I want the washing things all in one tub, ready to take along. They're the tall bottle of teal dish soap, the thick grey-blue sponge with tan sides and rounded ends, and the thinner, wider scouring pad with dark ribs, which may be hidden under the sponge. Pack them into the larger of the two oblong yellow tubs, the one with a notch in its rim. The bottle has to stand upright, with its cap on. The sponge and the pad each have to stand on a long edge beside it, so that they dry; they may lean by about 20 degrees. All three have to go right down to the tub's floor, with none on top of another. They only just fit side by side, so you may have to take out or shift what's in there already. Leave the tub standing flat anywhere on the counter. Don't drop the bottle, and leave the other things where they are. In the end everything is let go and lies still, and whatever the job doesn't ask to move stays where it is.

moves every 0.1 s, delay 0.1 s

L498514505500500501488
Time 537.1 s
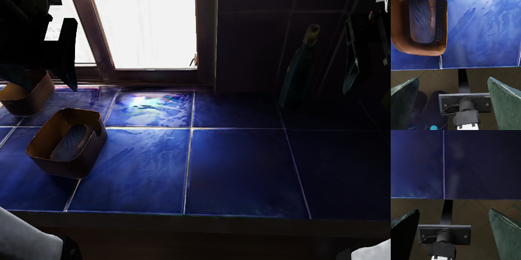C546 R575563337501589546600501497087 L430563344504589546600500492087

L497528510499501501488
L496536512499501502493
L495536511499501502488
L495534511501501503488
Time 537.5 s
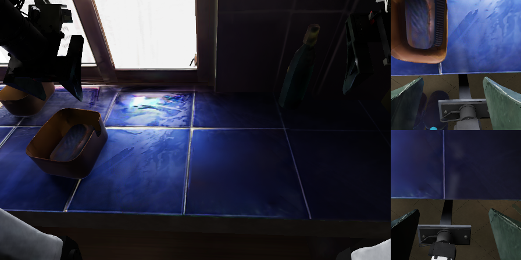C546 R575563337501589546600501497087 L430573348504590544600499493073

L495532510501502503493
L494532509501502503488
L494532510501503504488
L494531510500503504493
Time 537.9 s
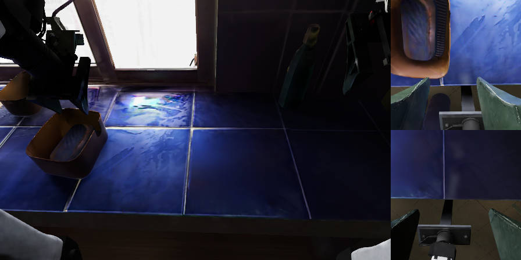C546 R575563337501589546600501497087 L428586353502590543600501493056

L495521507500503503500
L496519507500503503488
L496519508500503502488
L496521507499502502493
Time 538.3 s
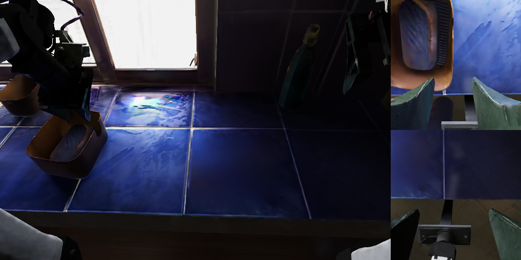C546 R575563337501589546600501497087 L427594356501590544600503492044

L496519506498502502500
L496515505499502502500
L497512505500502502500
L497511504500503502500
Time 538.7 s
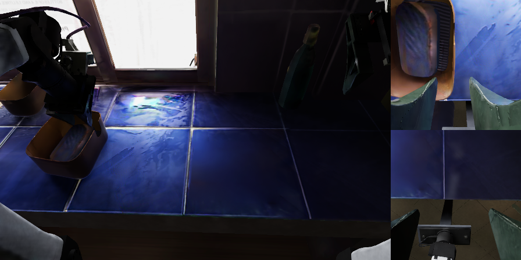C546 R575563337501589546600501497087 L427599357500590543600504492040

L497511504500503502500
L497511505499502502500
L497511504
L497508503
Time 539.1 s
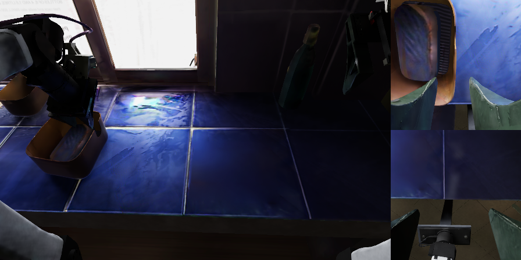C546 R575563337501589546600501497087 L426602358500591542600504491040

L498505502
L498503502
L498503503
L498503503
L499503502
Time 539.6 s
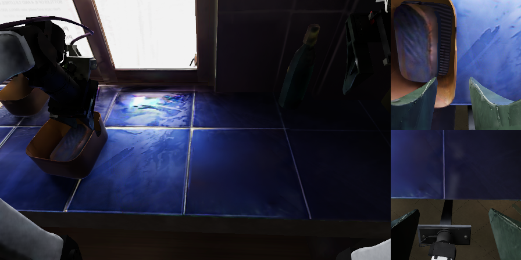C546 R575563337501589546600501497087 L426603358500591542600505491040

L499502501
hold
hold
hold
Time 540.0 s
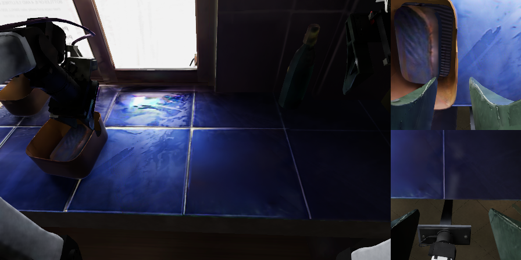C546 R575563337501589546600501497087 L426603359499591542599505490040

hold
hold
L501512501
L502524503
L503531500
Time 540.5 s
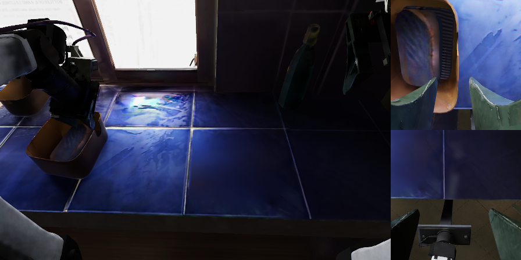C546 R575563337501589546600501497087 L426605360499590544599506490040

L503531498
L502526497
L502523498
L502514498
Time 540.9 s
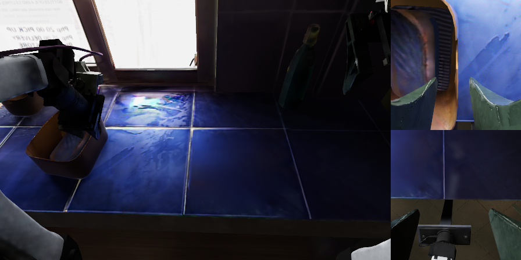C546 R575563337501589546600501497087 L425615360499590543599506490040

L502507498
L502501499
hold
L502500500501500499460
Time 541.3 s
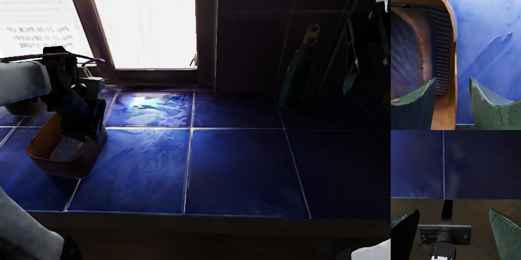C546 R575563337501589546600501497087 L425618360499591542599506490040

L502499500501500499460
L502499499500500499482
L501498499
L501499500
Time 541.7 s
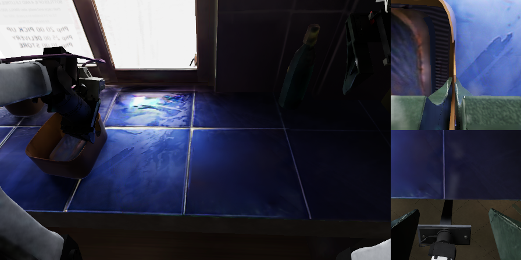C546 R575563337501589546600501497087 L425618360499591542599506490003

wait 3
L504488499
L507477499
L518472501501498500498
L526468506505496501498
L535471510507494501498
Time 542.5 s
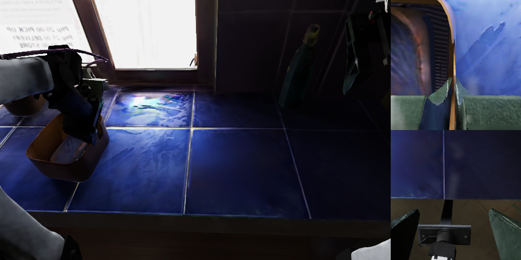C546 R575563337501589546600501497087 L430617356500593536599504489003

L537474511508491502498
L533477511508490502498
L532479510508488502498
L533480510507487502498
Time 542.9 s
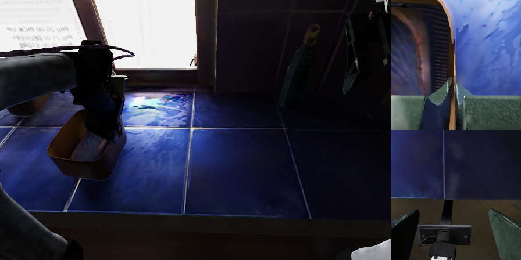C546 R575563337501589546600501497087 L444615356499593537600504492003

L532481510507488502498
L534484511507488501498
L534488510505487501498
L533490510504488502498
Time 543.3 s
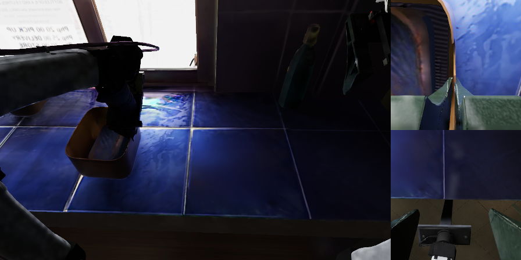C546 R575563337501589546600501497087 L457612356496592539600505499003

L535490511505488502498
L536489511506488501498
L534489511506488501498
L536489511506488501498
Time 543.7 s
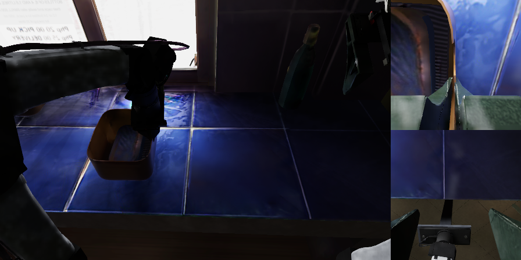C546 R575563337501589546600501497087 L470612355492592537600506506003

L537490511506488501498
L536490511506488501498
L537491510506488501498
L539491511506488501498
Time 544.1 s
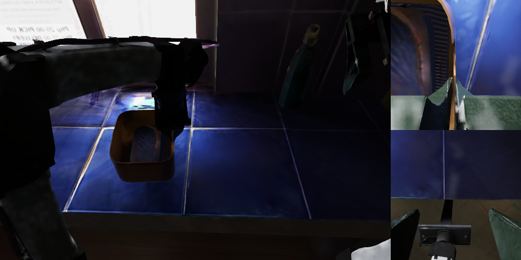C546 R575563337501589546600501497087 L483612355488592536599507514003

L537491511506489501498
L537492511507490500498
L532493510507490500498
L529493510506491500498
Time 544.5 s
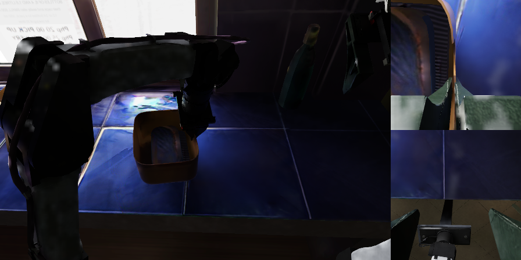C546 R575563337501589546600501497087 L496612355485592536597508521003

L524494510505492501498
L519496510506494501498
L515498510506495501498
L511498509505497501498
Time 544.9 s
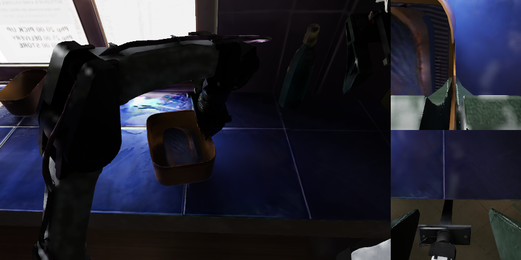C546 R575563337501589546600501497087 L504613355483592536596507527003

L510497509504497501498
L508497508504498501498
L509497508505498501498
L509497508504499501498
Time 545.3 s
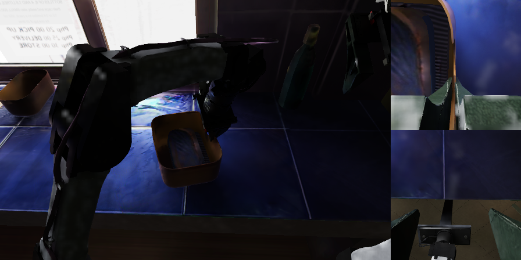C546 R575563337501589546600501497087 L507614355482592536595507529003

L509497508504499501498
L505496508504499502498
L502495507504499502498
L501494508504499502498
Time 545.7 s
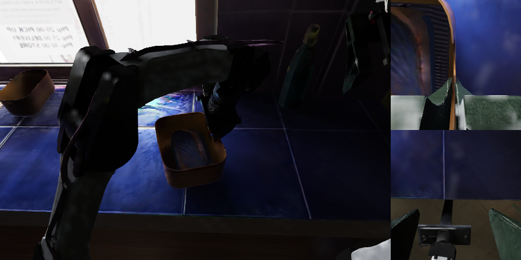C546 R575563337501589546600501497087 L509614355482592536595507530003

L501494508504500501498
L501495508504500501498
L501495508504500501498
L501495507504500501498
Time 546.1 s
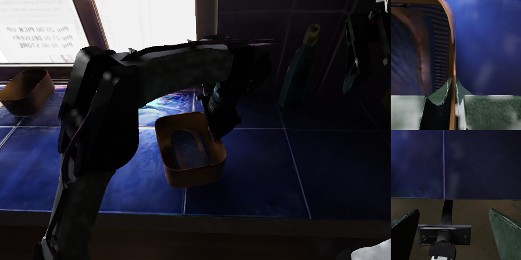C546 R575563337501589546600501497087 L509614355482591537595507531003

L500497505
L500499502
hold
hold
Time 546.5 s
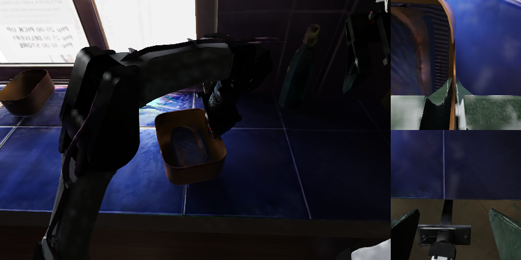C546 R575563337501589546600501497087 L509613357481590539595507531003

hold
L500506500
L500511500
L500517499
L496522496498500502498
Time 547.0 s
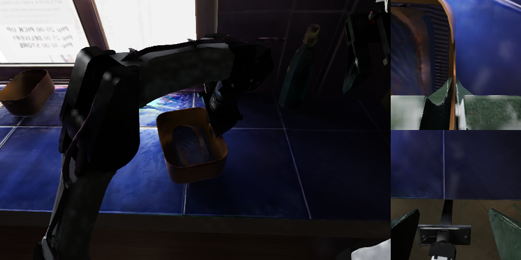C546 R575563337501589546600501497087 L510613358482589541595505531003

L494519494497500503498
L495514495497500502498
L496510496
L496509496
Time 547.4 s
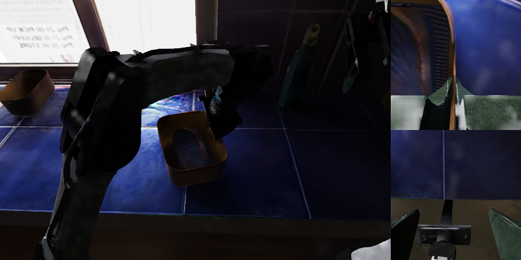C546 R575563337501589546600501497087 L510616358482590540595506531003

L496509496498500502538
L496509496498500502538
L496508496498500501526
L498507496
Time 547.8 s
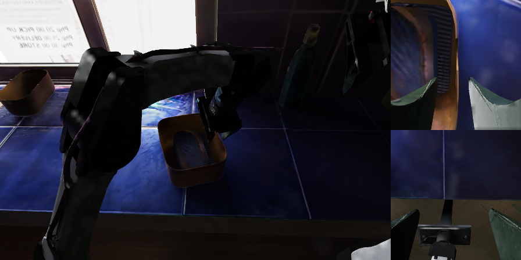C546 R575563337501589546600501497087 L509617357480589540595507531040

L499504498
hold
hold
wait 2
L501483499
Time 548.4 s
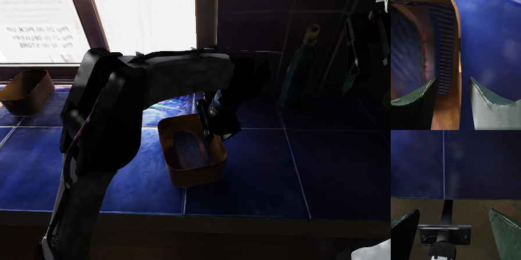C546 R575563337501589546600501497087 L509619357480590539595508531040

L500467499
L501454501
L503450504503501497500
L490470495502502496525
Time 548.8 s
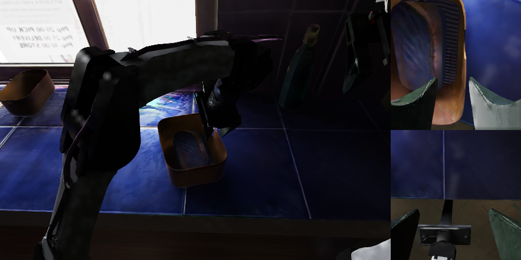C546 R575563337501589546600501497087 L508610356479590537595509531040

L480487489501503495525
L473495481500504496514
L480489488501502496500
L483487491501502496522
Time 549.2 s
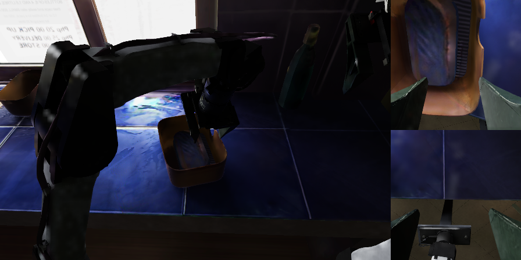C546 R575563337501589546600501497087 L502609351482591537596508528065

L485491492501502496523
L483493491501502496513
L486491493501502496500
L488489495502502496500
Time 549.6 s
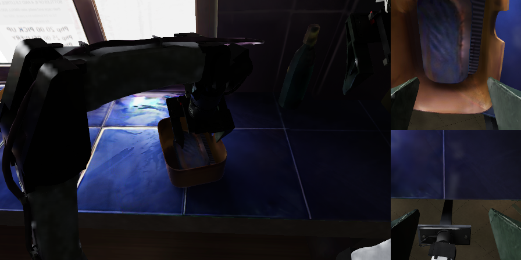C546 R575563337501589546600501497087 L498610348484592537596506526087

L490490496502501497500
L490491496502501497500
L491491496502501497500
L491491496501501497500
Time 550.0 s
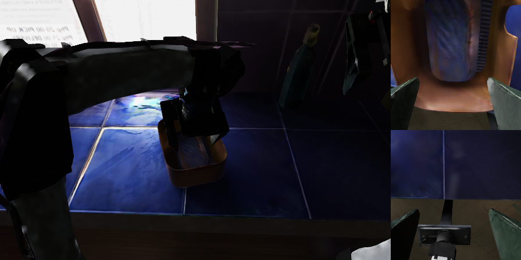C546 R575563337501589546600501497087 L495610346486592537597505525087

L493490498502501497500
L496490500502501497500
L497489500502500497500
L497489501502500498500
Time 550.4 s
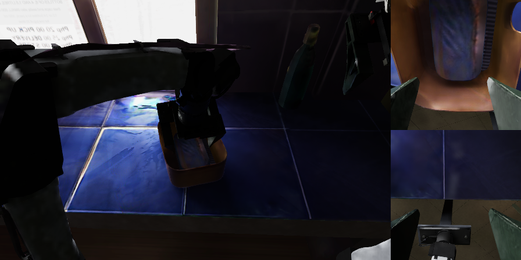C546 R575563337501589546600501497087 L494611345487592537597504524087

L498489501502500498500
L498489501502500498500
L498490501
L499494500
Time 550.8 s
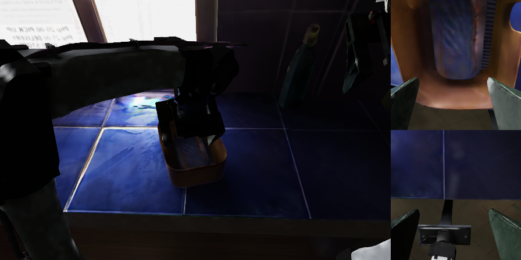C546 R575563337501589546600501497087 L493609346488592538597502524087

L499497500
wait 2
L502509503
L504518506
L504527506500499500500
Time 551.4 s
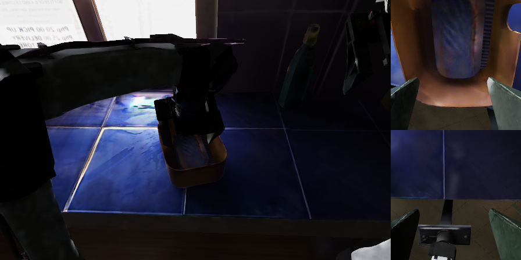C546 R575563337501589546600501497087 L494608346490591539597501524087

L501534502
L499537499497499503500
L499538499497499503500
L499538499497499503500
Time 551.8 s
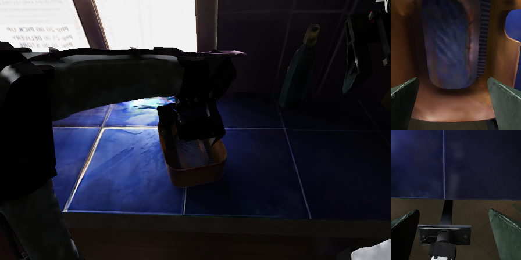C546 R575563337501589546600501497087 L495614348492591541597498524087

L498538498497499503500
L498534498497499503500
L497531497497499503500
L498523498497499503500
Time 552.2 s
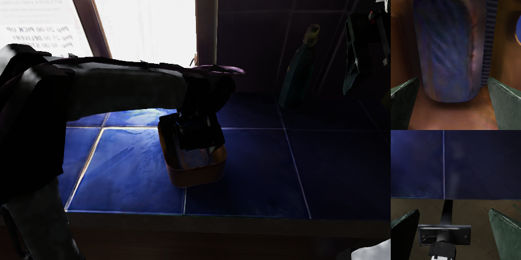C546 R575563337501589546600501497087 L495622348491591541597498524087

L498518498497499503500
L499515499498499502500
L499514499498499502500
L499514499498499502500
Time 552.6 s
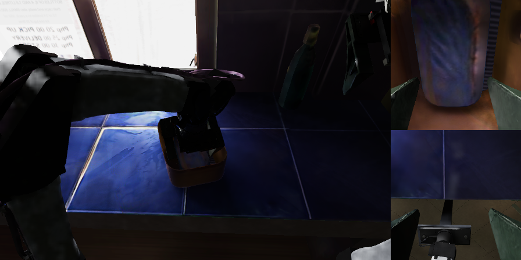C546 R575563337501589546600501497087 L495624348491591540597499524087

L498512498498499502500
L499507499499499501460
L500503500500499500460
L500501501500499500460
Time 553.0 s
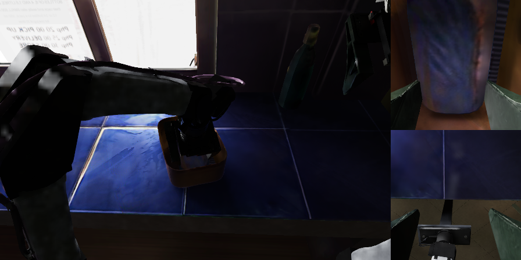C546 R575563337501589546600501497087 L494627347489592538597502524070

L500500500500500500460
L500500500500500500460
L500500500500500500460
hold
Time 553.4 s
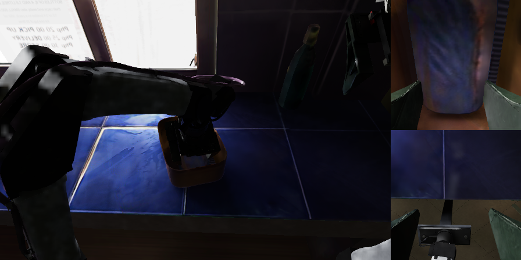C546 R575563337501589546600501497087 L494627347489592538597501524068

hold
L500485500
L500470500
L502467502
L507456508504500496490
L507447508504500496490
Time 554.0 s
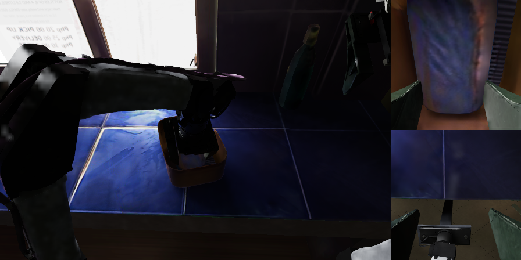C546 R575563337501589546600501497087 L493624345486593535597506524068

L507451508505500495490
L509448509507500493490
L507446506506500492490
L510448506507499486490
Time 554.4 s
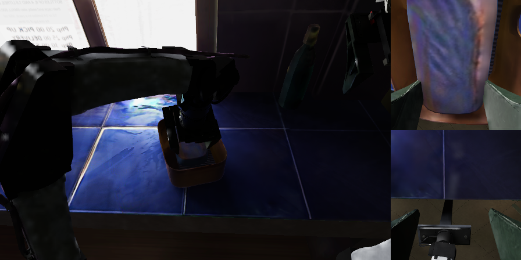C546 R575563337501589546600501497087 L493614346485593534597506524068

L514452507510499479490
R486504505499498503495 L513462504509499478490
R472507511498495507495 L511472500507499479490
R462511515497494510500 L508483496504500481490
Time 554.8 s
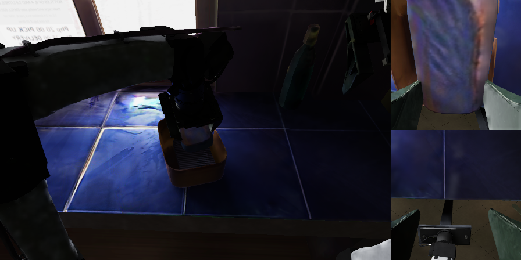C546 R574563338499589546600502498084 L497603349500590543596487526068

R457513517496494512494 L509486495504500481490
R456512517496495513494 L509484495504500481490
R455512517496495513500 L510481494504501481490
R455511517497495513494 L510481495505501480490
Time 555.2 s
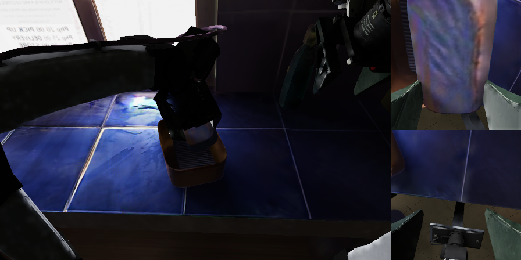C546 R561567343487590541599511506077 L499603350516587547591469526068

R454511516497495513494 L510482495505501480490
R454511515496494514500 L509482494504500481490
R454512515495494514494 L509482495504501481490
R453512515495494514494 L510482495504501480490
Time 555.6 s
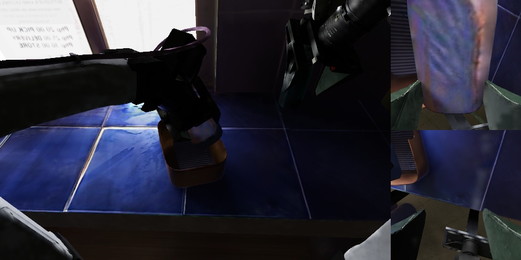C546 R548571349474589538597523512070 L502601350531580552584451525068

R453510515496494514500 L509482494504501480490
R453508514496494514495 L510482493504501481490
R453508514496494514495 L510481494504501481490
R455506514496494513500 L509482494504501482490
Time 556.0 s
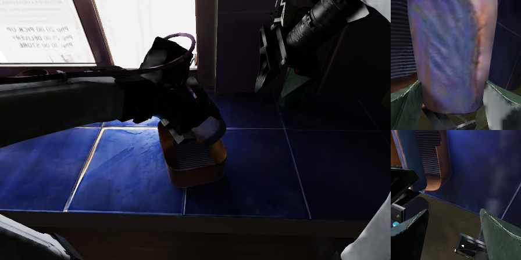C546 R533577354460586530591536518061 L505599351545568558571434523068

R466501510497496510500 L506484494502501486490
R471497510499496509494 L506484493502502488490
R473494511501497509494 L506483495503502488490
R474494511502496509500 L505483495504502489490
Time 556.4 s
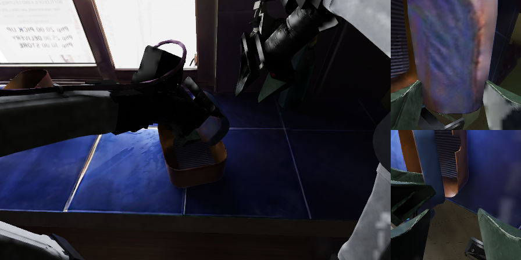C546 R525580357453585524588543519057 L507598351551562559564426522068

R476495509501497508500 L504484495503502490490
R479494508501497506500 L504485495503502491490
R482493507501497506500 L503485496503502492490
R483493507502498505500 L503485495503502493490
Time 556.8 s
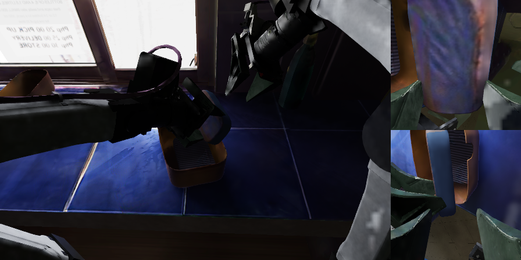C546 R520581359448582522585548521056 L508597351556557560558421521068

R484493507502498505500 L503484496503502493490
R484493507502498505500 L503483496503502493490
R485494507501498505500 L502484496503502494490
R488493506502498504500 L502485496503502495490
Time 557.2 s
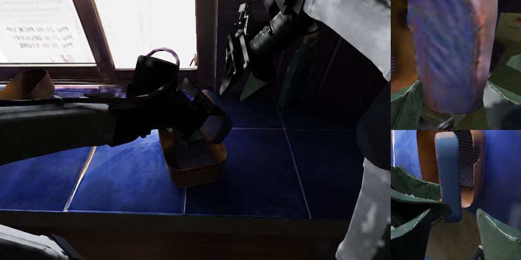C546 R517581360446581521584550522056 L509597351558554561555419521068

R490493505502498504500 L501485496503502496490
R492492504503499503500 L501485496503502496490
R492491504503499503500 L501485496503502496490
R493492503502499502500 L501487497502501497490
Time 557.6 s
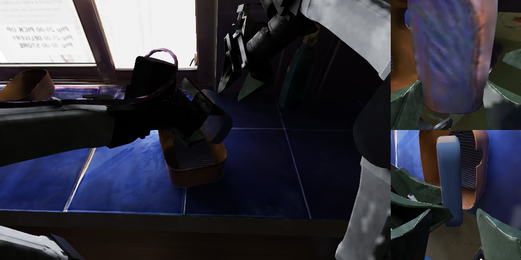C546 R516582360444581521583552522056 L509596351559552561553417520068

R493492503502499502500 L501493498
R494494502 L501498499
R496497501
R498499501
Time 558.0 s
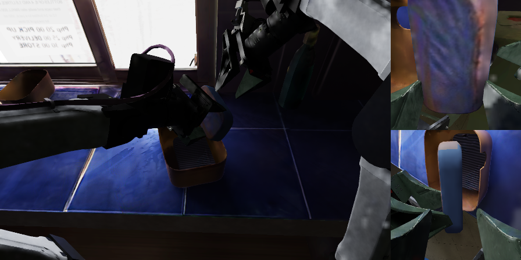C546 R514580361443579522582552523056 L509593350561550562551416518068

hold
hold
hold
R493506505502499501500
R485513510503499502500
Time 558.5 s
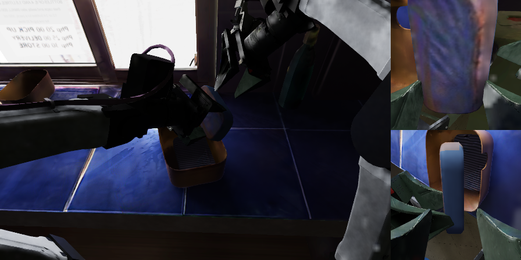C546 R514580361442579522582553524056 L509593350561550562551416518068

R483521507
R485530500496500499500
R488534499494501498500
R489533500494501498500
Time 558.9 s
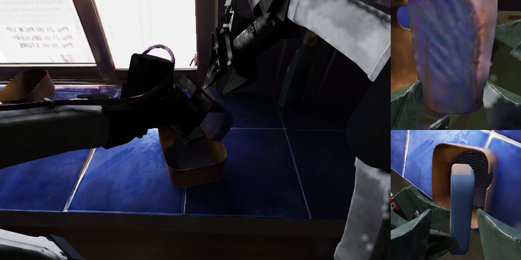C546 R507582366439575526579554529056 L509594350561550561551416518068

R496526498495502497500
R501520496495502497500
R505515495496502497500
R505513496497501497500
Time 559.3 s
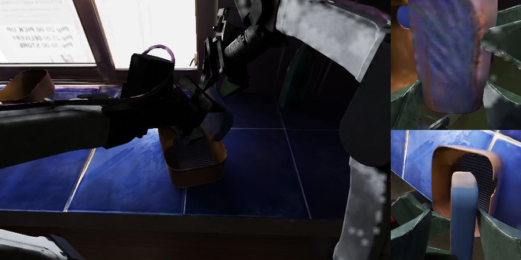C546 R504586366439575525579555528056 L509594350561551561551416518068

R505513496497501497460
R505513496497501497460
R503509496497501498462
R499504494497499500481 L501498501
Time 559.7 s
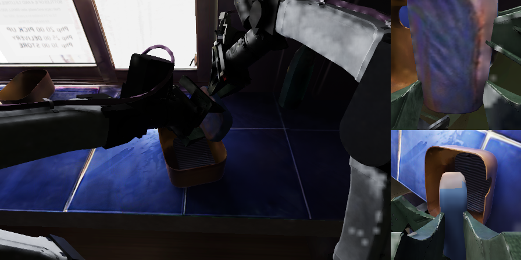C546 R506589367442577526581552526020 L509594350560551561552416519068

R499503495498499500482 L501498501
R499503495498499500482 L501498501
R499503496 L501498502
R500502496 L501497502
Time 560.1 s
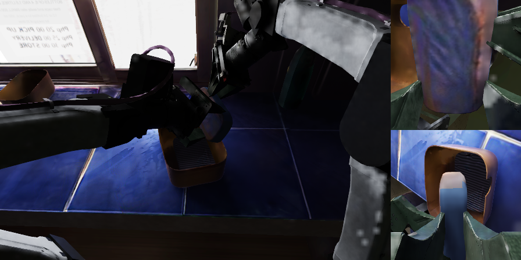C546 R506589367442577525581553526019 L509594350560552561552417520068

R500502496 L501497502
R499502497 L501497502502501500520
R499501497 L501497502502501500520
R499500498 L501497502502501500517
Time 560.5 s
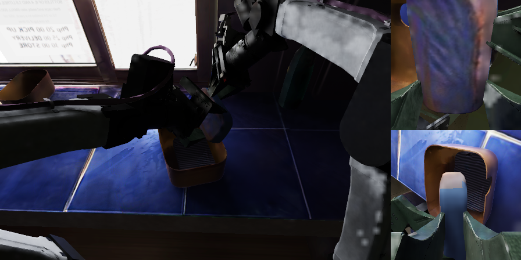C546 R506590366442578524581553525019 L509594350561551561551416519078

R499497502
R500496503
R500496503
R510503507
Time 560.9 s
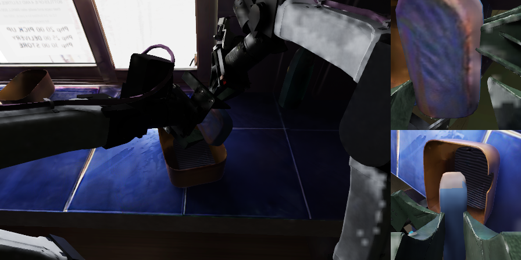C546 R505590365442578522581553525019 L509593350561550561551416518087

R519509510
R532514512499500504490
R543517515497500508490
R537514515498500507490
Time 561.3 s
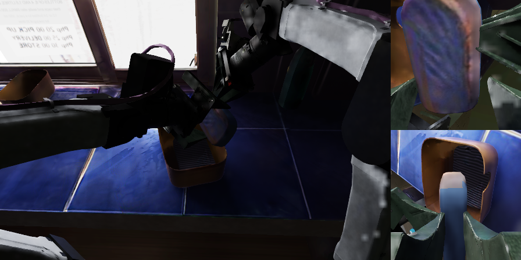C546 R510592366439576521579556526019 L509593350561550562551416517087

R534516512496499510490 L499504499
R533515510495498513490 L499506498
R526512508497498512490 L499506498
R521520508498499512490 L493508500496500508500
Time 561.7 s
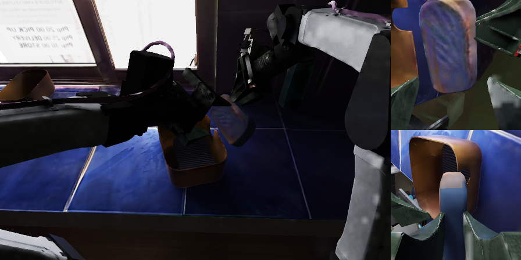C546 R521597369431571516572566521019 L509592350561549562551416516087

R513526504499498512490 L488511502493500516500
R507536501498498512490 L486508507494500521500
R505543499497500512490 L486502511497500521500
R504532500498501509490 L488501511500500516500
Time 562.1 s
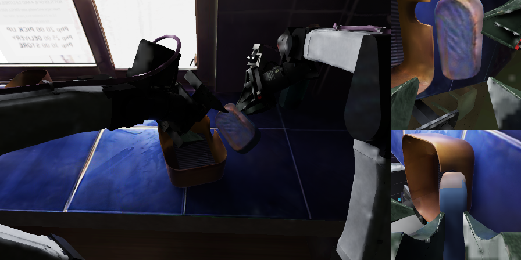C546 R523607369423563513564574521019 L506595349553565554564427524087

R503530499497501508490 L486503511499500517500
R503532501498501509490 L483506510497500520500
R504529500498502508490 L486505510498499517500
R506519499497502505490 L485505512499500518500
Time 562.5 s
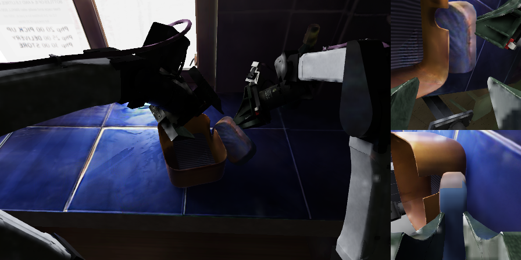C546 R522618368418556510557580520019 L503596351541577549576441527087

R507505502499502503490 L482507510497500522500
R507498506501503502490 L480508511496500525500
R507499506501503501490 L479508513496500526500
R507499506 L480508513497500526500
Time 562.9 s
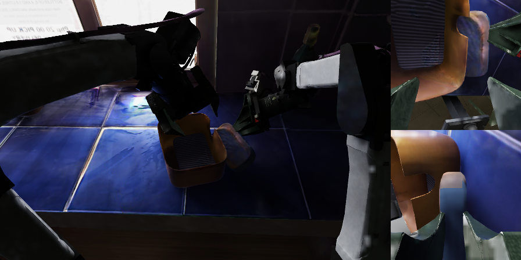C546 R522621367416554509555582518019 L498598352524587542587461530087

R507500505 L481510512497501526500
R506500504 L484518510498501522500
R504500502 L489524507500501517500
R502500501 L491524503500501513500
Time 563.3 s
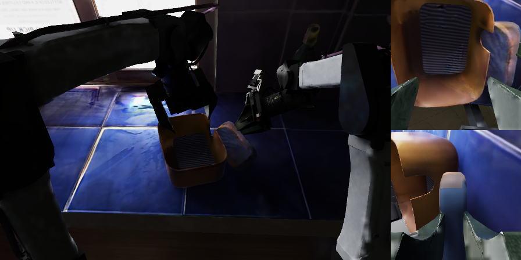C546 R523621368416553511554582517019 L493601356504593537593483531087

L492522500500500511500
L493522499500500509500
L493523498499500508500
L492524496498500508500
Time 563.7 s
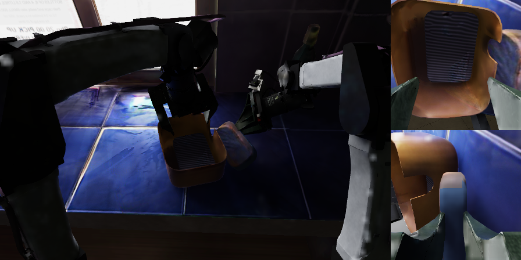C546 R524621368416553511555582516019 L492605357499593538594489531087

L493523495497500508500
L493522495498500508500
L493522495498500508500
L493521495498501507500
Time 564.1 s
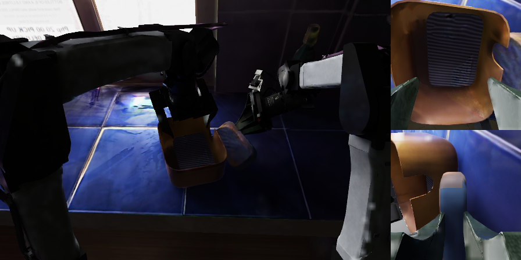C546 R524621368416553511555582516019 L492608357496593537595491531087

L494518495498501507500
L494515495498500506500
L494513495498500506500
L494512495499500506500
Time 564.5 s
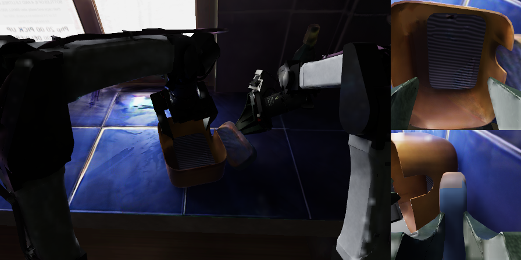C546 R524621368416553511555582516019 L492610358495593536595493531087

L494512495499500505500
L494512495499500505500
L495510495499500504500
L497506497499500503500
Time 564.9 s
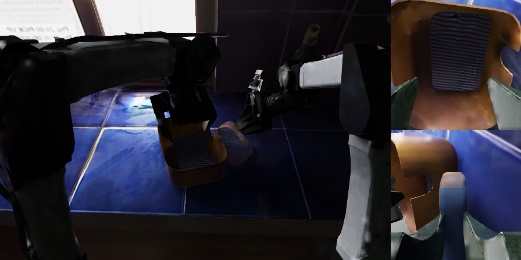C546 R524621368416553511555582516019 L491612357492593536595496531087

L499503499
hold
hold
hold
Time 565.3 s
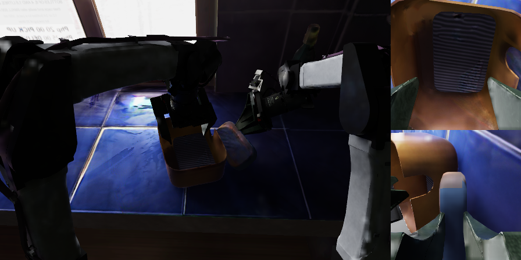C546 R524621368416553511555582516019 L490613356490593535595498531087

hold
R495505502 L501509500
R489510503 L501519500500499499500
R487513500 L501528499
R487516495495501500490 L500531497499498499500
R487517491494500500490 L501528498
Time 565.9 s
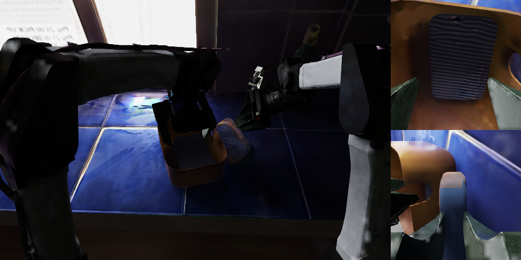C546 R523622372416552516554581521019 L491619357491593536595497531087

R489515491494500499490 L501524498500498498500
R492512492495499499490 L502516499500498498500
R493511493496499499490 L501512498500498496500
R494510493496499499490 L502511499501499495500
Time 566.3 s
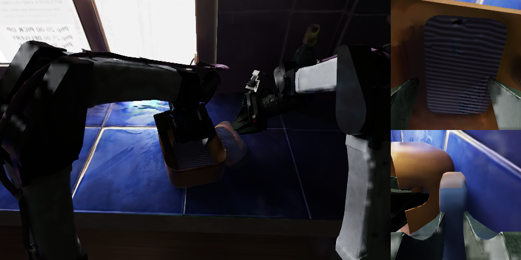C546 R521624371416552515554582519019 L491627357492593537595496531087

R494509493496499499490 L502508498500499495500
R494508493496499499490 L503504498500499494500
R494509493496499499490 L506501500501499492500
R495508493497499499490 L508500500501499491500
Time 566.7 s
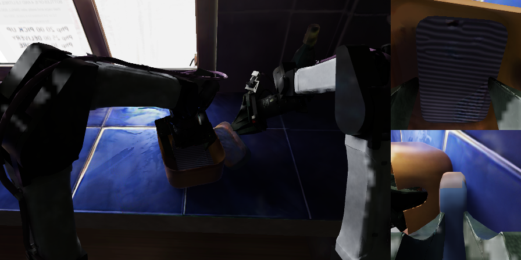C546 R521625371416553514554582518019 L491631357494592538595493531087

R497505495 L509498500501499491500
R499503498 L510497500500499492500
R499502499 L511496500499499493500
L510496500499499494500
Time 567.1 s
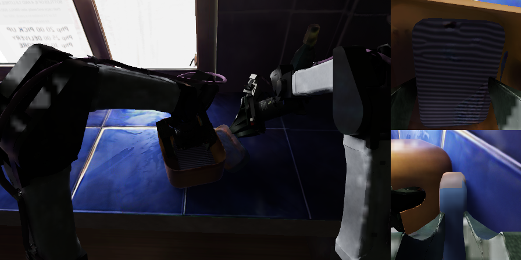C546 R520626370416553513555582517019 L493631357497592540595489531087

L509495500499499494500
L508496501499498494500
L507495501499498494500
L507495501499499494500
L507496501499499494500
L508496501499499495500
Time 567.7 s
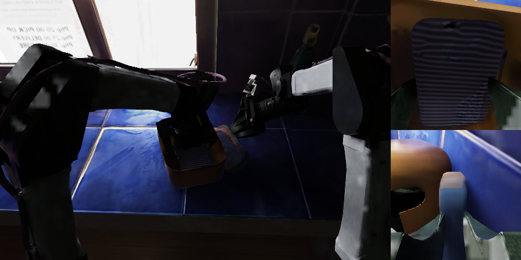C546 R520626369417554513555582517019 L493631357498592540594489532087

L507496501500500496500
L505496502500500497500
L504496502
L503496503
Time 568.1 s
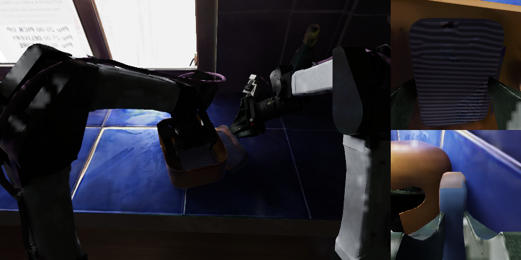C546 R520626369417554513555582517019 L494632356501593538594486532087

L502496504
L501495504
L501496504
L500496504
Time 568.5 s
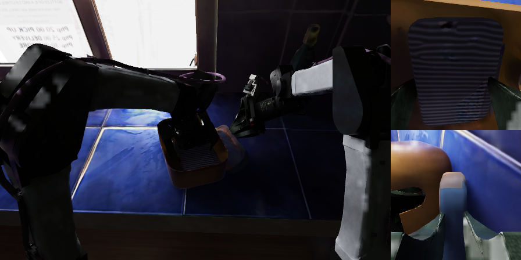C546 R520626369417554513555582517019 L495631356502593538593485532087

L500496503
L500497503
L500497502
L500498502
L500498501
L500498501
hold
L499499501
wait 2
L500497501
L500496501
L500493501
L500490501501500499500
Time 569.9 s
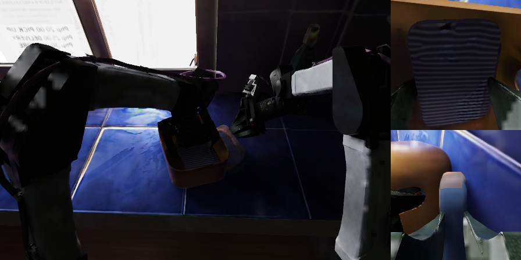C546 R520626369417554513555582517019 L495630357502592538593485532087

L499487500502500497495
L498484500502500496495
L499481498502500495492
L499482498502501494494
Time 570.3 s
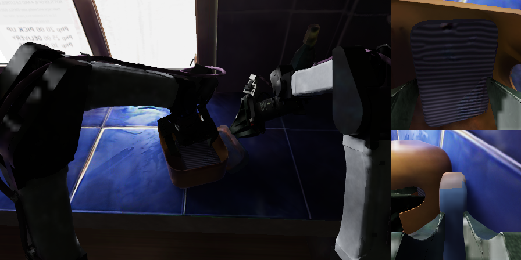C546 R520626369417554513555582517019 L495627357502592539593484533082

L501483497502501493491
L501484496501501492493
L503487494500502492490
L504490492499502492493
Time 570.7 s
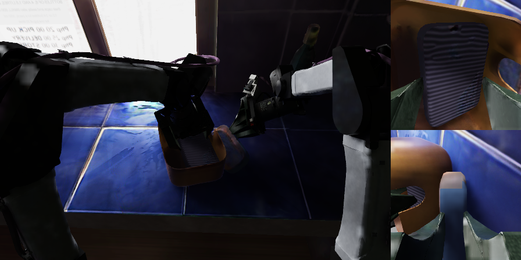C546 R520626369417554513555582517019 L494621359506590544592478533072

L505494491499502492491
L506495491499502492494
L506497491498502492491
L505500490497502492494
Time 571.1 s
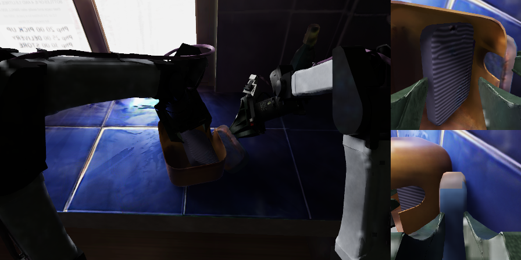C546 R520626369417554513555582517019 L495615360512587548590470531062

L503504489495502495491
L502505489495501497494
L503505490495501498492
L505503491495501499494
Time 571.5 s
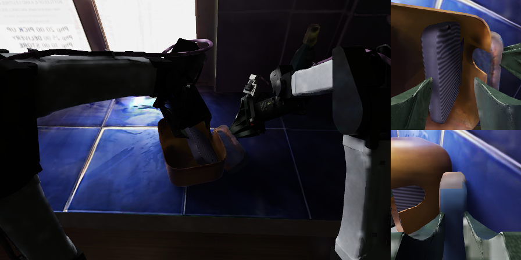C546 R520626369417554513555582517019 L497612360517586548589466530051

L507501493495501499500
L508501495496500499500
R502500501 L509505495495500501500
R503500501 L510509493494501502500
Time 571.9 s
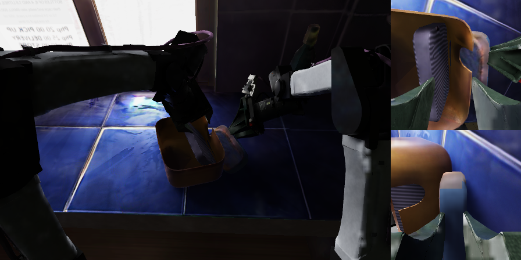C546 R519626369416553512554582517019 L499608362520585549588462530047

R503500501 L511512494494501503500
R503500502 L510514495494500503500
R503500501 L510514495494500503500
R503500501 L508515496495500503500
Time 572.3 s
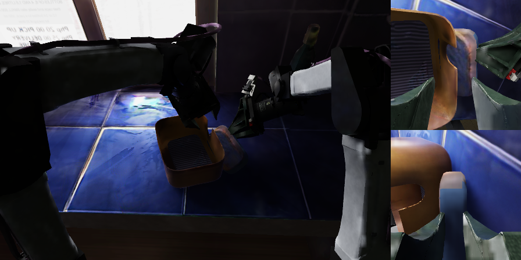C546 R519626369416553512554582517019 L504606362521585549587461529047

R503500501 L505516495495500504500
R503500501 L504518495495500504500
R503500501 L503518495495499505500
R502500501 L502518495495499505500
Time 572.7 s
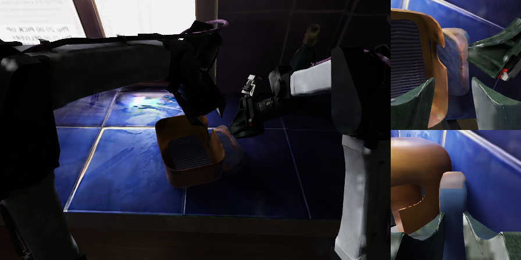C546 R519626369416553512554582517019 L507605363522585549587461529047

L502518496495499505500
L502518496495499504500
L500519495495500504500
L498520494495500505500
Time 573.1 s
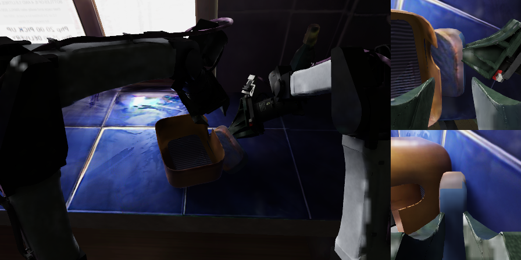C546 R519626369416553512554582517019 L509604364522585549587460529047

L497520493495500505500
L497520493495500505500
L496520493495500505500
L496520493495500505500
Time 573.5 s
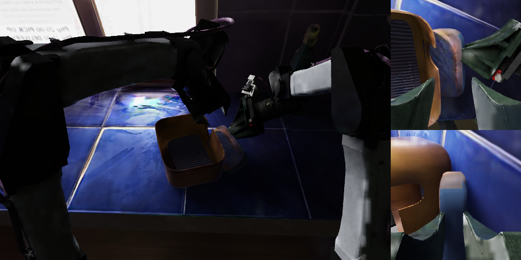C546 R519626369416553512554582517019 L510605364522585548587461529047

L496517494496500504500
L497511495497500503500
L497507496
L497506497
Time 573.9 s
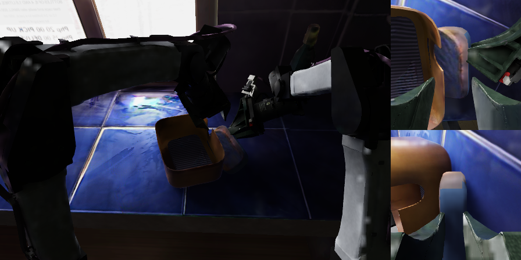C546 R519626369416553512555582517019 L509608363519587546588464530047

L498505498
L498504498
L498504498
L498504498
L499503499
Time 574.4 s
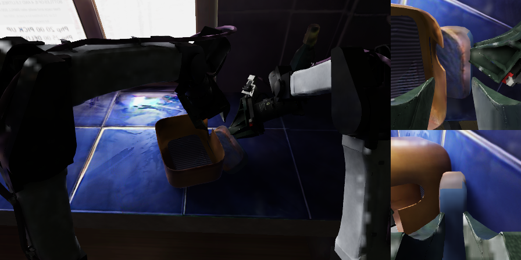C546 R519626369416553512555582517019 L509609363519587545589465531047

hold
hold
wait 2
R505494502 L498487494504506500500
R510489504 L497474489508513500500
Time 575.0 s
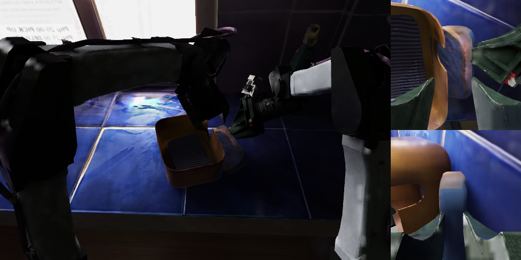C546 R519626369416553512555582517019 L509609362518588545589466531047

R514484508 L497471485513519500500
R516481513504500501490 L500465486517524497500
R516478516505500502490 L500471485518526497500
R515477515505500503490 L499481484517527499500
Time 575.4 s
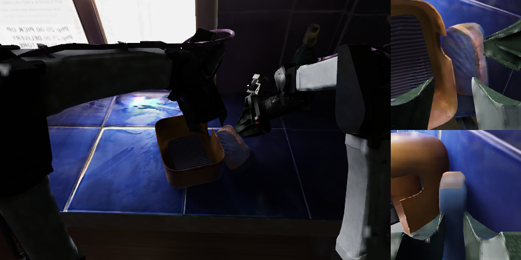C546 R524624368418556510557581513019 L507606358524584549593465514047

R508483513505499503490 L499487482516528500500
R502489510505499503490 L500487482516529500500
R498493508504499504490 L501485482517529499500
R498494507502499504490 L502484483517529499500
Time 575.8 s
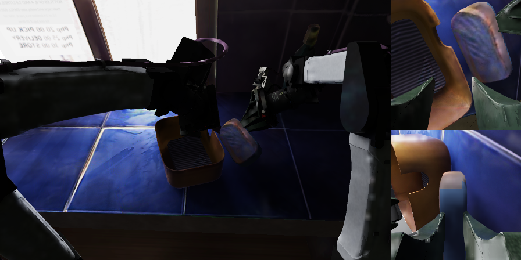C546 R527620370418556512557581515019 L505607353537576554593466484047

R498493506502499504490 L502485483517529499500
R498493507502500504490 L502485483518529499500
R497493505502500504490 L501486483518529499500
R498494504501500503490 L501485483518529498500
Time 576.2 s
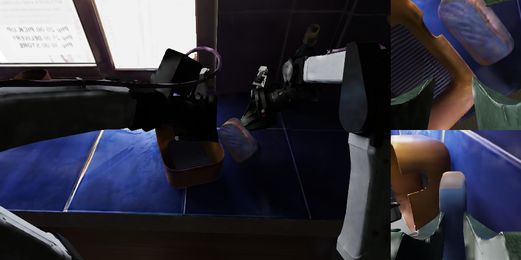C546 R527620371418555512557581516019 L505607348549570553587470460047

R499495503 L501485483518530498500
R499497502 L501486483518530498500
L500485484519529498495
L501485484519529497495
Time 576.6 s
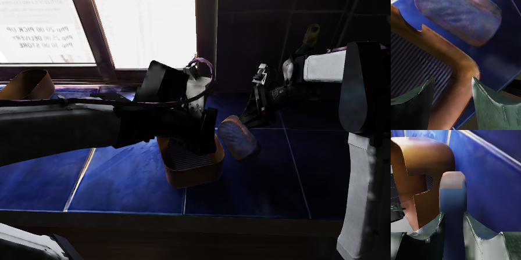C546 R527619372416553512555582518019 L504607343561564547573477435046

L501485484519529497500
L501485484519529497500
L501485485519528497500
L502484487518525496500
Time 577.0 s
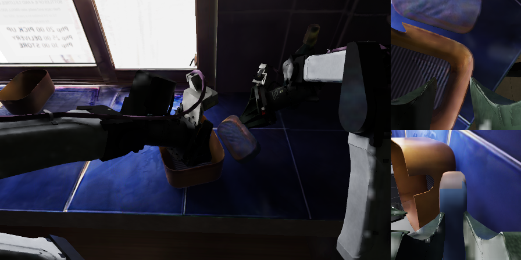C546 R527619372416553512555582517019 L503608338572559538555487417042

L503484489516523496500
L503484489515521496500
L502484490515520495500
L501485489514519495500
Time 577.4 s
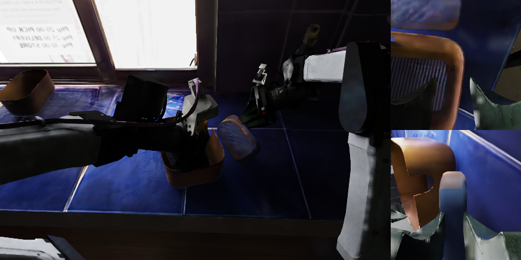C546 R527619372416553512555582517019 L503608334578555529537496407042

L502485491513516495500
L503485494510512495500
L503485497508509496500
L502485499506506496500
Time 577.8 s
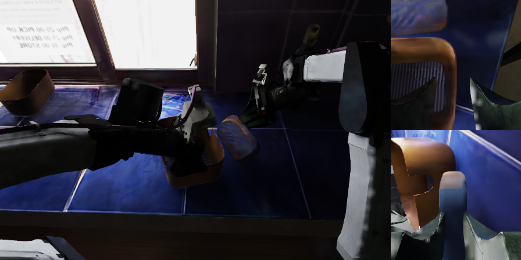C546 R527619372416553512555582517019 L502608332582552523526503403042

L502485499506505496500
L502485499505504496500
L502486500505503496500
L502488500504503496500
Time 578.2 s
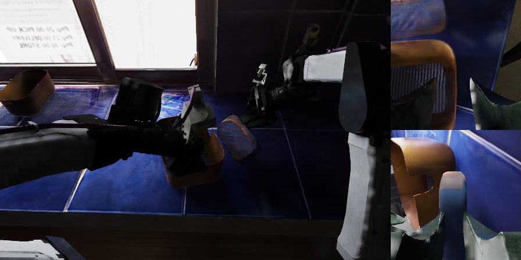C546 R527619372416553512555582517019 L502607332583551523524505403042

L502492500502502497500
L502495501
L502496501
L501497501
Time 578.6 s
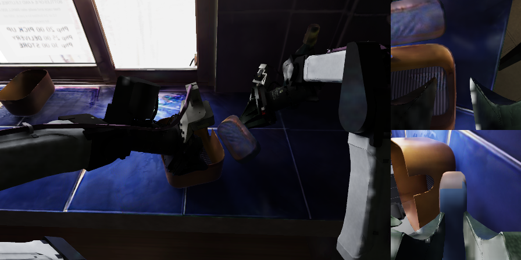C546 R527619372416553512555582517019 L503605331585549521521506402042

L500498502
L500498501
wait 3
L500510501
L499521501500501500500
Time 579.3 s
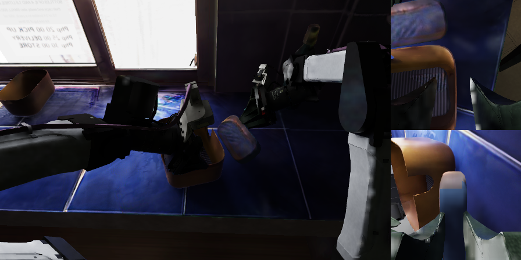C546 R527619372416553512555582517019 L503604332585547522522507403042

L498531498
L496539494495501504500
L497536494496501504500
L497533495497501503500
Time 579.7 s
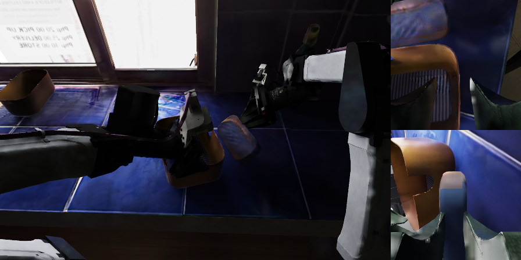C546 R527619372416553512555582517019 L503609333586546523521509403042

L497526495497501503500
L497520495496500503500
L498514496497500502500
L498512496497500502500
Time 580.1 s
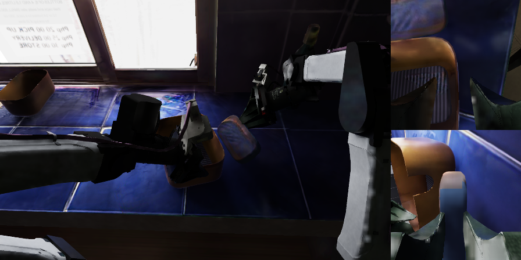C546 R527619372416553512555582517019 L503613333586546523521509403042

L497514495496500502460
L497514495496500503460
L498511496497500502479
L498508498498500502500
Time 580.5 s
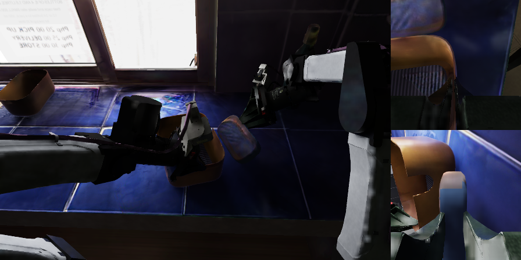C546 R527619372416553512555582517019 L503614332586546522521508402003

L498508498498500502500
L498508498
L498508498
L498508498
L498500498
L498493498
L497485500498501503498
L497477502498502504498
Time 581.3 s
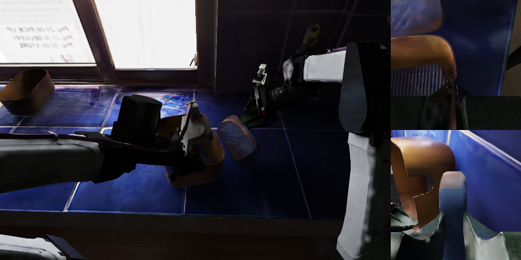C546 R527619372416553512555582517019 L503614332585548521520507402003

L493474508499505508498
L490473514499508511498
L489475519501511513498
L489479522503513514498
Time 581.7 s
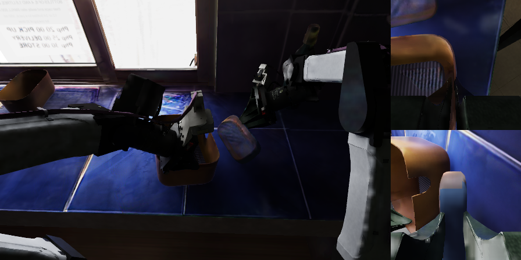C546 R527619372416553512555582517019 L499611331578561510513499401003

L487481523505514515498
L486482524506514515498
L485484526508514516498
L484486528509514517498
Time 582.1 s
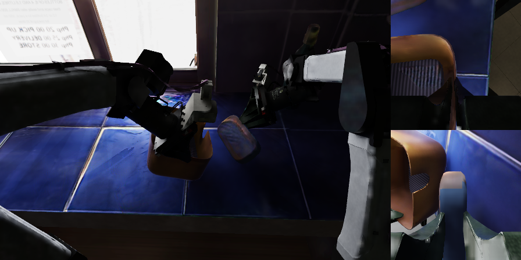C546 R527619372416553512555582517019 L494608334566575494499493400003

R495499501500505503490 L482487529510514518498
R489499502500510506490 L481488530511514518498
R484497494495514510490 L480489529512515518498
R482487489492516512490 L480489529512515518498
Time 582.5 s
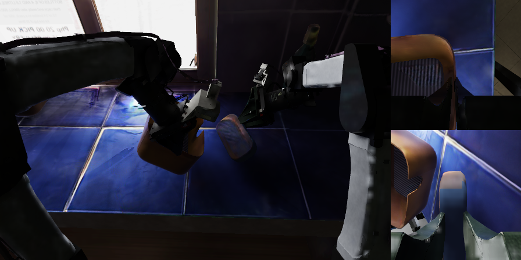C546 R526623376416551521554582520019 L488607338548586485486490401003

R479478490493516513490 L479489529512516518498
R477477489492516514490 L479490528512516518498
R477482488490516514490 L479490528513516518498
R479487488488516514490 L479491527513516519498
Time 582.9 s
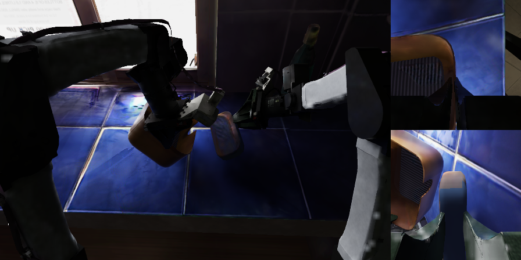C546 R521620377416539536547587516019 L481608343528594482474489404003

R480490491488517513490 L478491528513516519498
R482490493489518512490 L478492527513517519498
R483489495490519512490 L478492527514517519498
R484489498491519512490 L477492527514517520498
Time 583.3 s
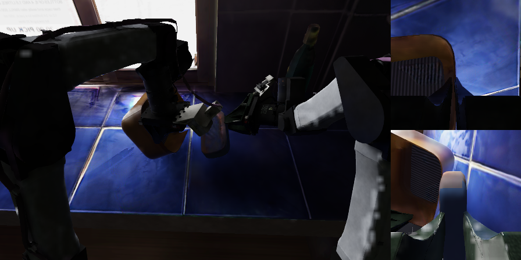C546 R515619376417530547537593507019 L474610348507599485462488408003

R485490500492519512490 L476493527514517520498
R485491501493520512490 L475495527514517521498
R487495501492519511490 L475497525514515520498
R490499501492518509490 L476498522513514519498
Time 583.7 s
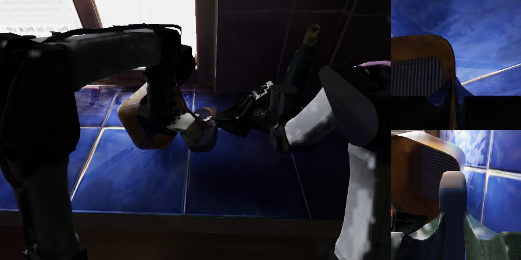C546 R509616376422520559527596502019 L467611354488599494451489414003

R494502502493517508490 L479497519511512517498
R496504501494515506490 L483493517511510514498
R498507501494512505490 L487491516510509512498
R499509500494510504490 L489490514509507510498
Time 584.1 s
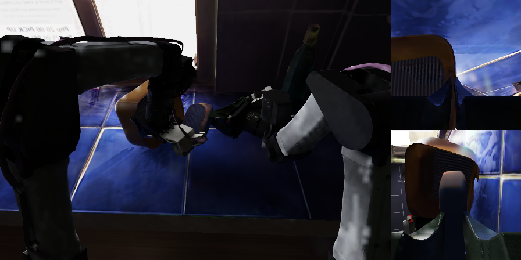C546 R505613377429515568519598498019 L461615357474597502443487419003

R499509499495509504490 L490488513509507509498
R498509498495509503490 L491489513510506508498
R498509497495508503490 L491488512510506508498
R499509497495507502490 L492486511509505507498
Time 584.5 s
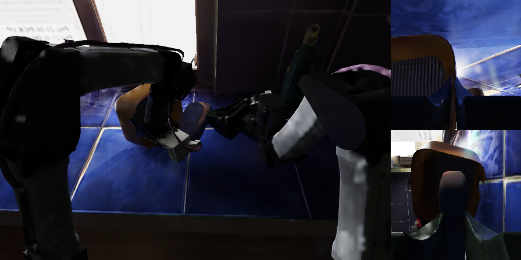C546 R504613378433513573515599496019 L459617360467594507440485422003

R501509497496506501490 L495484508507504505498
R502508497496504501490 L497483507506503503498
R502508496497503500490 L498483506506502501498
R502508495497503500490 L499483506507501501498
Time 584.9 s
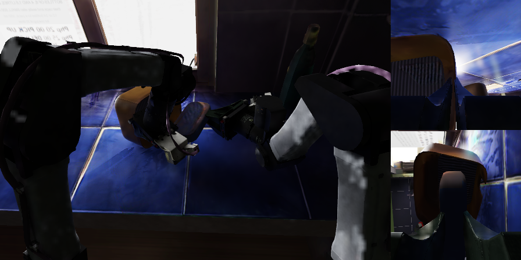C546 R503614378435513575513599494019 L457617360464593510438484423003

R502508495497503500490 L499483506507501501498
R501506496497502500490 L499483506506501501498
R500503498 L499483506506501501498
L500485505506500500498
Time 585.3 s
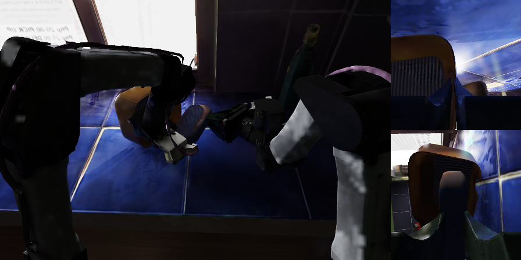C546 R504616377436515576513599491019 L457616361463592511438484423003

L501489504504500500498
L501494503
L502498502
L502499502
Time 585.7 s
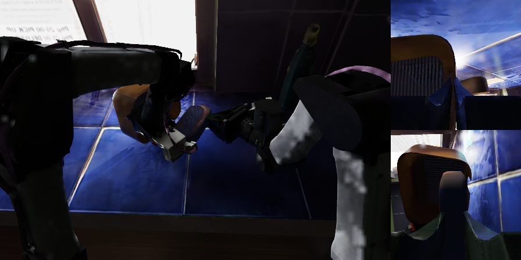C546 R504616377437515576513599491019 L457614361463592514437487423003

L502499502
L501499502
L501499502
hold
hold
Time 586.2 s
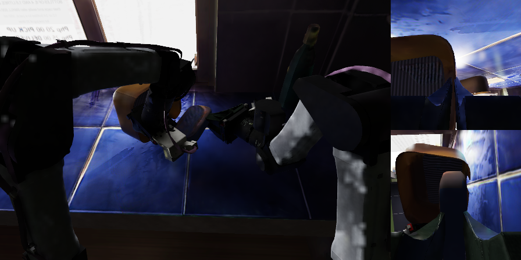C546 R504616377437515576513599491019 L457613362463592515437487423003

hold
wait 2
R490502505501500501490 L503504499503500501498
R480505509502500503490 L506507499506500502498
R472507514503500504490 L505507497506500504498
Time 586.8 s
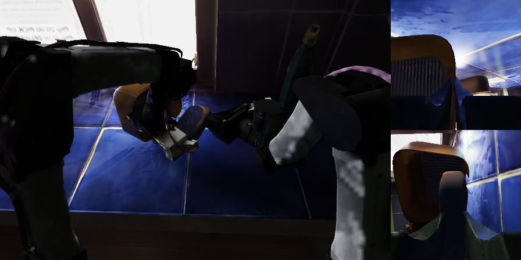C546 R502617377436515576513599491019 L458613363464592518437490423003

R473505520503501505490 L498508492503500507498
R483499519503502505490 L494506492501499506498
R486496519504503505490 L493505494502499507498
R487496518504503505490 L494506494503499508498
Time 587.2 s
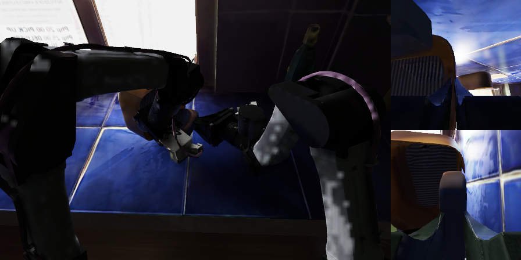C546 R494620379434512574509599492019 L460613363461589523436492423003

R487497516504502504490 L494507494502499508498
R488497514503502504490 L494507494502499507498
R490497514503502504490 L493508494501499507498
R490498513503502504490 L494509494501499507498
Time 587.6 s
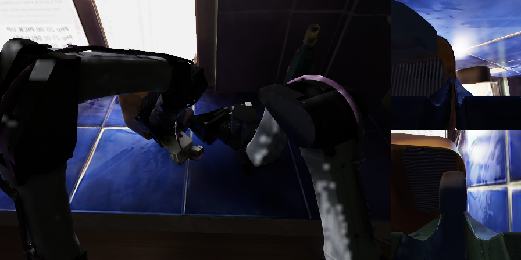C546 R490620381435509575506600494019 L460613363458587526437492423003

R491499513502502503490 L494509494501499507498
R492499512502502503490 L494510495501499507498
R494499511502502502490 L494510495500500506498
R496500509 L495511495500500508498
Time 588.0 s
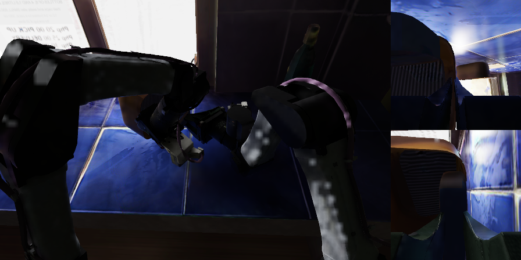C546 R487620383435506576503600495019 L460612363455585528438493422003

R498499508 L495512494501500509498
R499499508 L495512494502500511498
R499499507 L494512495503499511498
R499499507 L494512495503499512498
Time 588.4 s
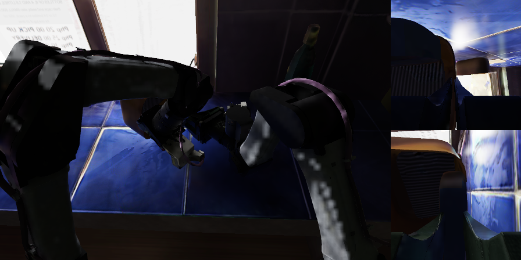C546 R487621384435506576503600495019 L461612363451582531437492422003

R499499506 L493512495503499512498
R500499504 L492511495503499512498
R500499503 L492511495503499511498
L492510495502499509498
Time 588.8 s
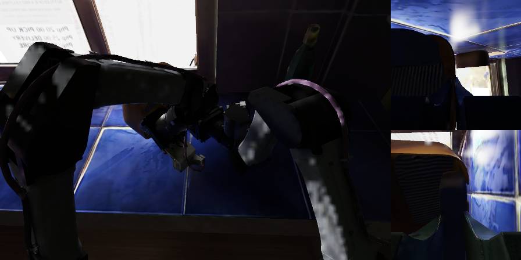C546 R487621385436505576503600496019 L461613363446577535438492422003

L492510495501499508498
L492510495499499507498
L492511495499499506498
L492511495499499506498
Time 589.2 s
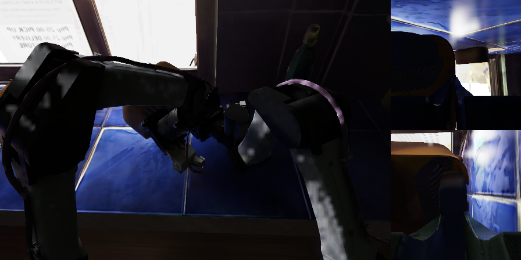C546 R486620385436504577502600496019 L461613363444574536438492422003

L493509496498499505498
L496506497498500503498
L499503498
R500498500 L499502499
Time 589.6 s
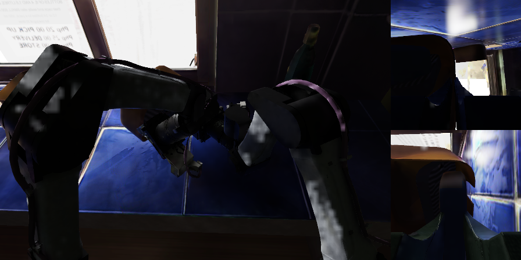C546 R487621385436505577503600496019 L459615362440572535440489421003

hold
hold
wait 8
L500500500496500494498
L500499500493500489498
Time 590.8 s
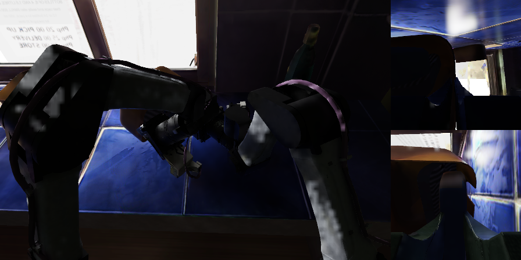C546 R487621385436505577503600496019 L459615362440572535439488421003

L502498500490500484498
L501492501489500481498
R502494498496499494490 L507486501490498477498
R505490496492499487490 L512480501492497475498
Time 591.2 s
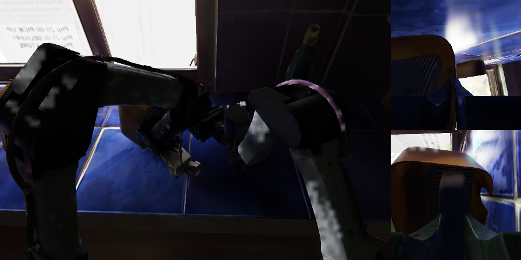C546 R487623385436510576505600491019 L457619360449583521439483422003

R509477493493497483490 L517479499494495475498
R512464491499496483490 L519480496494493476498
R518467489500495483490 L520481495495492477498
R522475488499494483490 L521481495496490477498
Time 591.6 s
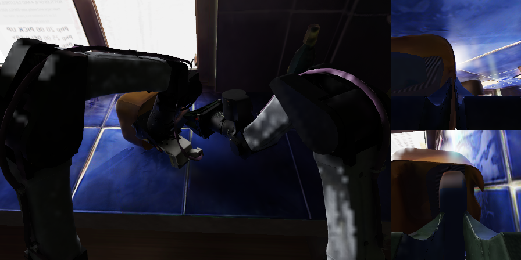C546 R488619383437530572521595479019 L459618358462592511441485421003

R523475489500493483490 L520482493497488478498
R522468492502492484490 L521482491497487479498
R519459496505491485490 L521482490497486479498
R518454498506490485490 L522482489497486479498
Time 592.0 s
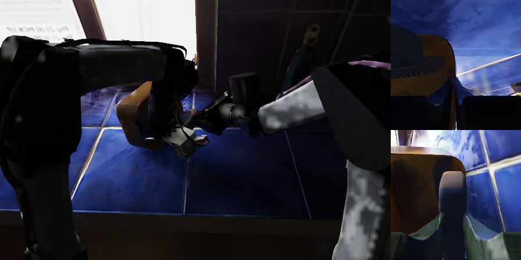C546 R496616378441550564540586470019 L463616356475597502447488416003

R513453500506490483490 L522483489496486477498
R510454502505489481490 L523482487496486475498
R503456507505488481490 L523482486495486473498
R499457511506488481490 L524482485494487471498
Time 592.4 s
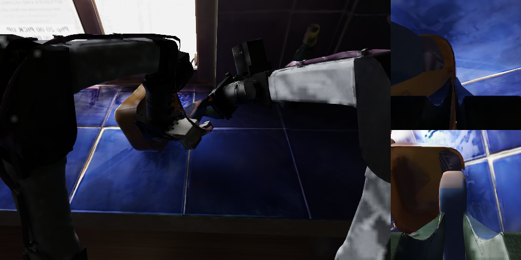C546 R500605376445563554558576470019 L466615354490599496457492410003

R494464514506487481490 L525483484494487471498
R489477513502487480490 L525484484495488471498
R489496508501490485490 L520486485496491478498
R489500508501491485490 L519487486496492479498
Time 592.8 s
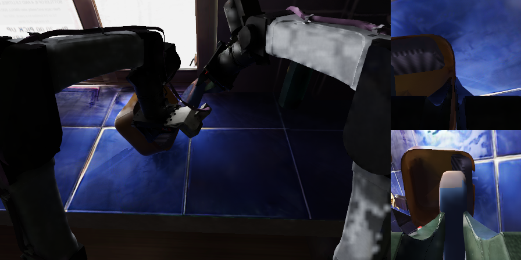C546 R498591380451572550573565479019 L470613351512599492467496406003

R491501506500493485490 L519488488497493479498
R489498508501493485490 L518488488497493479498
R492501506502495489490 L517488489497495482498
R494503506501495490490 L517489489497496484498
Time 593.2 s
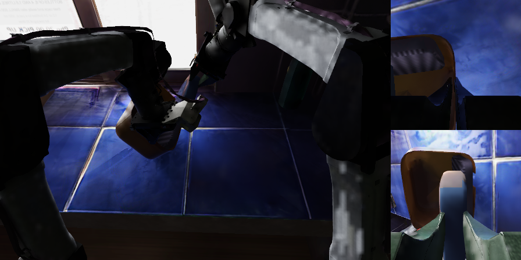C546 R495588381457578545582555484019 L472612349525597492473499404003

R495505504500496490490 L516489490497496484498
R493505505500496490490 L515489490497496484498
R492506503500496491490 L515489490497496484498
R492506503500496491490 L516489490497496484498
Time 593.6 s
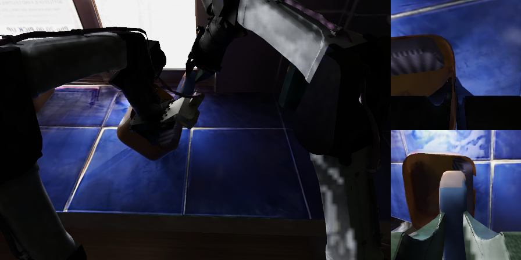C546 R493586382462581544587548487019 L473612348532594492477500403003

R493506503499496491490 L516489490498496484498
R495508503500497493490 L515490491498497486498
R496510504500497495490 L514490491498499488498
R499510502500498496490 L513490493498500490498
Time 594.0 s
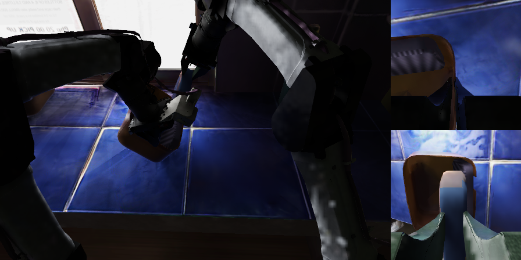C546 R491584382465583543590543490019 L474611347538592493480501402003

R499510501499499496490 L512490493498500491498
R499512500499499497490 L511490494498500491498
R499511500499499497490 L511490494499499492498
R499512499498499497490 L509491495499499493498
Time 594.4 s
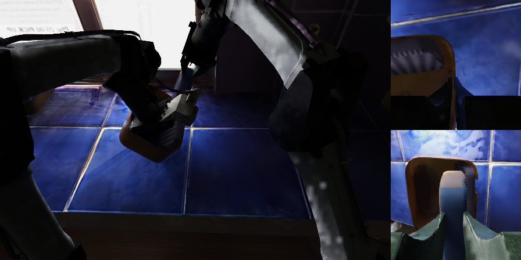C546 R491584383465583544590542491019 L475611347541591492480500402003

R500511498498499497490 L507492496499500494498
R500510499498500498490 L504493499501500496498
R501506499 L501495501
R501503499 L499496501
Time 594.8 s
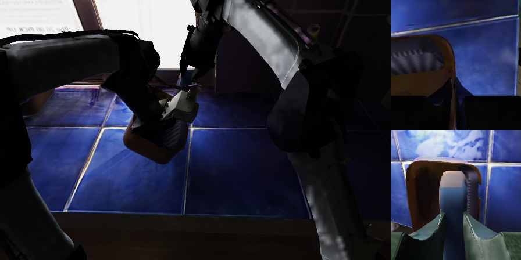C546 R491586383467584542591540491019 L477610345546588491481500402003

L498499502
R500498501 L499501501
R500498501 L499501501
R500497500
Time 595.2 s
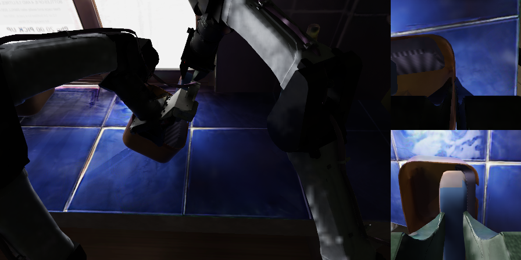C546 R491588383468585542591540490019 L477609345547588491481501402003

R500497500
R500496500
R500497500
R500497500
R500497500
R500497499
R500497499
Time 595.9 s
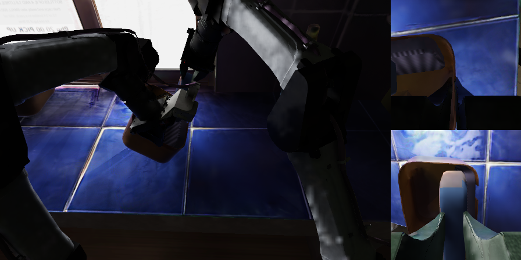C546 R491588383468585542591540491019 L477609345547588492481501402003

R500497499
R500497499
R500497500
R489507498501500497490 L500500500499500498498
R478517496502500494490 L499500500499500496498
R479517496501500494490 L500500500499500495498
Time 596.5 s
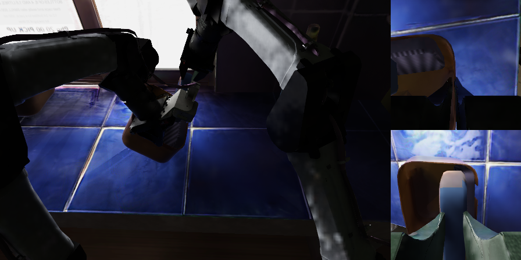C546 R490588383468585543592539491019 L477609346547588492481501402003

R480530496499500492490 L501500500499501493498
R484541500498502491490 L503499499500502492498
R491540504498503492490 L503498499500502493498
R490547502496502491490 L504497499500502492498
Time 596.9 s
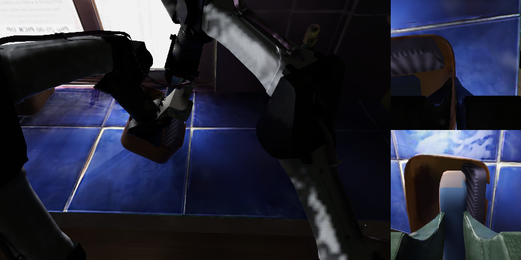C546 R482591380471585545594535494019 L475610346550586491483500402003

R487550503496502491490 L504496499500502490498
R490543504497502492490 L504496499500502492498
R490543503497501493490 L504495499500502492498
R490540505499501494490 L505495499501502492498
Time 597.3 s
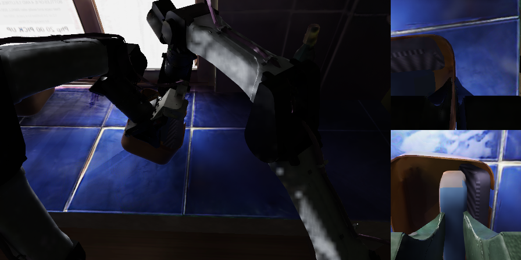C546 R478602380478588543596528493019 L475610346554583491482500402003

R493538504499502495490 L504496499501501493498
R496543501497502495490 L504496499501501495498
R499537499496501495490 L505495499501502496498
R501527499496501496490 L505495499501502496498
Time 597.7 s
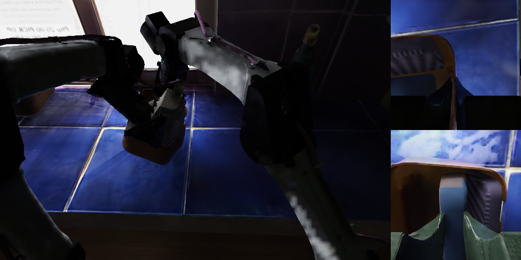C546 R475609381479587544596526493019 L475610346557582491483501402003

R501519500497501497490 L504495500501501496498
R501518500498501497490 L503495500500501497498
R501517501498501497520 L502497500
R501518500498501497520 L501498500
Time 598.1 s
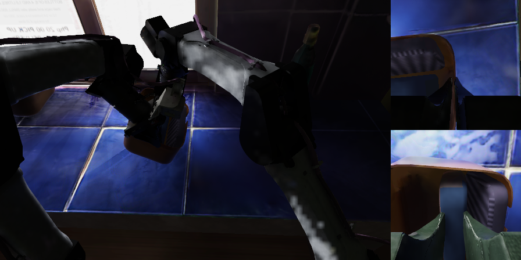C546 R475611381480588544596525492020 L476609346559580491482502402003

R500515500498500498516
R500511499
R500507500
R500503500
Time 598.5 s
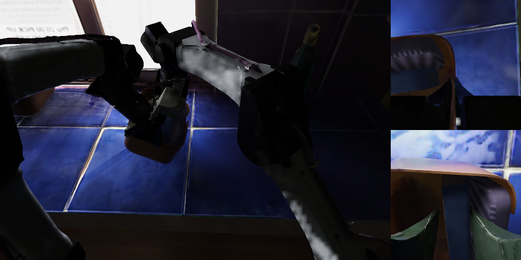C546 R475614381482589543597523492038 L476609346560580490481502402003

hold
L501499502
R503492499 L501499502
R507485499 L501499502
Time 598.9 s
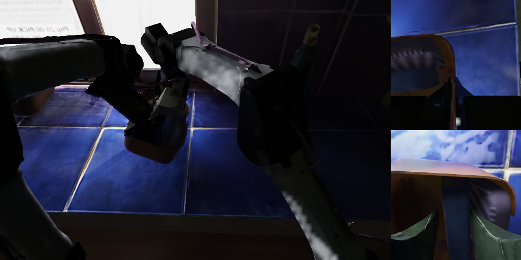C546 R475615381482589542597523492038 L476609345560580490481502402003

R510476499 L501499502
R512466502
R515454505505500502500
R519447507507500502500
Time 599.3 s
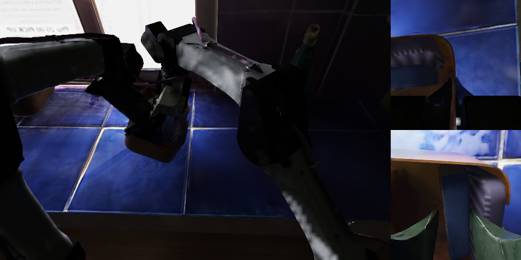C546 R477613378485591539598520491038 L476609346560579491481503402003

R529445510511501501500 L499502500
R537442512514501501500 L499502500
R534448509512501500500 L499502500
R543455508513502498507 L499502500
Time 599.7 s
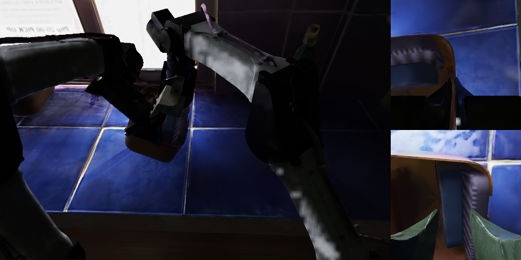C546 R484603380485588544598520492038 L476609346560579491481503402003

R547466508515502498507 L499502500
R553471504514502497505 L499502500
R556468504515502496506 L502502500500497498498
R556466505516501496506 L505502501499494496498
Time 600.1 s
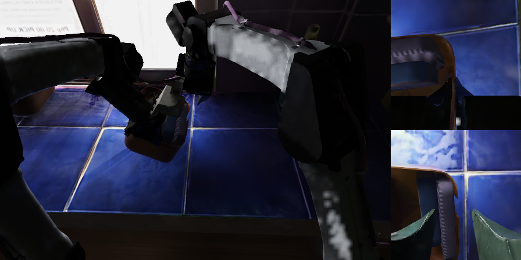C546 R495602381488584553598519492046 L476609346560580491481503402003

R555468504516501495500 L507503500499491494498
R555471503515501495506 L509504496497489491498
R555473503515501495506 L510503492496487489498
R554474502515501495500 L511499492496486488498
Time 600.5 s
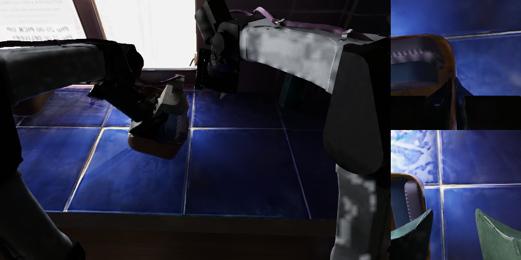C546 R510599383492576565598517492054 L478610349564577498489506401003

R554475502515501494506 L511497492497486488498
R553476501516501494506 L510499491496486487498
R553478501516501494500 L510500491496486487498
R553480500516501493507 L509502490496487487498
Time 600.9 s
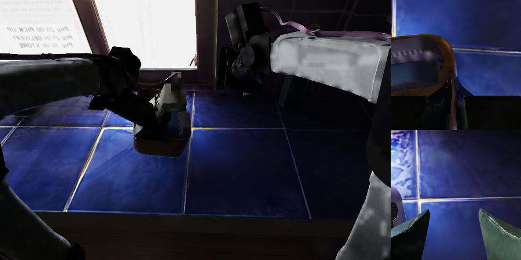C546 R526597385496564577599514493061 L482611351572568510505510401003

R553482501516501493507 L507502490496488487498
R551483500515501493500 L506503489496490488498
R550485499515501493507 L504503489495492489498
R548485499516500493507 L503504489496494490498
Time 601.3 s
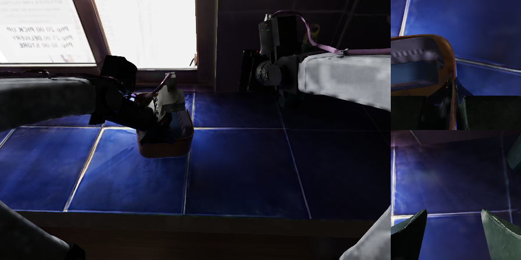C546 R541597387502553585599510491069 L484612351577561519516510402003

R546487498516500493500 L502504490497495491498
R546488498515499493506 L501505490498497492498
R545489498515499493506 L499505490499499493498
R542488499514499493500 L499505491499500494498
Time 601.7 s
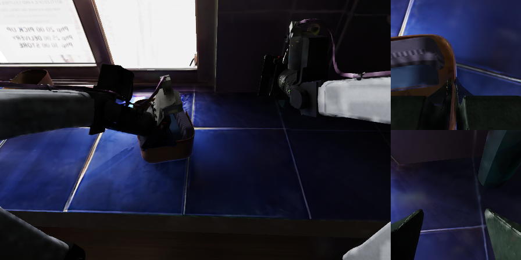C546 R556598389508537592599507488078 L485614351580555522522508403003

R528487498510498495500 L499504490499500495498
R522488498509497495507 L500504491499500497498
R519487499509497496507 L499505490
R521490499508498496500 L499506491
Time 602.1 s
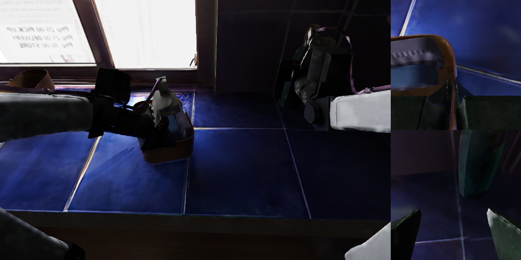C546 R566597389511526596599504488085 L485614351582552523522507403003

R519493499506499497500 L499506491
R515496500505498497500 L499506491499500498498
R513499500504498497500 L499507491
R512500499503498497500 L498507491
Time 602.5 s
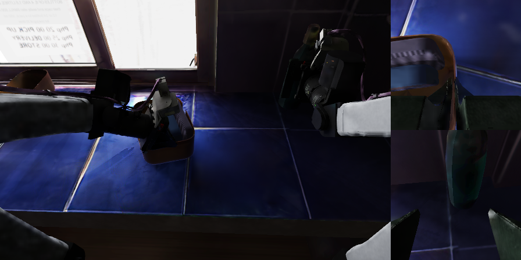C546 R572596389512518598599502487086 L485614351583551523522508403003

R511499499503499498500 L498507491
R511498500503499498500 L498507491
R511498500503499498500 L498507492
R509498499 L499507493
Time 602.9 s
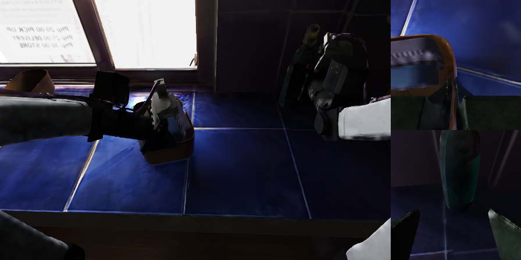C546 R574596390512514598599502487086 L485614350583550523522509403003

R506498499 L499507495
R504496499 L499507496497500500498
R504496499 L499507496497500500498
R504496499 L499506496497500500498
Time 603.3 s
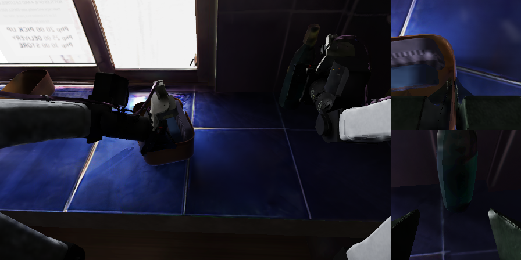C546 R575597390512514598599501487086 L485614350584550524522509403003

R504496499 L499506497
R503496499 L499506497
R502496499 L499506497
R501496499 L499506497
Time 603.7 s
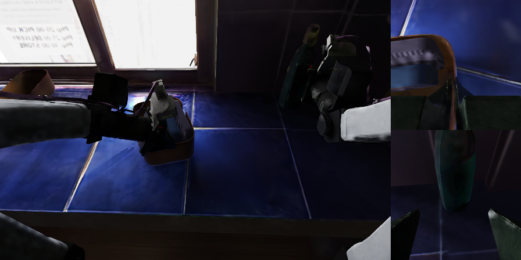C546 R576597389512514598599501488086 L485614350584549523522509403003

R500496500 L499506498
R500496500 L499506498
R500496500 L499505498
R500496500 L499505499
R500496500 L499505499
R500497500 L499505499
R500497500 L500505499
R500497500 L499505499
R500497500 L499505499
R500497500 L499505499
R500497500 L500505499
R500497500 L499505499
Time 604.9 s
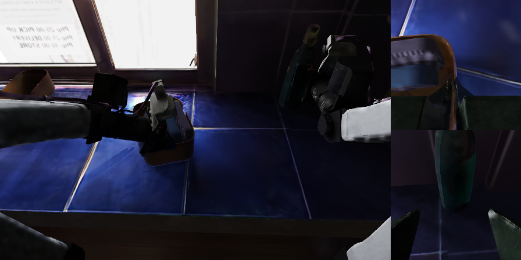C546 R576596389511514598599500488086 L485614349584549523522509403003

R500498500 L499505499
L499505499
L499505499
L500505499
R501502515 L500503499
R503505529 L499502499
R503506534 L500501499
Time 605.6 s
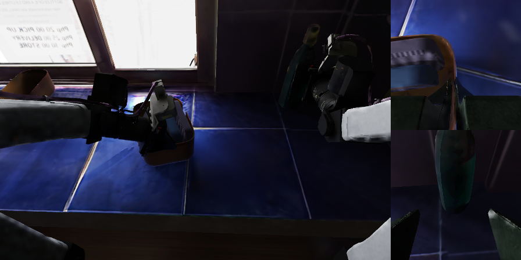C546 R576596391511513599599500488086 L485614349584549523522509403003

R504509538
R504508541
R504507546 L499501499499500501526
R504509546 L499501499499500501526
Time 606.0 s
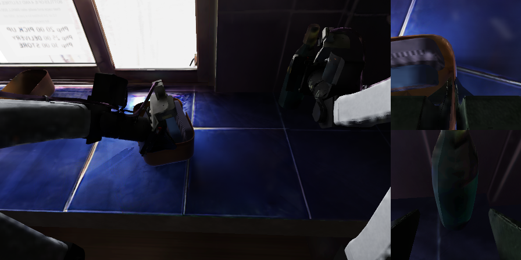C546 R578596402511511599599500488086 L485615349584549523522508403006

R504512542 L500498502501500501519
R504513540 L502485511506500499500
R502512532 L502470511507500499500
R502512525 L501457510506500499500
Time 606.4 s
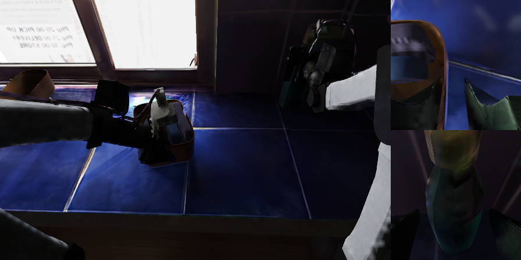C546 R579597414511511599599500488086 L484619346583553519522501402028

R500511516 L498447510507499498500
R500510511 L496443512508498497500
R500511508 L484452513504492496507
R499512507 L474459514501486495507
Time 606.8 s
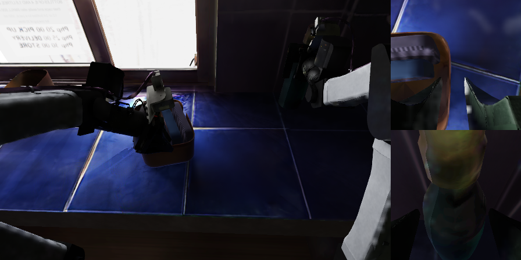C546 R580597417511511599599500488086 L482608347582553521524501403030

R499512507497500500460 L468464513497481494511
R500512507497500500460 L467464512496479493507
R499510506498499500460 L466464512496478493510
R499510504498499500460 L465464511495478493507
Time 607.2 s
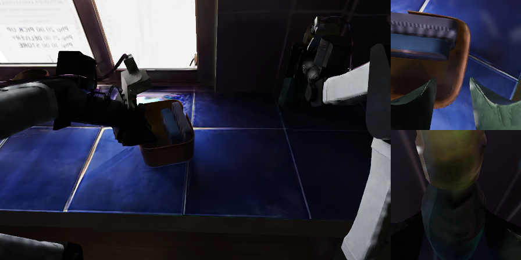C546 R580597418512511599599500488068 L471601350578552535544494411043

R498496498502500500460 L464465511494478493511
R499482493506500499460 L463465511495478494507
R497469488505500499490 L466467511496480495510
R495456483504499500490 L470469510497481496507
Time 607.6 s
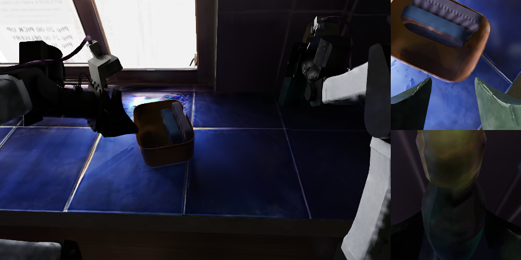C546 R580597419512511599599500488068 L458595352571552548564481426056

R494446480504499500490 L474472509498484496500
R485438479506497499490 L475473508498484497507
R474430481508495499490 L474473508498485497507
R476431485511495499490 L482477507500489499500
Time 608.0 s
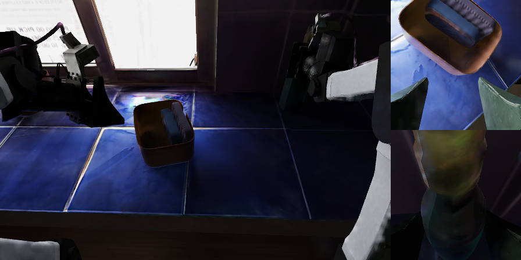C546 R579597415511520597599500489068 L450590354564553556575472441065

R481431490514496498490 L489482505502494500500
R479426489515496499490 L487483505501493500500
R485427488515497499490 L488483505502494500507
R488426490516498499490 L490483506503495500507
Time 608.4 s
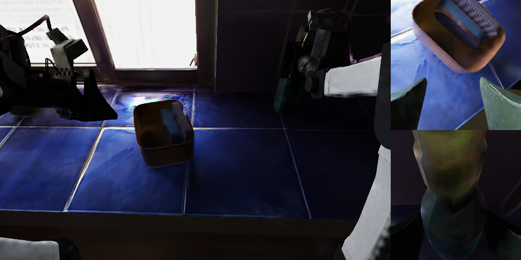C546 R573596413506524597600500493068 L446588354560554560580469448069

R492426492517499498490 L495486504503498501500
R483422488516497499490 L488483505501494500500
R484424489515497499490 L488483506502494500500
R486423491517498499490 L490485506503496501500
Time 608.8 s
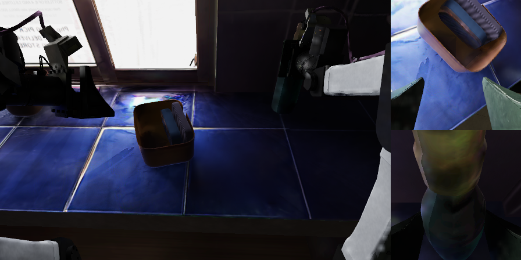C546 R570595412505525597600500495068 L444587354557554561582467452074

R492423493518499499490 L495489505503498501500
R497426493518500499490 L496489505503499501500
R498427494518500499490 L496489505503499501500
R498427494517500499490 L496489505504499502500
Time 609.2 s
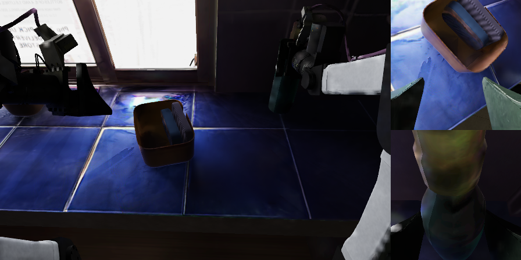C546 R568594411503525597600500497068 L443586355556554562582467454074

R486423490516498499490 L489487505501495500500
R474425487512496499490 L481487505498490499500
R475440489509496499490 L484490504497491499500
R472447490507494500490 L483492503495490498507
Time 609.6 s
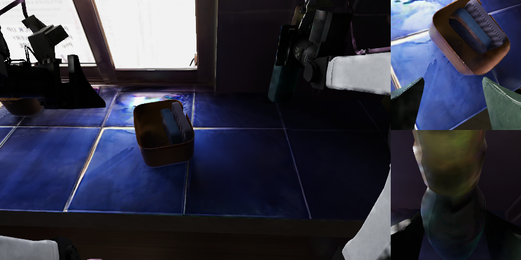C546 R563581409501518598600500499068 L439582356552553566585468459074

R472450490506495500490 L480493503494488497507
R468446487505494500490 L475490505494486497500
R475444491508495500490 L483493504496490498500
R473439490511495501490 L483493504495489497507
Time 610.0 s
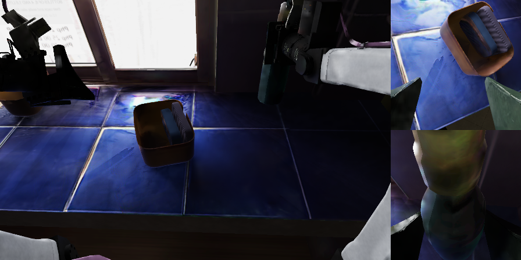C546 R553579406494524597600500506068 L432579357545556569589464472081

R472441488510495501490 L480492503494488497507
R466445485508494501490 L475490505493485496500
R460449484507493501490 L482493504495490498500
R459451483508493501490 L491498502497494499500
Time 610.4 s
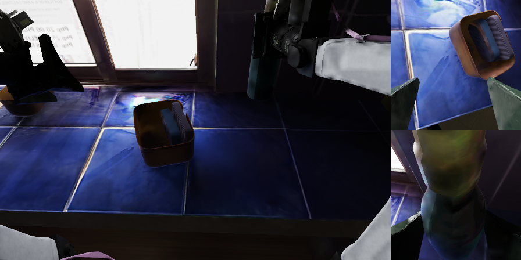C546 R542573403488523597599499513068 L426576358538559571590459485087

R461453483508494502490 L497500500
R463456483508495502490
R463459483507496502490
R463461482507496503490
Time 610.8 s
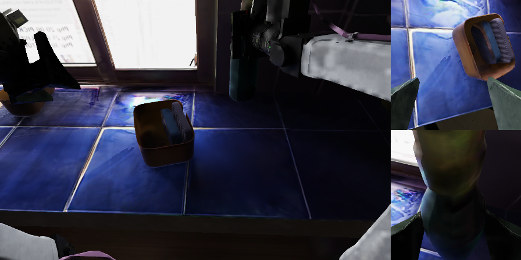C546 R527570398479524595597499522068 L424576359536560572590459489087

R476461486507498503490
R477461486508498504490
R475461486508498504490
R468462484507496504490
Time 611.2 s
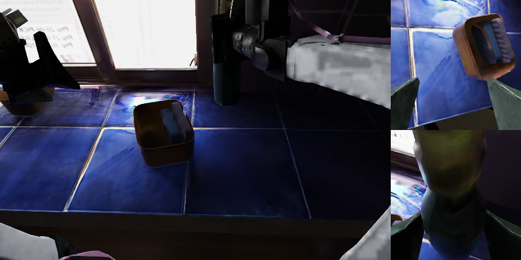C546 R516570394473525593596498528068 L424575359536560572590459489087

R475462486507497504490
R473462487507497505490
R473464487506497505490
R467466485506496504490
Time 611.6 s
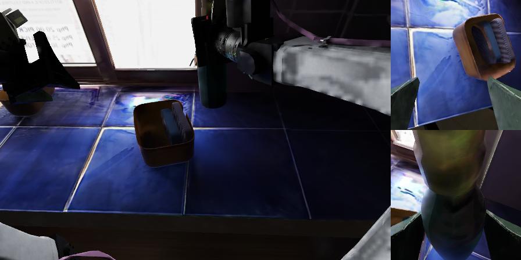C546 R505568389467524591594497534068 L424575359536560572590459489087

R474469489505497504490
R473472489505497504490
R471476490504497504490
R465479489503497504490
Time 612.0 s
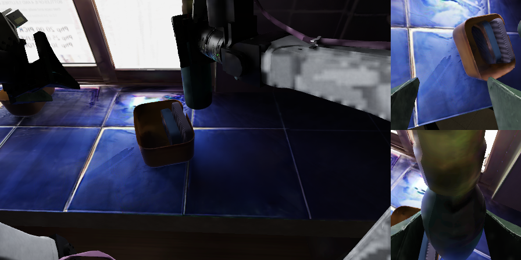C546 R495565384461522590592497540068 L424575359536560572590459490087

R471482493502497504490
R469487494501497503490
R468491494501497502490
R462493492501497502490
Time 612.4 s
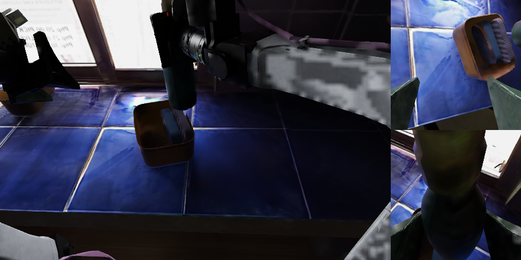C546 R484562380456520587589498546068 L424575359536560572590459490087

R471492494501497502490
R474493494501498502490
R477493496501499503490
R484493500501501503490
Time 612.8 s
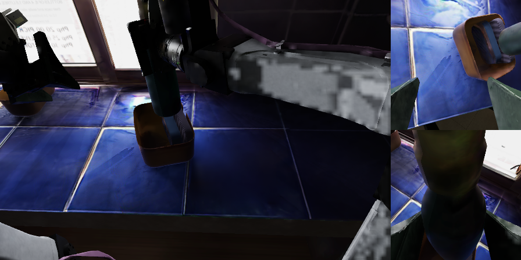C546 R474564376451521585586498551068 L424575359536560572590459490087

R482495499501501503490
R482495499501501503490
R483494500502501503490
R488490501502501504490
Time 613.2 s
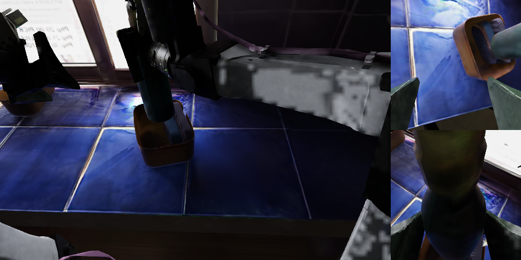C546 R469567374450523583585497552068 L424575359536560572590459490087

R490489502502501504490
R491489503503502504490
R490490503503502504490
R489491502502501503490
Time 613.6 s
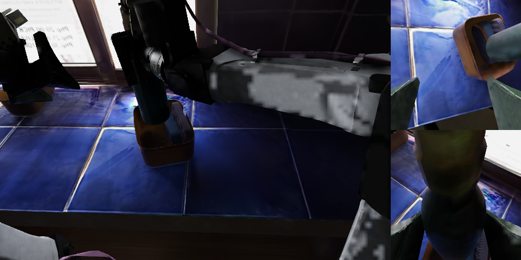C546 R466568373449522583585498552068 L424575359536560572590459490087

R489493501501501503490
R489493501501501503490
R492491502502501503490
R494488503502502504490
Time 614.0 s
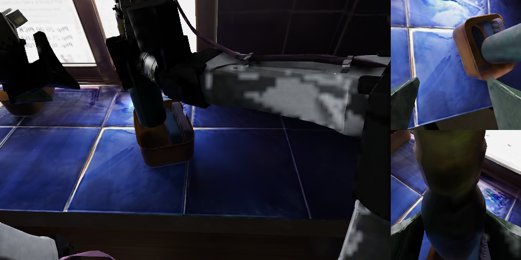C546 R463569372449523583585497553068 L424575359536560572590459490087

R496487505502502504490
R497487505502502504490
R497487505502502503490
R497487505502502503490
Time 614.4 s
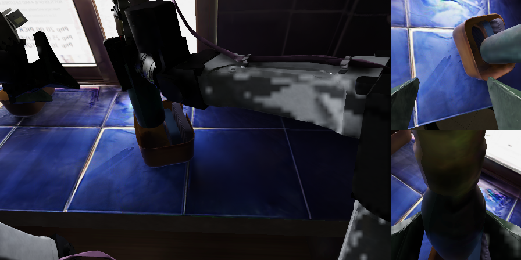C546 R463569372449522583585498553068 L424575359536560572590459490087

R498489504502501503490
R499493502
R499498500
hold
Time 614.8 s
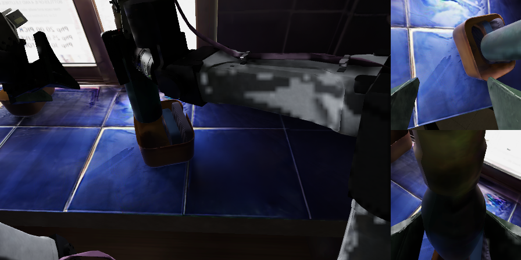C546 R462566373449519584585499552068 L424575359536560572590459490087

hold
R501506498
R502513496
R503521495
R505535493497500497490
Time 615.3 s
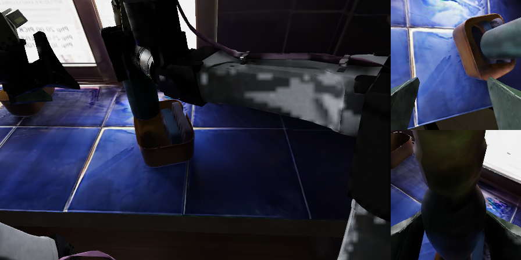C546 R461564373449515585585500552068 L424575359536560572590459490087

R506544492495500495490
R506544492496500496490
R506542493497500497490
R506545493497500496490
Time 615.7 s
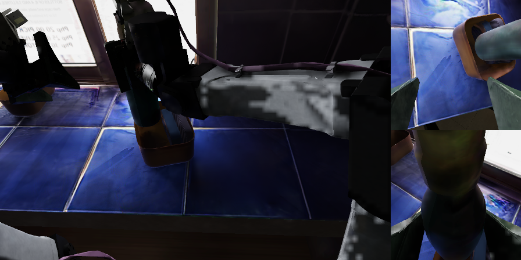C546 R462571372449515585586501552068 L424575359536560572590459490087

R506552493496500495490
R506557494496500495490
R506554494494499493490
R506563493492499491490
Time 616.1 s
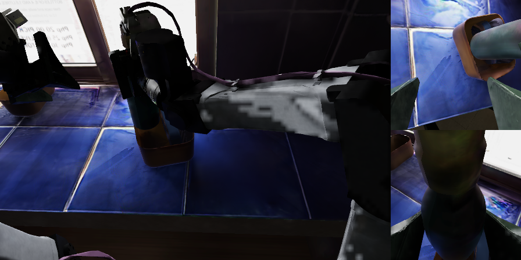C546 R462573372449509586586503551068 L424575359536560572590459490087

R506569493492499490490
R506575493491499489490
R505574493490499488490
R505574492488498486490
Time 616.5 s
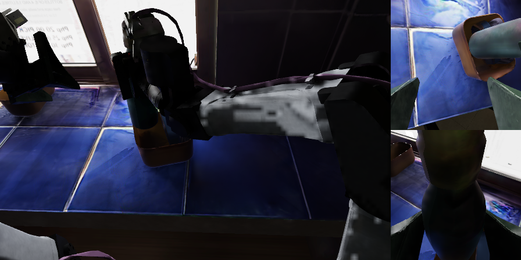C546 R462574373449503586586504550068 L424575359536560572590459490087

R505573491488498486490
R505573491488498486490
R505573491488497485490
R505573491488497485490
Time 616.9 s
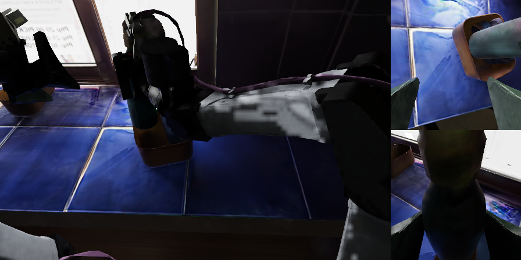C546 R462574373450503587587505550068 L424575359536560572590459490087

R505572491488498485490
R505570491488498485490
R505574491488498485490
R505572492489497486490
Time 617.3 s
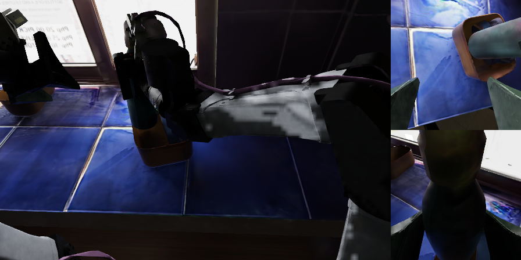C546 R462574373450502587587506550068 L424575359536560572590459490087

R505571492489497485490
R505574492489497484490
R506573492490498483490
R505543495495498490490
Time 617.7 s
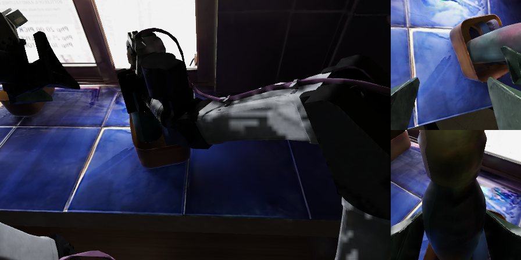C546 R463590371449515585586502551068 L424575359536560572590459490087

R500500500500500500490
R500500500500500500490
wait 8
R502501496503500501490
R503502492505500502490
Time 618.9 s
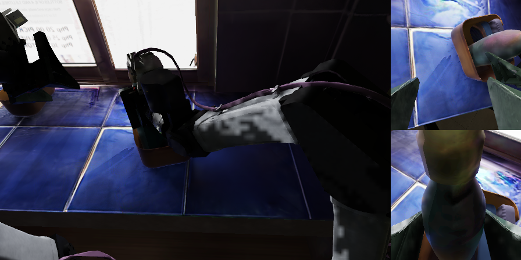C546 R463596371449520584586500552068 L424575359536560572590459490087

R503503492504500501490
R503503494
R503502496501500499520
R503502496501500499520
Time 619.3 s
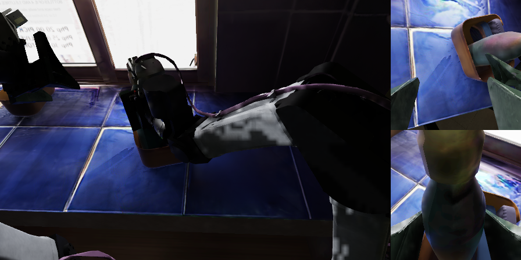C546 R462596370449515584585500552069 L424575359536560572590459490087

R503502496500500499518
R503502497
R503500498
R502497499
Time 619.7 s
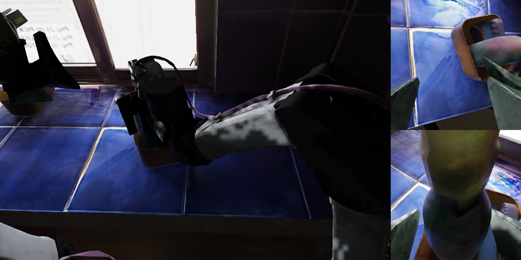C546 R463598369448517584585499552087 L424575359536560572590459490087

R501496499
R501495500
R501495500
R508492489
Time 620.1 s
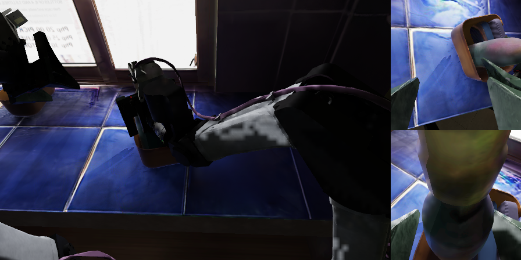C546 R463598369448517584585499553087 L424575359536560572590459490087

R515491478
R519485471
R519477471503501503500
R523467475502501503500
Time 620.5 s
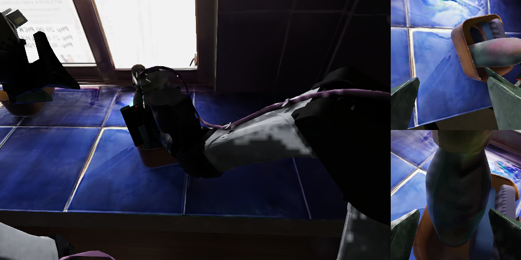C546 R468598360448518584585498553087 L424575359536560572590459490087

R526463477499501502500
R529455480498502502500
R529450482498502503500
R519464489499501504500
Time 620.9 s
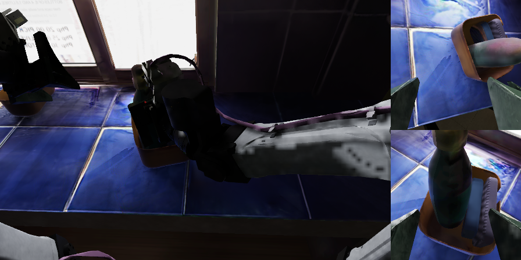C546 R476589353449521583585497553087 L424575359536560572590459490087

R509478496500501504500
R503492501
R502497502
R501496502
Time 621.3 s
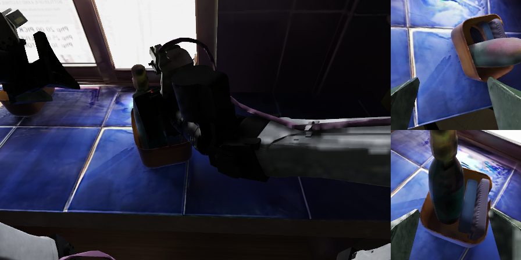C546 R479583350449520583585498553087 L424575359536560572590459490087

R501495502
R500495502
R500494501
R499493501
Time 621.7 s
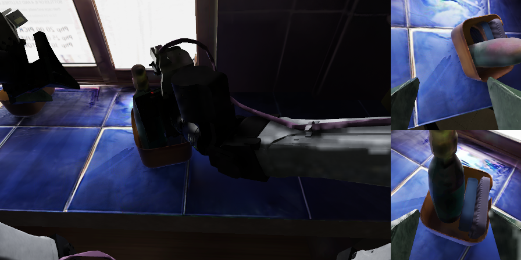C546 R479583350449521583585499553087 L424575359536560572590459490087

R499493501
R499493501
R499493502
R499493501
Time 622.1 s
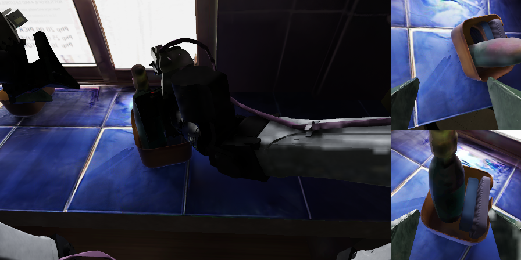C546 R479583350449521583585499552087 L424575359536560572590459490087

R500495501
R500497501
hold
hold
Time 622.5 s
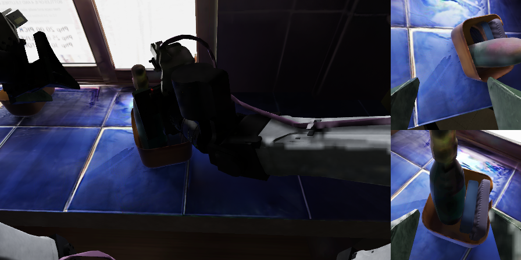C546 R479582350449520584585500552087 L424575359536560572590459490087

hold
hold
hold
hold
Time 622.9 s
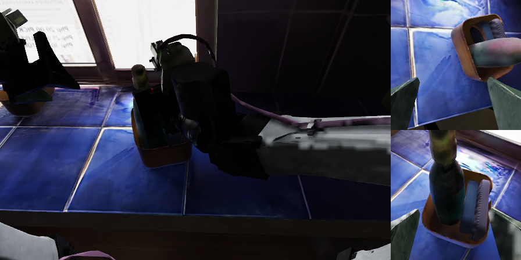C546 R479581351449520584585500552087 L424575359536560572590459490087

hold
hold
hold
hold
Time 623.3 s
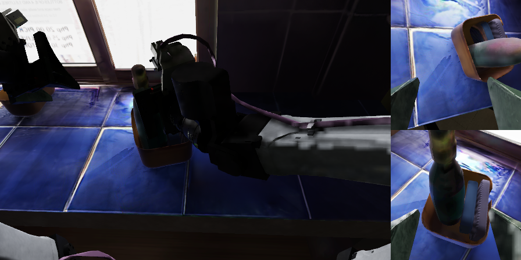C546 R479581351449520584585500552087 L424575359536560572590459490087

hold
hold
hold
hold
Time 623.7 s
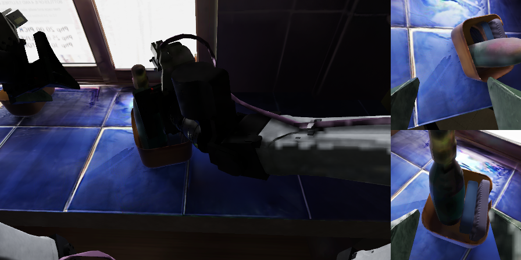C546 R479581351449520584585500552087 L424575359536560572590459490087

done
